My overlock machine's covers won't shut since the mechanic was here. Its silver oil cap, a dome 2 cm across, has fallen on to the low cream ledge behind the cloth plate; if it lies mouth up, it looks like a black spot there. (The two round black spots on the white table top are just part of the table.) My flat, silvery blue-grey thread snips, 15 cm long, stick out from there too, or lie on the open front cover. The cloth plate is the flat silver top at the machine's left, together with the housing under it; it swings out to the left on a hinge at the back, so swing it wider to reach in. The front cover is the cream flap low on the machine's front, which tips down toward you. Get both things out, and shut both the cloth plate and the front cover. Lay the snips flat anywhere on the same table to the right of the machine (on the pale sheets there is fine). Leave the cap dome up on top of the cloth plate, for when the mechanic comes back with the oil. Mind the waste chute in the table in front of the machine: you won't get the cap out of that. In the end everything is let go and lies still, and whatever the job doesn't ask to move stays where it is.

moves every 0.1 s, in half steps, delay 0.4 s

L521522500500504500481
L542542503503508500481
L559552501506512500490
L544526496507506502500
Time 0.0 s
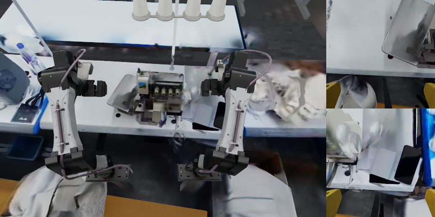C561 R563656363500589546600500500094 L431656363503588547600498498094

L543524494508504501480
L545530500510506502480
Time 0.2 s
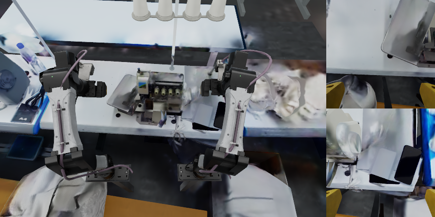C561 R563656363500589546600500500094 L433659363504589546600497496080

L557544498508508501491
L538528498506504500500
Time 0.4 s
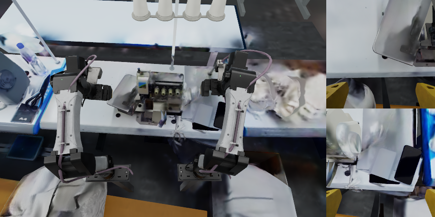C561 R563656363500589546600500500094 L438665364507589545600497491075

L538528498506504500480
L545532503508506501480
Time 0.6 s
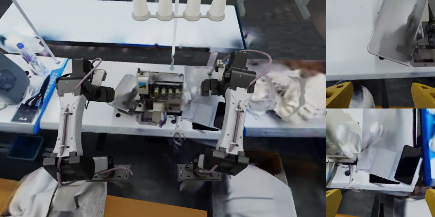C561 R563656363500589546600500500094 L442668364508588546599497489061

L558544500508508501490
L540530497507504499500
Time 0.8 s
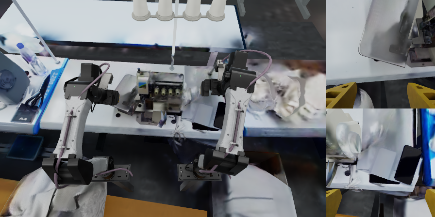C561 R563656363500589546600500500094 L447672363510588546599497485056

L538528498508502501480
L544530504511504501480
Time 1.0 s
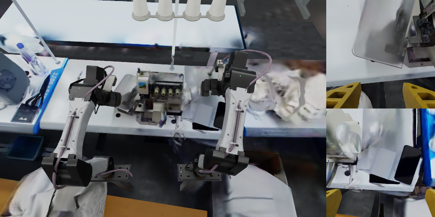C561 R563656363500589546600500500094 L450676364511588546598497483042

L555542502508508501491
L537530500506504500500
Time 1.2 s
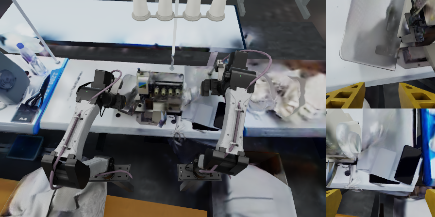C561 R563656363500589546600500500094 L455681363512588546598498479037

L534534502506504500483
L539546508507506499483
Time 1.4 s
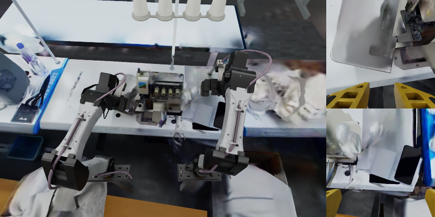C561 R563656363500589546600500500094 L459684364513587547597498477022

L541552504506508500500
L528566505503508500500
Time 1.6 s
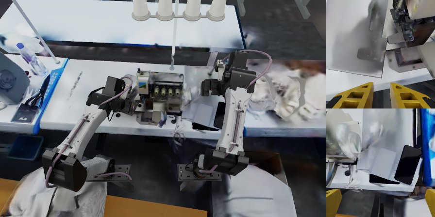C561 R563656363500589546600500500094 L463688363515587548596498473017

L518572511506508500500
L509556508503506500500
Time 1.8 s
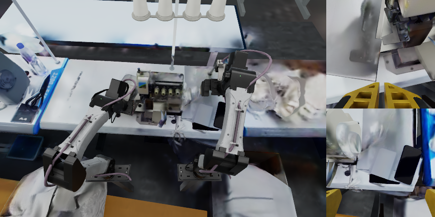C561 R563656363500589546600500500094 L466691364516585549596498471002

L495552504501512502500
L485546510507516499500
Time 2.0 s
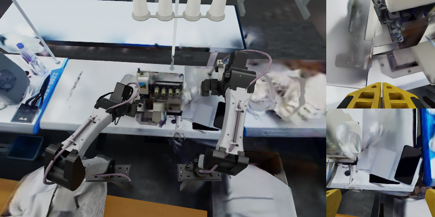C561 R563656363500589546600500500094 L470696364518585550595498468000

L457534508507522499500
L430522502504526499500
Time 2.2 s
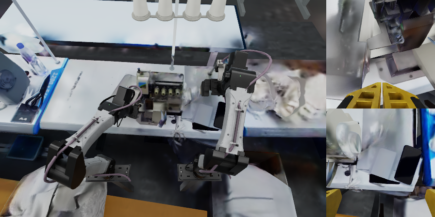C561 R563656363500589546600500500094 L471702365519584551594499467000

L430502505507528499500
L436488506513536497500
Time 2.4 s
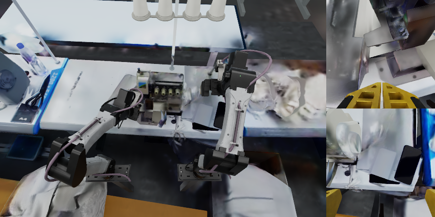C561 R563656363500589546600500500094 L470707366521582553593498464000

L440484505516544494500
L452484502516544494500
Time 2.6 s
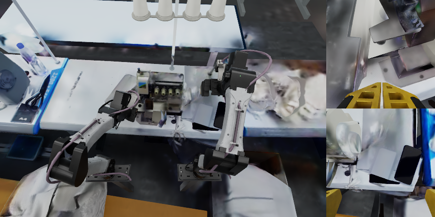C561 R563656363500589546600500500094 L466710366523583551593498463000

L453484510517546493500
L455482518517546493500
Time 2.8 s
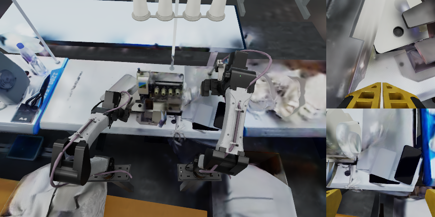C561 R563656363500589546600500500094 L458711367524583550592498460000

L451472529522544492500
L471464533524536495500
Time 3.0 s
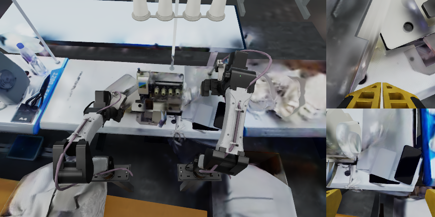C561 R563656363500589546600500500094 L451711366528582550589497455000

L478464535526532496500
L481466533523528496500
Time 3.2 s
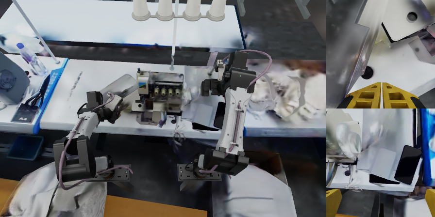C561 R563656363500589546600500500094 L446713365534581547585494448000

L474470534520524496500
L475468532519520497500
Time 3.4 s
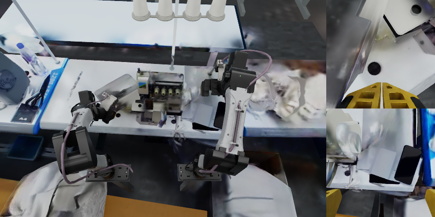C561 R563656363500589546600500500094 L441713366539580545581493442000

L479468531519518497500
L483470529517516498500
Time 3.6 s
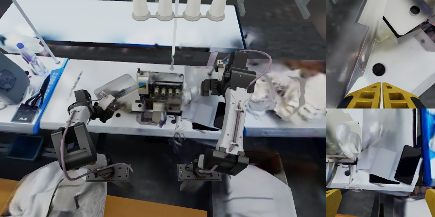C561 R563656363500589546600500500094 L439713367544578544576493436000

L484472527516514497500
L484474527516512497500
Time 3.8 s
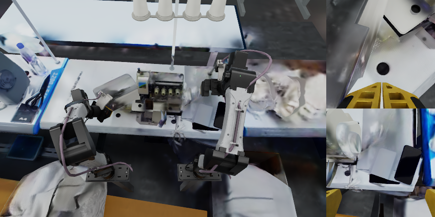C561 R563656363500589546600500500094 L437712368546577543574493433000

L481474527516512497500
L486474526513510497500
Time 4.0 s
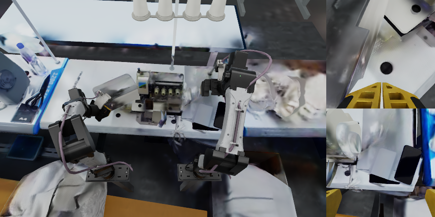C561 R563656363500589546600500500094 L435712369548577543572494431000

L490474522513508497500
L494476521513506497500
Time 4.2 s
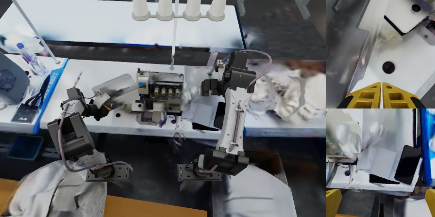C561 R563656363500589546600500500094 L434712369549576542570494429000

L496476520511504498500
L497478518511502498500
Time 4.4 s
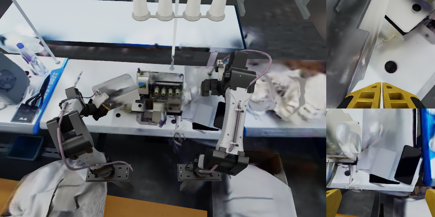C561 R563656363500589546600500500094 L433712370551575542569494428000

L497478518510502496500
L498480515509502498500
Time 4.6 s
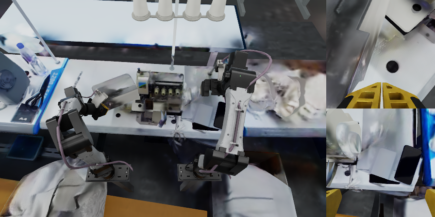C561 R563656363500589546600500500094 L433711370551575542568495426000

L496486511506500498500
L498494507
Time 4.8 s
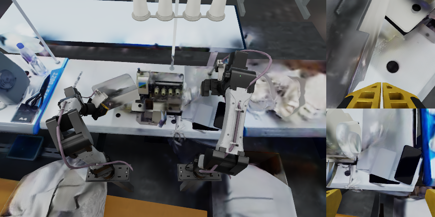C561 R563656363500589546600500500094 L433711370552575542567495426000

L497496505
L495498504
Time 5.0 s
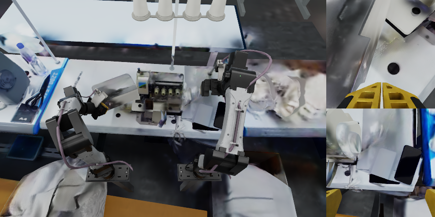C561 R563656363500589546600500500094 L433710371552573543567496426000

L495498504
L497498503
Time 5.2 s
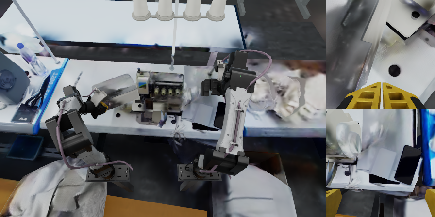C561 R563656363500589546600500500094 L433709372553572544566496425000

L497498503
L497498503
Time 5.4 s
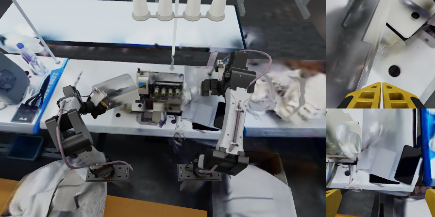C561 R563656363500589546600500500094 L433709372554572544566496425000

L497498503
L497498503
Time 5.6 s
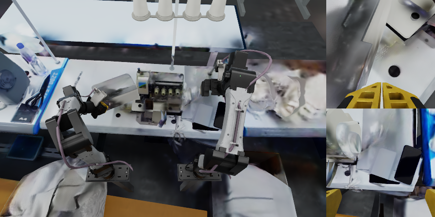C561 R563656363500589546600500500094 L433709372554572544566496425000

L497498503
L497500503
R477514489499504498494 L522506489506502498514
R453530477500508497494 L547512475511502491513
R440534468502514496500 L566518463514504488510
R442524461506520495494 L576522471511504482509
R446522460507526496494 L587526469505508475508
R450526464506528495500 L589528468501508470500
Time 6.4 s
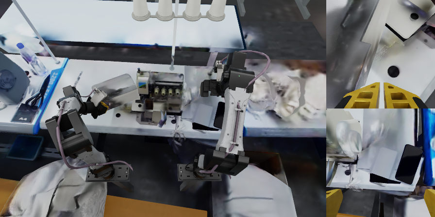C561 R561659362499590544600500501090 L433709371554571545567497425007

R453530467506530495494 L583526473501508470505
R452530470507530496494 L578526477498506470505
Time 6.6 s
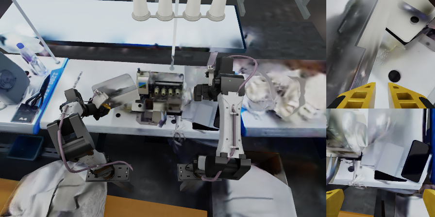C561 R554663360500590543600499502087 L436709372554567551567504425014

R455528470510532496500 L572526476496506471500
R455524470510532496493 L570532473491508471505
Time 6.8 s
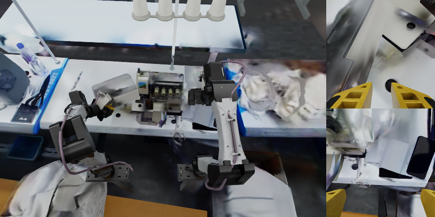C561 R548666356502590543600497500083 L440711373557562554565506425020

R454524471511532498493 L567542470488508471505
R455526473511532498500 L564544470486508472500
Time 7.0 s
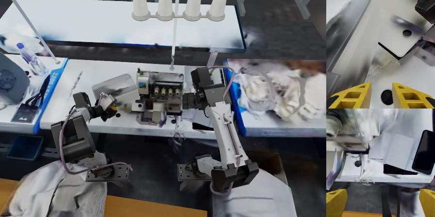C561 R542669353505591542600495497079 L444711374560557556564507424023

R454532471509534495494 L562542467485508473505
R452536473508534493494 L559542467486508475505
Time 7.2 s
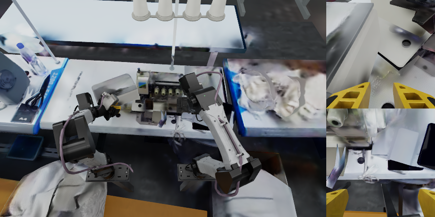C561 R537673350508591541600494494076 L448711376563551559564509424025

R452534476509532495500 L556540467486506478500
R451534477510530496494 L555544465483506478500
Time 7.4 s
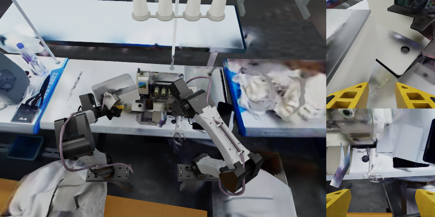C561 R531675348510590543599493491072 L451712377566547559563509423029

R449536478510530499494 L553544467483506478500
R449538478509528498500 L552544465482508479500
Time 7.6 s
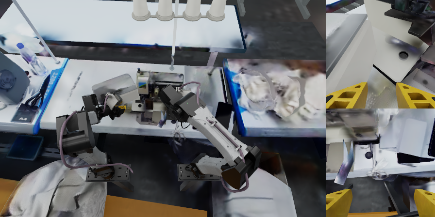C561 R526678344514590542599491487068 L454712379568542560562509422032

R447542488509524498500 L551544464482508479507
R448544495510520499500 L550542467484508482507
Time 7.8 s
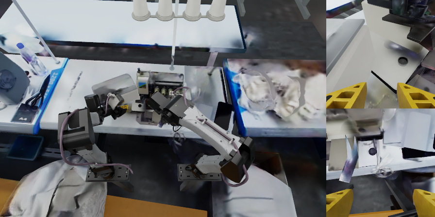C561 R520682342517589541598489482065 L457713380570538560562509422033

R453540501510516499500 L546542465484508482500
R458534507510512502493 L535540461480506486500
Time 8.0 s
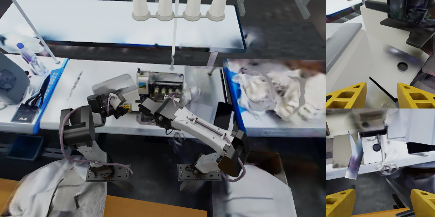C561 R515685340520589541597488478061 L459714381572534560562509422033

R468528512508510501493 L527536458477504489500
R475520511508506501500 L523530459481504493500
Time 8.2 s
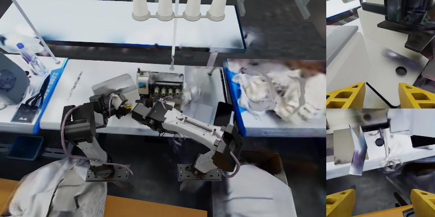C561 R510690338523589539596486474061 L462714382574531560561508421038

R479516510507504499500 L523528459482504495500
R482510510508502501500 L520530459483504496500
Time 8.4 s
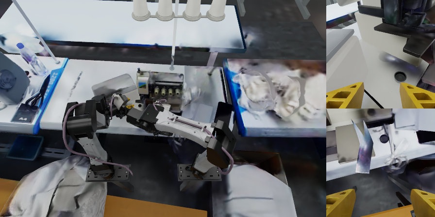C561 R506694338525589539595486471059 L464715383575528560560508420039

R484508512507502499500 L520528459485504498500
R485506510507502499500 L515522468489504496500
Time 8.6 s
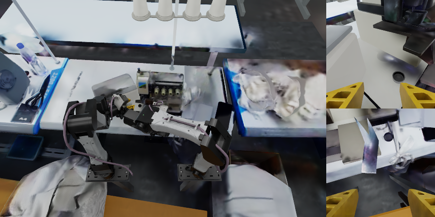C561 R504697338525588539594487469055 L464716382576528559560505420039

R484506509507500499500 L508512482493502498500
R481504511507500502500 L505506490
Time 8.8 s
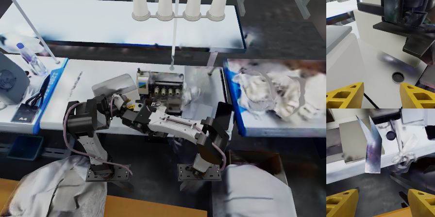C561 R502698338526588539594487468055 L465716382576528559560503420039

R482502510507500502500 L503502495
R487498509508500501500
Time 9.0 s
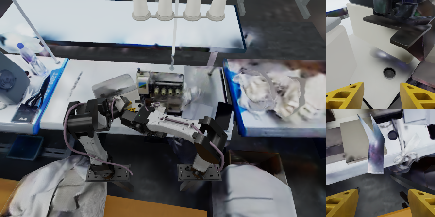C561 R501700339526588539594486468055 L466718379577529557560500420039

R491494508508500501500
R491492508507500502500
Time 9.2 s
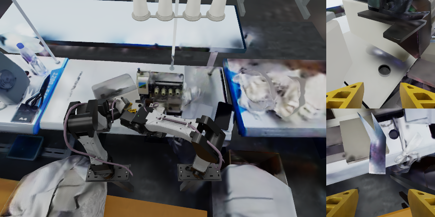C561 R500701339526588539594486468055 L466719378577530556559498419039

R491492508507502502500
R491492508507502502500
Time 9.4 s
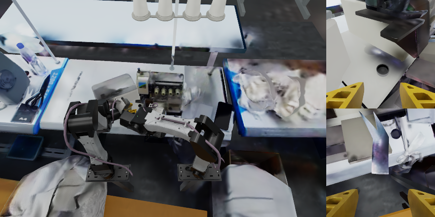C561 R500702339527588539594486468055 L467719377577530556559498419039

R491492508507500502500
R492490507505500503500
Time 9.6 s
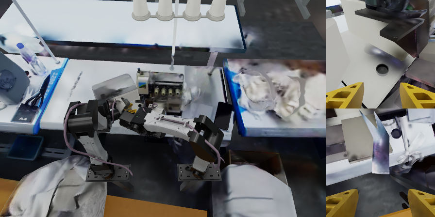C561 R499702339527588539594486468055 L467719377577530556559498419039

R494492505
R497494503
R498496501
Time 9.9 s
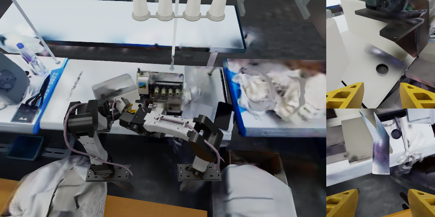C561 R499702339527588540594486468055 L467719377577530556559498419039

hold
hold
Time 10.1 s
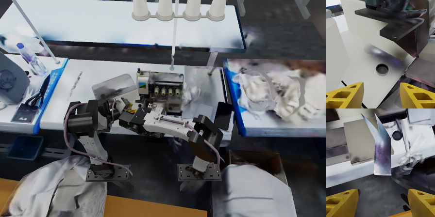C561 R499701340527587541594487468055 L467719377577530556559498419039

hold
hold
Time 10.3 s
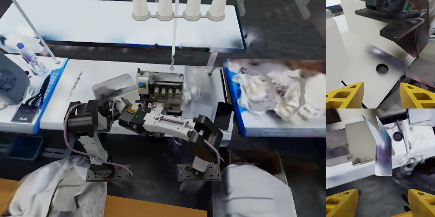C561 R499701340526587541594487467055 L467719377577530556559498419039

R506516510501494502500 L507506505
R513534521504488502500 L515514511504500502500
R530548522502484496493 L520522514
R546552519498484489493 L522534516500496503500
R543544518498488489494 L518530521498494501500
R539540517498490489500 L518526527497492503500
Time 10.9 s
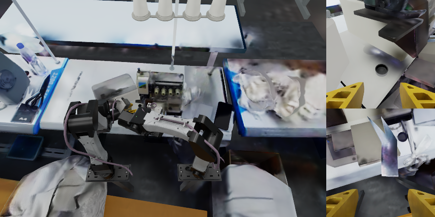C561 R495703342520587545595494469055 L468719377578529555558500418039

R532526509496494490481 L515520529497492503500
R530516501496496490482 L513512536501492502500
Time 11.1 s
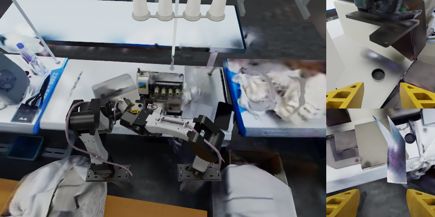C561 R497706343519587546596494471050 L470720378579528555557500418039

R526512499496496493474 L505506536501492502482
R524512497496498493482 L498508528501492502482
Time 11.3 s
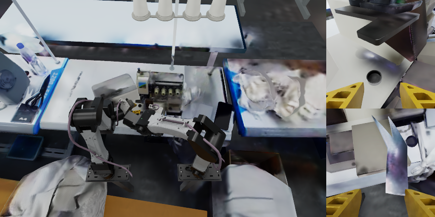C561 R498710345519587546596493473047 L472722378579529554556500417039

R524510497496498493490 L494508521498492501491
R524510497496498493491 L495508518500494503500
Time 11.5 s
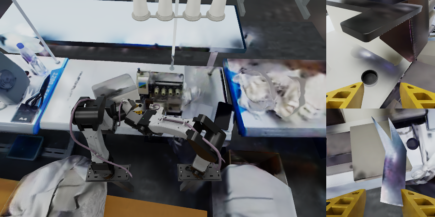C561 R499711346519586547596493475033 L474724378579529554556499417039

R523510496496500493491 L495508518500494503500
R519510497496502495490 L495508518500494503500
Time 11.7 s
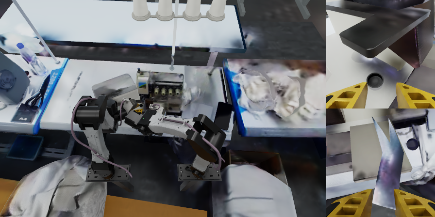C561 R499711346519586547597492475021 L475724380579529554557500418027

R514510498 L496508514498496501486
R511510498 L497508508498496501486
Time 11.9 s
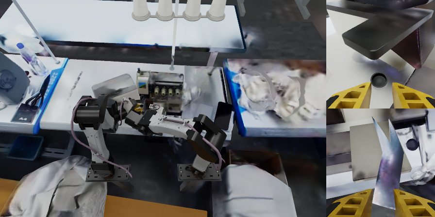C561 R499711346519586547597492476021 L475724380579529555557500418022

R509510498 L497508503498498501492
R509510498 L497508500497498500492
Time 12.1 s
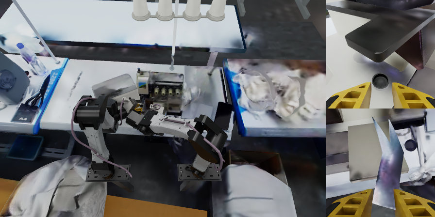C561 R500711346519586547597491477021 L475724381578529555558500418022

R509510498 L499506498497498500492
R512494489 L499508498
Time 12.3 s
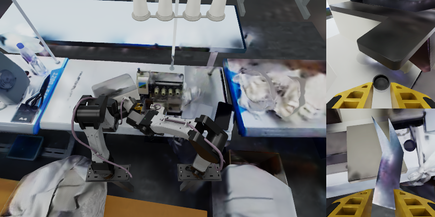C561 R501711346519586547597491477021 L475724382578529556558501419018

R514476483 L499506498
R513460475 L484498485
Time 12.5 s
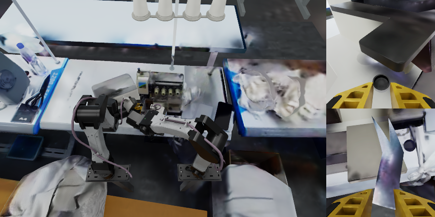C561 R501711346519586547597491477021 L475724382578529556558501419018

R496446471501500507490 L469490474494496500490
R485436473505500512490 L457480460494494500490
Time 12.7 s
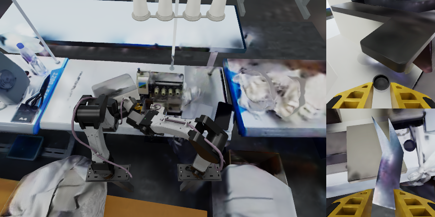C561 R501711346519586547597491477021 L475724382578529556558501419018

R475428474506500516490 L448468453497494500490
R466440485507500517490 L457446457
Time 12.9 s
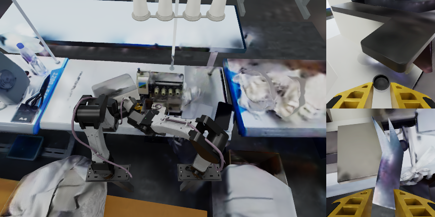C561 R504710345524586545596486476021 L475724382578529556558501419018

R463458495509500519490 L468424464510502499490
R466470498506500516490 L480406475518506500490
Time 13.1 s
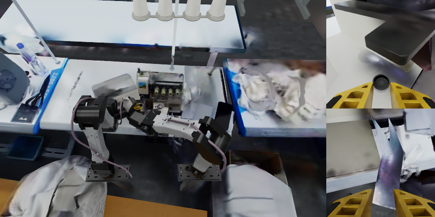C561 R508708343527586543595482476021 L473724381577530557560499420018

R469474498505498514490 L490404479521508500490
R468474496505498514490 L494416481518508500490
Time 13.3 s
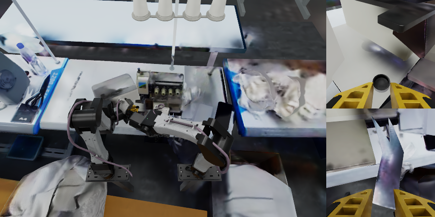C561 R508704341528586543595482476021 L469723378575534557563493422018

R468474496505498514490 L497436487518508500490
R475478495505498512490 L496440493518508500490
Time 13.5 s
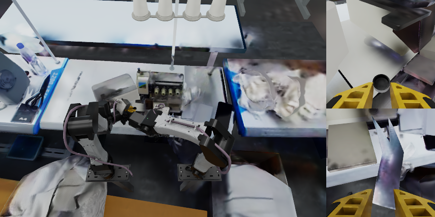C561 R508703341527586544595483475021 L466720375573535558564491424018

R486486496502500509490 L496444493517508498490
R493494498 L495436497520508498490
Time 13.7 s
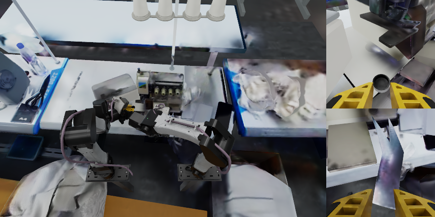C561 R508703341526586544595484475021 L465715374573535558564492424018

L494434500521508500490
L496436501521508500490
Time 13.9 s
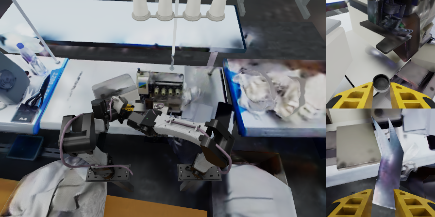C561 R505701341522586546596488475021 L465713373573536558564491424018

L496436501521508500490
L497436500521508500490
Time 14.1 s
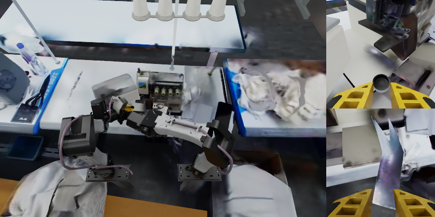C561 R504700340521586546596490475021 L464711372574536558564491424018

L497438500521506500490
L498444501521506500490
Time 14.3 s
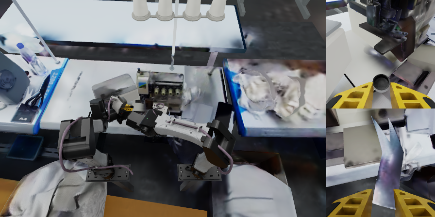C561 R504700340521586546596490475021 L464710372574536557564491424018

L497452503520506498490
L497456503517506498490
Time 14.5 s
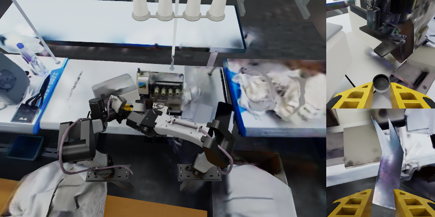C561 R504700340521586546596490475021 L464709371574536557564491424018

L498458501517506498490
L500456503518508500490
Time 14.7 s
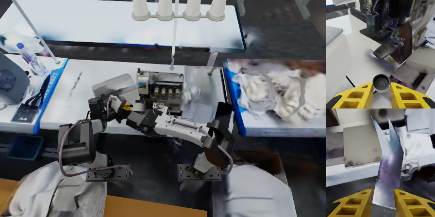C561 R504700340521586546596490475021 L464707371574535558564492423018

L501464502516506500490
L500476500510504499490
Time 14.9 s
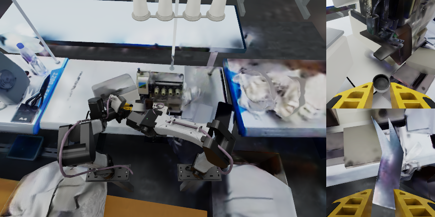C561 R504700340521586546596490475021 L464707371574535558564492424017

L500492497
hold
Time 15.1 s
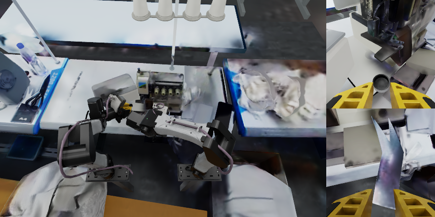C561 R504700340521586546596490475021 L464705372574534558564493423017

hold
hold
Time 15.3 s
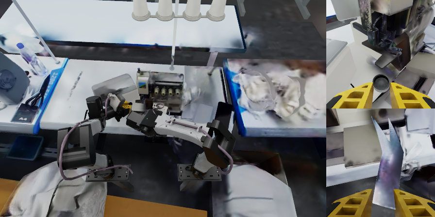C561 R504700340521586546596490475021 L464702372575531558562496422017

hold
R531504502507504499490 L478496506
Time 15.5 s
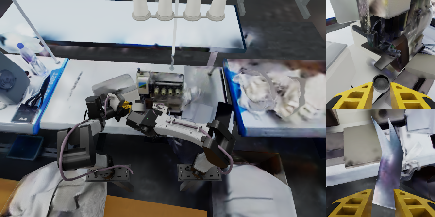C561 R504700340521586546596490475021 L464702372576530558562497421017

R561506505514508498490 L460494509498500504490
R590512506520514496490 L448490514
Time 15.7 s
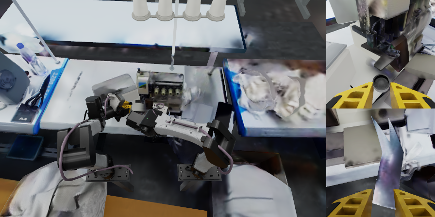C561 R504700340521586546596490475021 L464701372576530558561497421017

R572510509517512495490 L467490511505504506490
R576512514519514494490 L468494509504506505490
R584514514522516494490 L464502508498506501490
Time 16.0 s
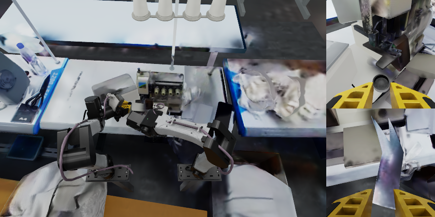C561 R505700340520586547596491475021 L462701372575531558563496422017

R603516514523520493490 L452500512500504503490
R576510514520516493490 L470500511503506503490
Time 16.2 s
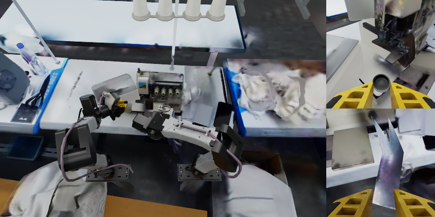C561 R511700339521584549596492473021 L457700373574532559564496423017

R575514516519514491490 L470500508504506505490
R584520523522516492490 L463500509500506503490
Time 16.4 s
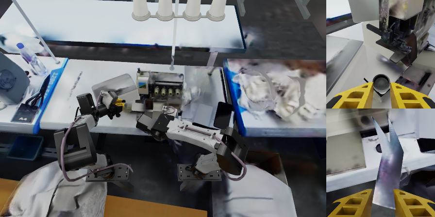C561 R515701340522583552595494470021 L454699373574533559563496423017

R596524522522516489490 L454500511
R594526529519508486490 L442496522502506506490
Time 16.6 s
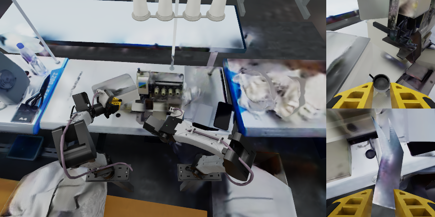C561 R522701340524580555594496465021 L450698375573534559564496423017

R591532534515498484490 L433496527502506506490
R574530523507494481490 L446498526507506508490
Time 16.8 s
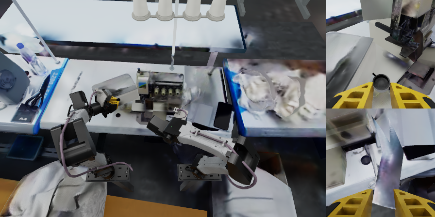C561 R526702342525577558592499461021 L447698375574534558563496423017

R561534518499486477490 L456502541508506509490
R549540523494484481490 L462504554501508507490
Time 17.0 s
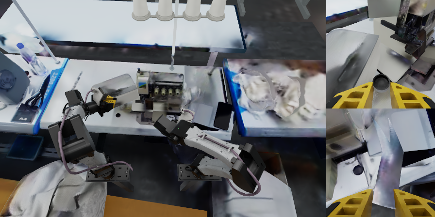C561 R532703344527574562590504457021 L443697376573536558563494423017

R545544521493484483490 L460508561495506504490
R537548518491480484490 L467516569494504505490
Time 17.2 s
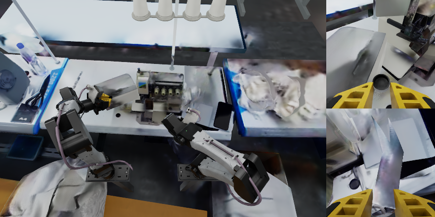C561 R539704348527569567589509455021 L437696378573537557563494423017

R533550519491480487490 L475520575492502507490
R531550521491480489490 L480524581487502506490
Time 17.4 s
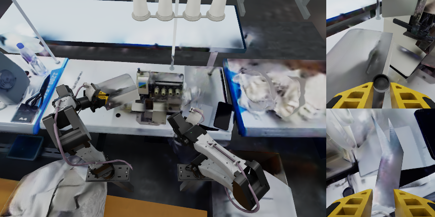C561 R543705351528566570589508456021 L433694382573538557562498422017

R522546510488482489490 L493526556483502502490
R519552510486482491490 L498530558482502500490
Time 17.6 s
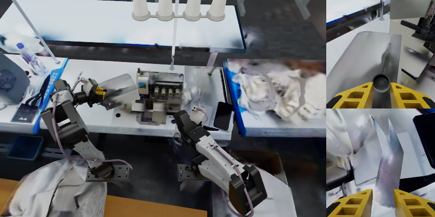C561 R546706354528564571590508457021 L430693387573538557561500421017

R521552518491482492490 L494530566483502502490
R526554520492484494490 L494530575483502502490
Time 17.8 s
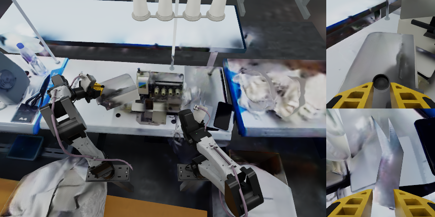C561 R549708357528562573591507459021 L426693394572539557561504421017

R528560520490482495490 L493534578483502502490
R530564525492480497490 L493534580483500502490
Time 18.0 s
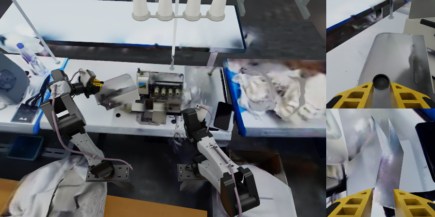C561 R551709359526562574592506462021 L425692399572541556561503420017

R520558514490480495490 L497536564483500502490
R512568508489480496490 L497548561482500500490
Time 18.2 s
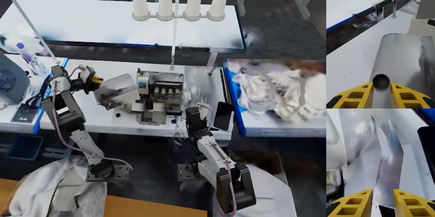C561 R553711362525560575593506464021 L423692405571543556560504420017

R512572511490482498490 L496558565483500502490
R510584499489486499490 L498586555484500500490
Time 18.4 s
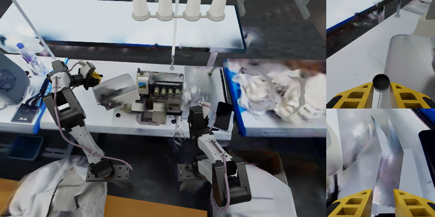C561 R556713366524559577594506466021 L421692412571545554559503420017

R502590485487488501490 L502612536483500499490
R497570476487492501490 L509598516483500496490
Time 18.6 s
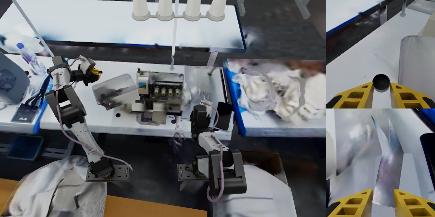C561 R558715369523559578595505469021 L420692417570546554559503420017

R499550474487494501514 L515574490486496499490
R500526479493496501508 L524552466489494499490
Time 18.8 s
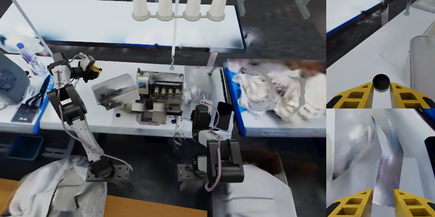C561 R559719372521557579596505471021 L418694423570547554559504420017

R503520482494498500520 L534540436485490498490
R504522480494498500514 L538510425489486499490
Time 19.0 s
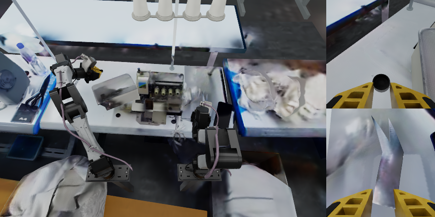C561 R560724372519558579596504473021 L418701425570548553559502420017

R501522480494498500508 L542498418489482499490
R501520483494498500500 L544502414485478498490
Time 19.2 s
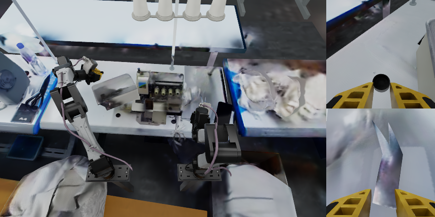C561 R559726372519560578596504474028 L417706425569549553560502420017

R499512490 L552508414482476497490
R502504496 L559512416480474496490
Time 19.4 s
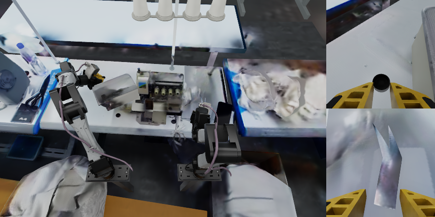C561 R559726372519560578596504474040 L419709420568550554562502422017

R500504497 L551514437480480496490
R500504497 L558518441479476494490
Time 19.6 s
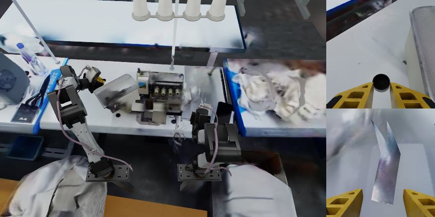C561 R560728370519561577597503474044 L421708414564550558565504424017

L559522446482474497490
L553522448480474496490
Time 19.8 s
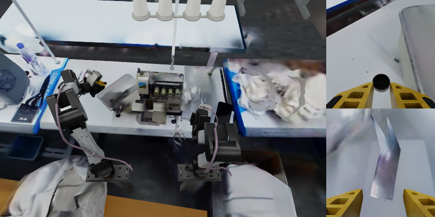C561 R560728370518561577597503475044 L424707407560551562569505428017

L555524454481480493490
L549524465482482495490
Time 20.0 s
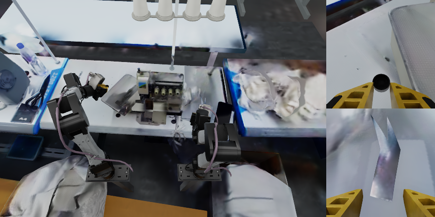C561 R560728370518561577597503475044 L428707403557552564573504432017

L545526469483484496490
L539524471485486495490
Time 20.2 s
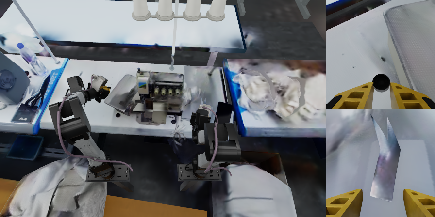C561 R560728370518561577597503475044 L432706399553553566576505436017

L531524475486488496490
L527522479487490498490
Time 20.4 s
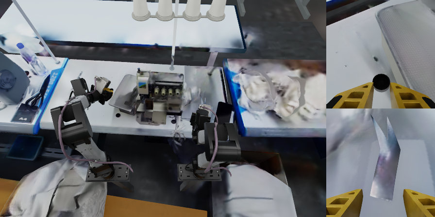C561 R560728370518561577597503475044 L436706396550554568580503439017

L525522480489490499490
L525520480490492498490
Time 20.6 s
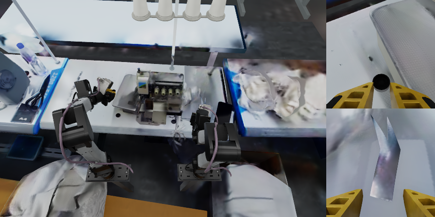C561 R560728370518561577597503475044 L439707395549555568581502441017

L525520480490492498490
L527520482490492498490
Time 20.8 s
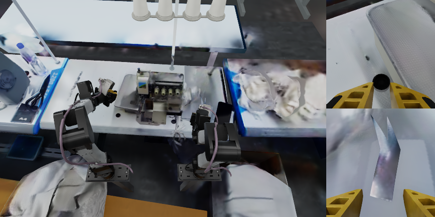C561 R560728370518561577597503475044 L441707394547555569582501443017

L524520482490492498490
L518520484490494498490
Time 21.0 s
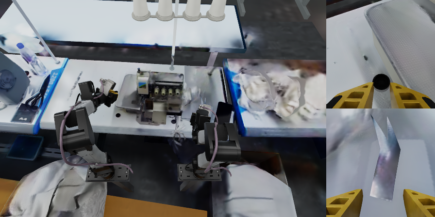C561 R560728370518561577597503475044 L442707393546556569583501444017

L511520485492496499490
L509520486492496499490
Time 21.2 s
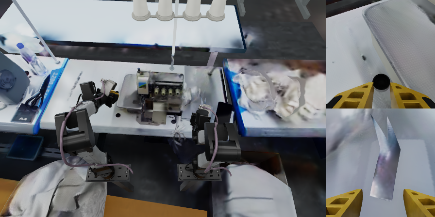C561 R560728370518561577597503475044 L443707393545556569584501445017

L509520486492496499490
L509520486492498499490
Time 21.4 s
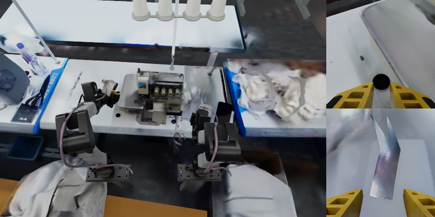C561 R560728370518561577597503475044 L444707393545556570584500446017

L508516491494498500490
L508514493
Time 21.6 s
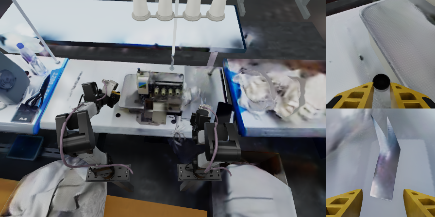C561 R560728370518561577597503475044 L445707392544556570584500446017

L508510493
L510508494
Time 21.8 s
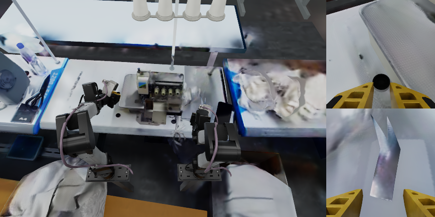C561 R560728370518561577597503475044 L445708392544557570585500447017

L512506495
L510506494
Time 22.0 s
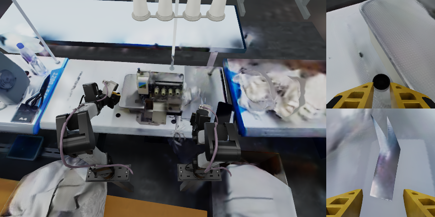C561 R560728370518561577597503475044 L444708392542558570586500448017

L510506496
L510506496497504497490
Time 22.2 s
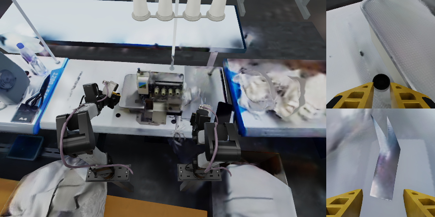C561 R560728370518561577597503475044 L444709392541558570586500449017

L509506495
L509504495
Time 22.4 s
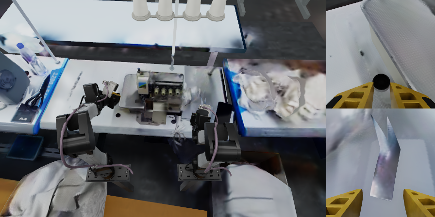C561 R560728370518561577597503475044 L444709392541558570586500449017

L509504495
L509504495
L509504495
L509504495
L509504495
L509504495
R496478490 L499482496497508497490
R493456480 L490460495499510496490
R472446471506496500491 L493448501506522492490
R451442474513490499491 L495438510518530490490
R451442484518492500495 L495438515523530490490
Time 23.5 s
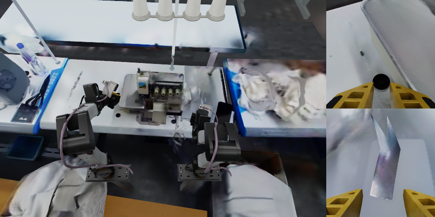C561 R560728369518561577597503475044 L444709391541559570586499449017

R452446481518494500489 L493444519525530492490
R448450477517496498489 L490452519522530492490
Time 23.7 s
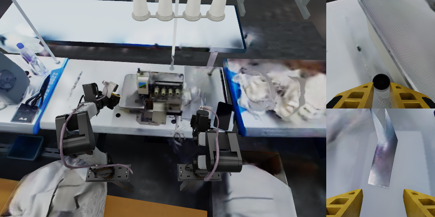C561 R558728364516566573597502477040 L444709389545562564585494447017

R449454475517496498494 L493450519523530490490
R452450476518498500490 L499444517526534488490
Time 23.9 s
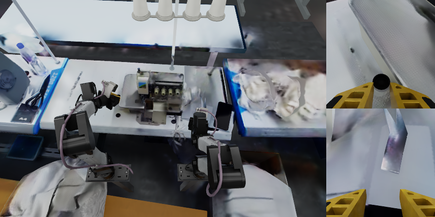C561 R554726361513566574598502481036 L446706388551559562580492441017

R452450473518500500490 L508438515529540485490
R464452483521504503495 L510438515531536484490
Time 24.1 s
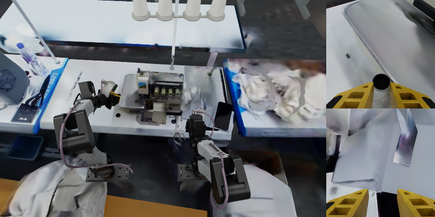C561 R548724358509565575599501487028 L446705388557557559576491436017

R463446488522506504492 L515432514535540480490
R454446481521504506492 L521428511534546475490
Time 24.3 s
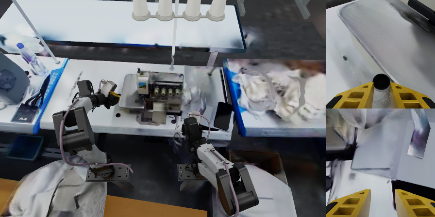C561 R543723354506565576600499493023 L446705388561556556572490431017

R462444493519506507500 L521428511534540475490
R450436504525508513492 L526424512539540471490
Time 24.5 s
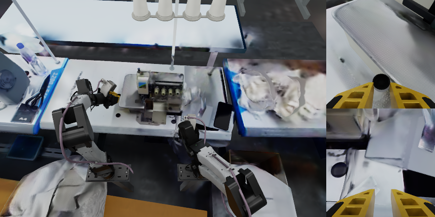C561 R538722350503565576600498498016 L446705388566555552567490426017

R435436501525506513492 L531422508537540470490
R438444499522504513500 L532420509535536467490
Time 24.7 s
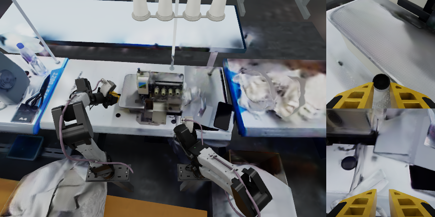C561 R535723346502565576600495502010 L446705388569554548562490422017

R434454507522506516500 L535418509538534464490
R422464515521504518500 L539416508535534461490
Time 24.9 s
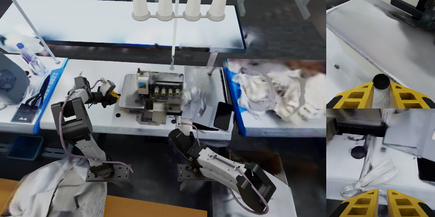C561 R531722344501564577600494505004 L446705388573553543555490417017

R421464516519502518500 L539416508534530460490
R418474516517500517500 L539416511505506448490
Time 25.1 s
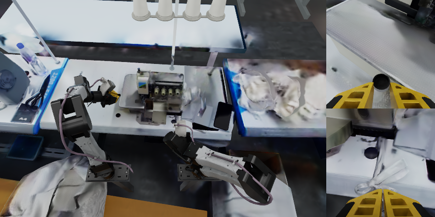C561 R526721342499563578599492508000 L446705387577552537549490413017

R408476519519498518500 L539416514471484440490
R414478520516498515500 L539416514453474437490
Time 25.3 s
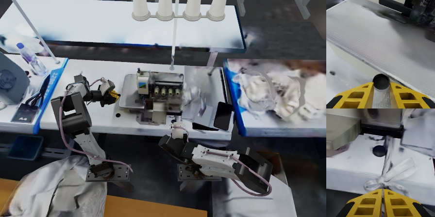C561 R522721341497562579599492510000 L446706387579552532543491410017

R420482530515498514500 L539414514427462429490
R419484544515496514500 L540414515406452423490
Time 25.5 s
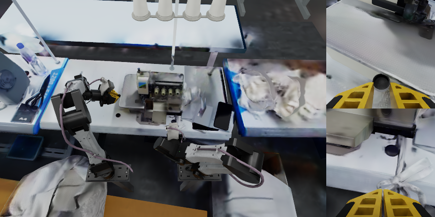C561 R517723341496561579599492512000 L446706387582550528537491407017

R439468558512498511500 L539412517391444418490
R466452567508498503500 L538412520384440416490
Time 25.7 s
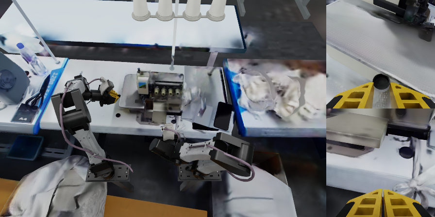C561 R511725341493559580599493514000 L446706386583550527540482410017

R476432576508498506500 L538410522381438416490
R470420582509496508500 L538410525380436414490
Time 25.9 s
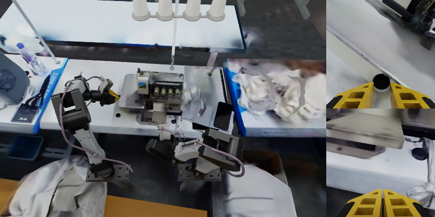C561 R506726342490558581599496515000 L446706386583549527548462421017

R467420587509494511500 L538408528380434414490
R468428594509494511500 L538408528380434414490
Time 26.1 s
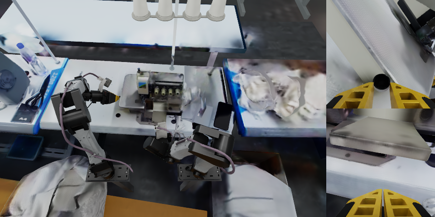C561 R504727346490557581599496515000 L446706386583550526555437446017

R470436593512494511500 L538406531382434414490
R469444589514494509500 L538406531384434416490
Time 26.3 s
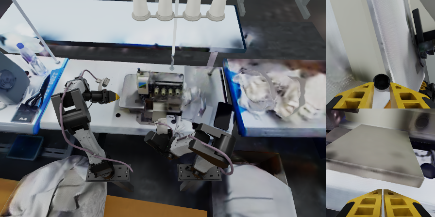C561 R505725351492558581599494514000 L446706386583550526555419481016

R473454579511492506500 L536408529384434416490
R476454579511494506500 L536408529382434417490
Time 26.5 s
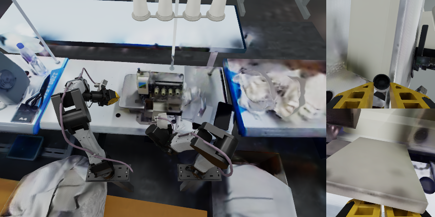C561 R505723356492559580599495514000 L446706386582551525547414519016

R477448565512498508500 L537410527381436416490
R477446549515498508500 L538410525381436416490
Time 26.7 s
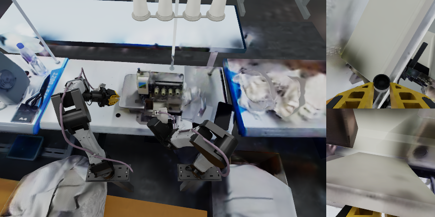C561 R504721362491558581599496514000 L446706386583550526531422554016

R476448537515500508500 L555416529421454428490
R479454531512500508500 L569422530460472439490
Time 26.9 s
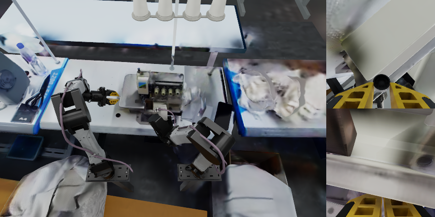C561 R504722366490560580599496516000 L445706387582550526510442580016

R481454530512502508500 L575422525486486448490
R481456530512502508500 L576416514495496454490
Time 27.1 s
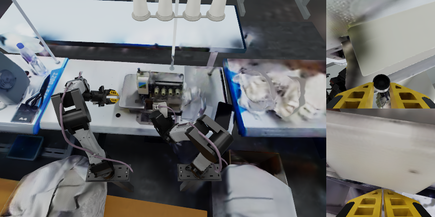C561 R504721369489560580599496516000 L445707387582551526489470595016

R486462526512502508500 L582418505500504460490
R495476515507502505500 L589420505505510461490
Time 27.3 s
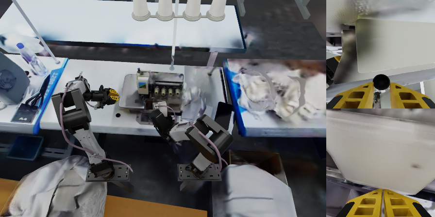C561 R503721369489559580598496517000 L446708389582550528472492596016

R499482511505502503500 L594422501508514464490
R499482511505502503500 L595422496507518462490
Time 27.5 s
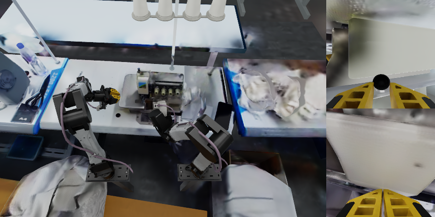C561 R502719370488558581598497517000 L446709391582548532465497594016

R498482510505502503500 L596428491507520465490
R500500500500500500500 L500500500500500500490
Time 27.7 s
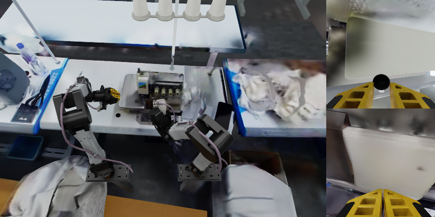C561 R501718372487557581598498517000 L446709391581548535461500592016

L500500500500500500490
L503486500
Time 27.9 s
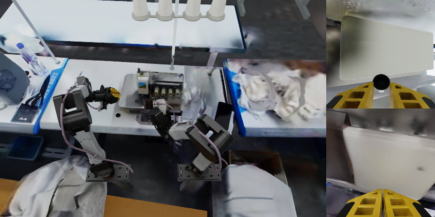C561 R501718372487557581598497518000 L446709392580547537459499591016

L503482503
L504484505
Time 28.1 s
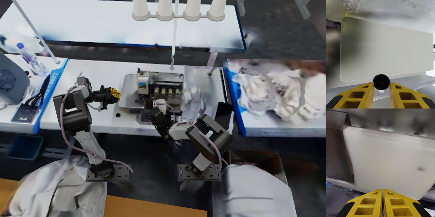C561 R501718372487557581598497518000 L446710392580547537458499591016

L504482505
L504482505
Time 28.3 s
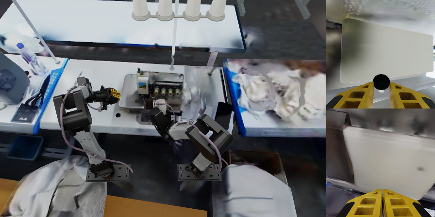C561 R501718372487557581598497518000 L446710392580548537458500591016

R497482476500500500514 L491482502
R498466452500500500508 L479484503
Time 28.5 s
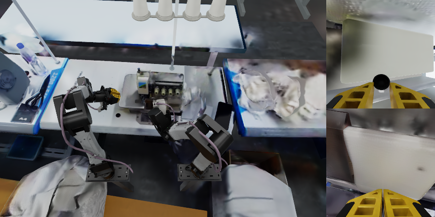C561 R501718372487557581598497518000 L446710392580548537458500591016

R498450430 L467484505507502499490
R498446422498504504523 L457480511510502496490
R505450424495508504526 L447478515512500495490
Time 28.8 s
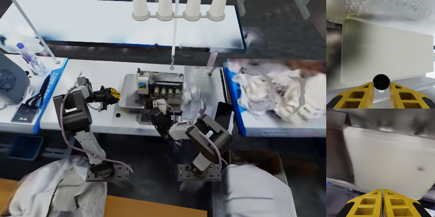C561 R501718372487557581598497518001 L446710392580548537458500591016

R506462447498510507513 L445482519516498500490
R506454447498512510528 L452464521517502495490
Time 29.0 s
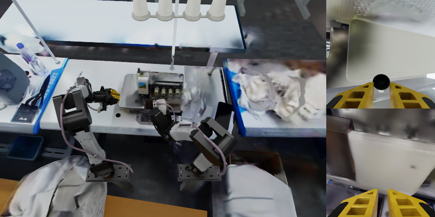C561 R502714369488557581598496518008 L446710390580549534459502591016

R511454437494512505528 L460442519518506490490
R506464449498510507513 L467428521522510486490
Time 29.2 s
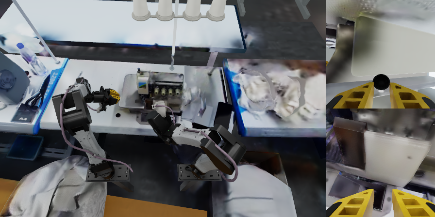C561 R501709362488558580598494519025 L446709389582547532462505592016

R500478476502508511500 L474428522529510485490
R507502486501506504500 L490454525529506493490
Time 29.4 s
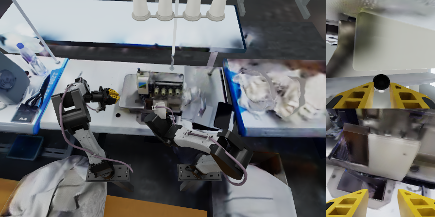C561 R502705359489558580598496517038 L445707389584545531463506593016

R508514485 L507476523526504499490
R508514485 L526492520517500504490
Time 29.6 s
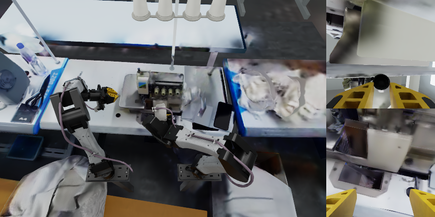C561 R502701354490560579599495516058 L445702388587540527466510594016

R507514483 L539498514508498503490
R507514486 L518494503497494503490
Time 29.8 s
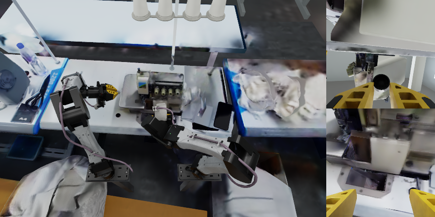C561 R502698354490558581599500513058 L446695389591532526470507595016

R508514491 L513486502493490501490
R508514493 L508490506497488503490
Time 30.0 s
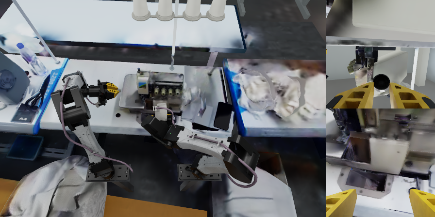C561 R502698353490558581599500512058 L448695390592530526472503596016

R508514493 L512492505493490504490
R505510496 L504488505490490504490
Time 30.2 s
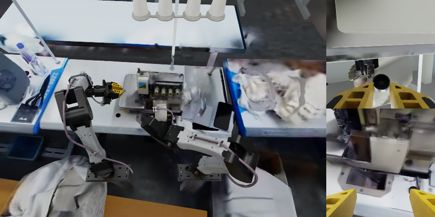C561 R502698352490558581599500512058 L455696390593529524475500597016

R503506497 L494494508493490504490
L489500509497490505490
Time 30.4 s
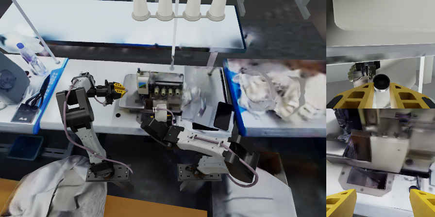C561 R502698352490558581599500512058 L457696391592529525474498597016

L491502511500490506490
L488498511500490506490
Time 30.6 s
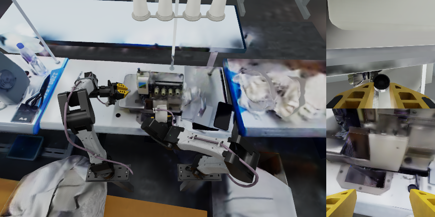C561 R502699352491559581599499512058 L460696390593529524475499597016

L482498510500490506490
L476502513501490507490
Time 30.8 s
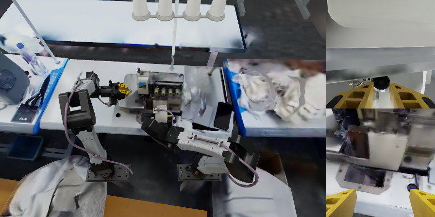C561 R503699352491559580599499512058 L462696390593529524474501597016

L475506514504490507490
L475504514504492507490
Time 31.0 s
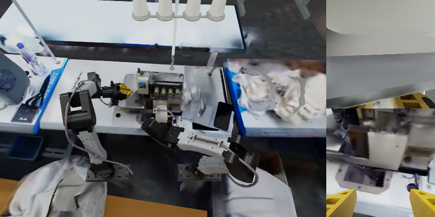C561 R503700352491559580599499512058 L463698390593528524474502597016

L474502512502492509490
L474500512504492507490
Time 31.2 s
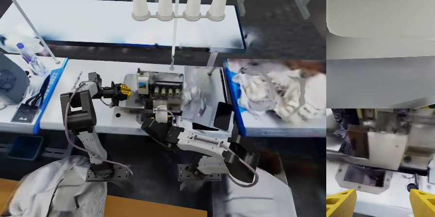C561 R503700352491559580599499512058 L464698390593528524474503597016

L473500515505492509490
L475500514504492507490
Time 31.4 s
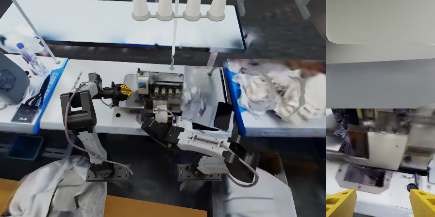C561 R503700352491559580599499512058 L464699390593528524474503596016

L474500512504492507490
L474500512502492509490
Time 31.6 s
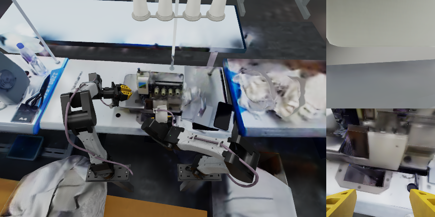C561 R503700352491559580599499512058 L464699390593528524474503596016

L478500511504494507490
L482496510502494506490
L489494509504496505490
L495492507
L498490504
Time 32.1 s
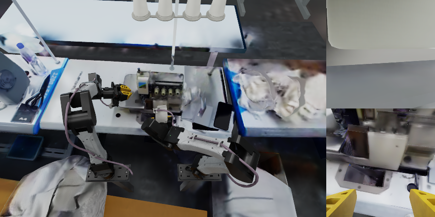C561 R503700352491559580599499512058 L463700390592530525473503596016

L500492503
L500496503
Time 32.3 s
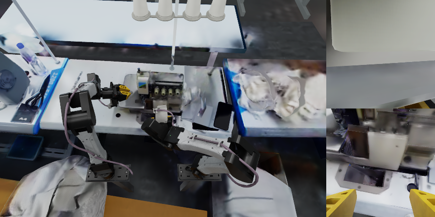C561 R503700352491559580599499512058 L462700391591531526471503596016

hold
hold
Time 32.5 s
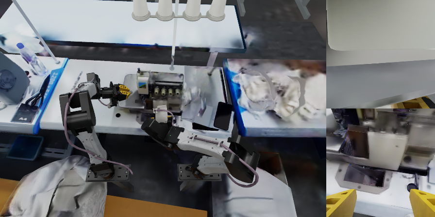C561 R503700352491559580599499512058 L461700391591532527471502596016

hold
L500504500
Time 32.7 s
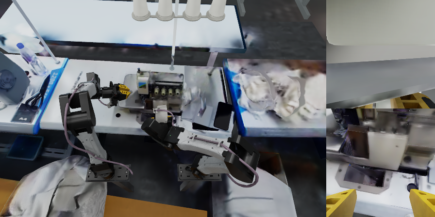C561 R503700352491559580599499512058 L461699391591532527471501596016

L500508500
L500508500499500498514
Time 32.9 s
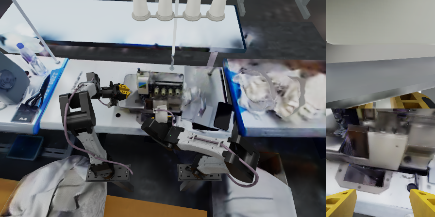C561 R503700352491559580599499512058 L461699391591532528471501596016

L500508497499500498507
L500510497
L502510496
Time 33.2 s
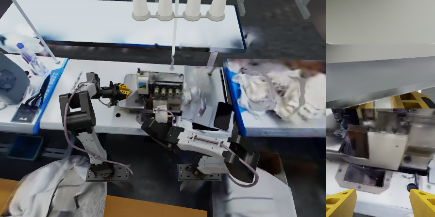C561 R503700352491559580599499512058 L461699392591532528471500596016

L502510493
L502510493
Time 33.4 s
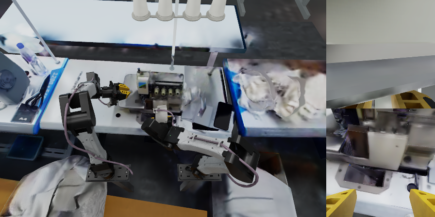C561 R503700352491559580599499512058 L461699392591531528471499596022

L502510493
L502510493496500498515
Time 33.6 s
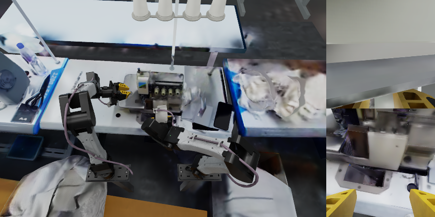C561 R503700352491559580599499512058 L461699392591531528470499596023

L502510493496500498515
L502508496496502498508
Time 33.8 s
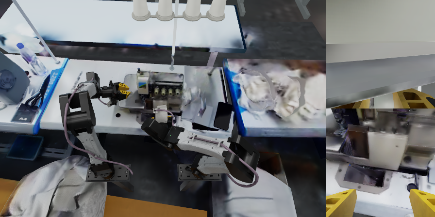C561 R503700352491559580599499512058 L461699392591531529470498596023

L502504499
hold
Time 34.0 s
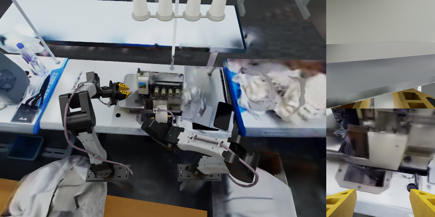C561 R503700352491559580599499512058 L461699392591531528470499596026

hold
hold
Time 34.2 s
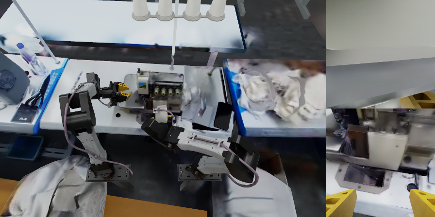C561 R503700352491559580599499512058 L461700392591531528470500596037

hold
L480488499
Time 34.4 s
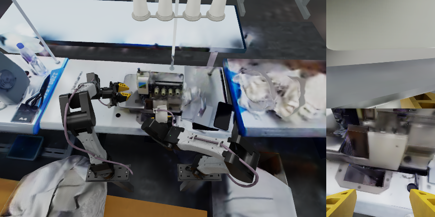C561 R503700352491559580599499512058 L461700391591532528471500596037

L461474492
L447458494508500501507
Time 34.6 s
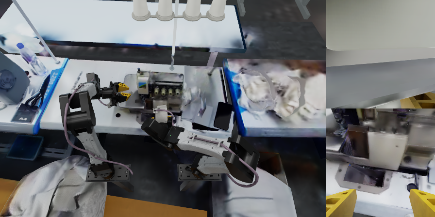C561 R503700352491559580599499512058 L461700391591532528471500596037

L444450496517502504507
L448446495521504506514
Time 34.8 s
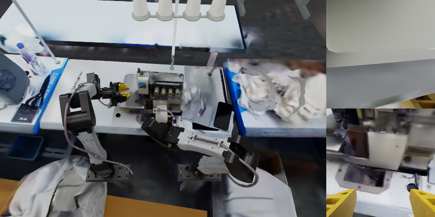C561 R503700352491559580599499512058 L461700391591532527471502596037

L451444495522504507511
L448442495522504507516
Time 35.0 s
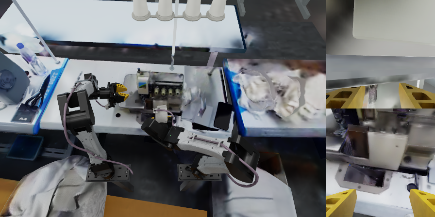C561 R503700352491559580599499512058 L457698389591532526470509595039

L448442492519504507511
L463466498518504508505
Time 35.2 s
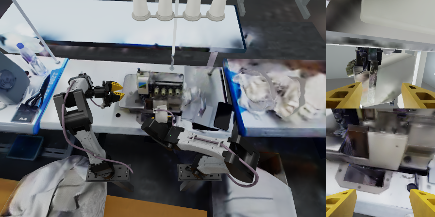C561 R503700352491559580599499512058 L453693388591531526469510595046

L482492500519506510500
L496508498509506508500
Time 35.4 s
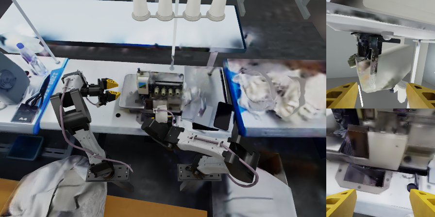C561 R503700352491559580599499512058 L449687387591530527469509595057

L499510498502506506500
L499508498500504506500
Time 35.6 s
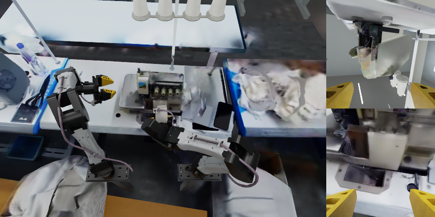C561 R503700352491559580599499512058 L444681386591529528469507595064

L499508498500504506500
L500506497
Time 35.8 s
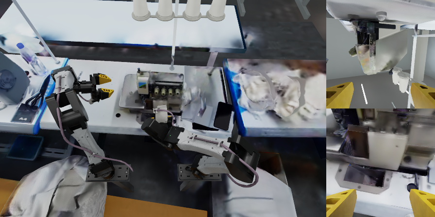C561 R503700352491559580599499512058 L443680387591529529469501595064

L500504497
hold
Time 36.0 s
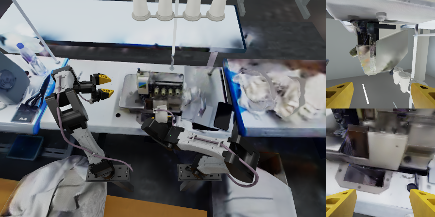C561 R503700352491559580599499512058 L443680387591529529470501595064

hold
hold
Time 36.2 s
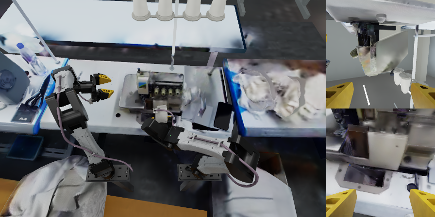C561 R503700352491559580599499512058 L443681387591530528471500596064

hold
hold
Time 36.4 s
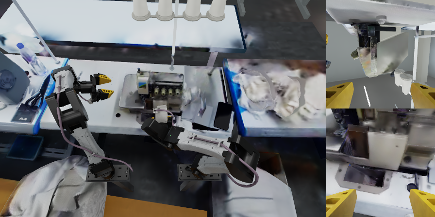C561 R503700352491559580599499512058 L443681387591531527471500596064

hold
hold
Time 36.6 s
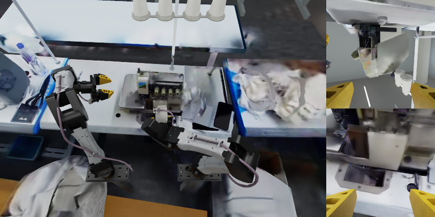C561 R503700352491559580599499512058 L443681386591531527471500596064

hold
hold
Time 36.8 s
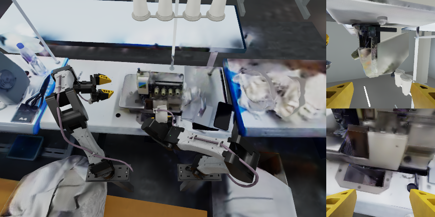C561 R503700352491559580599499512058 L443681386591531527471500596064

hold
hold
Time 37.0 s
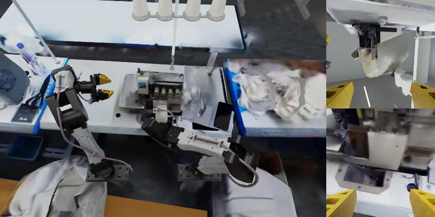C561 R503700352491559580599499512058 L443681386591531527471500596064

hold
hold
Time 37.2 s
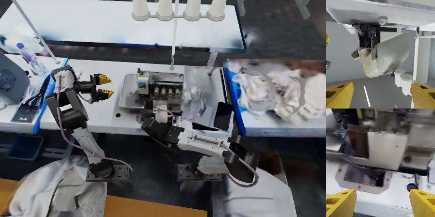C561 R503700352491559580599499512058 L443681386591531527471500596064

hold
hold
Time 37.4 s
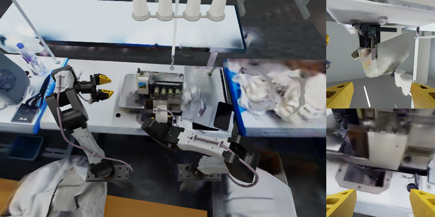C561 R503700352491559580599499512058 L443681386591531527471500596064

done
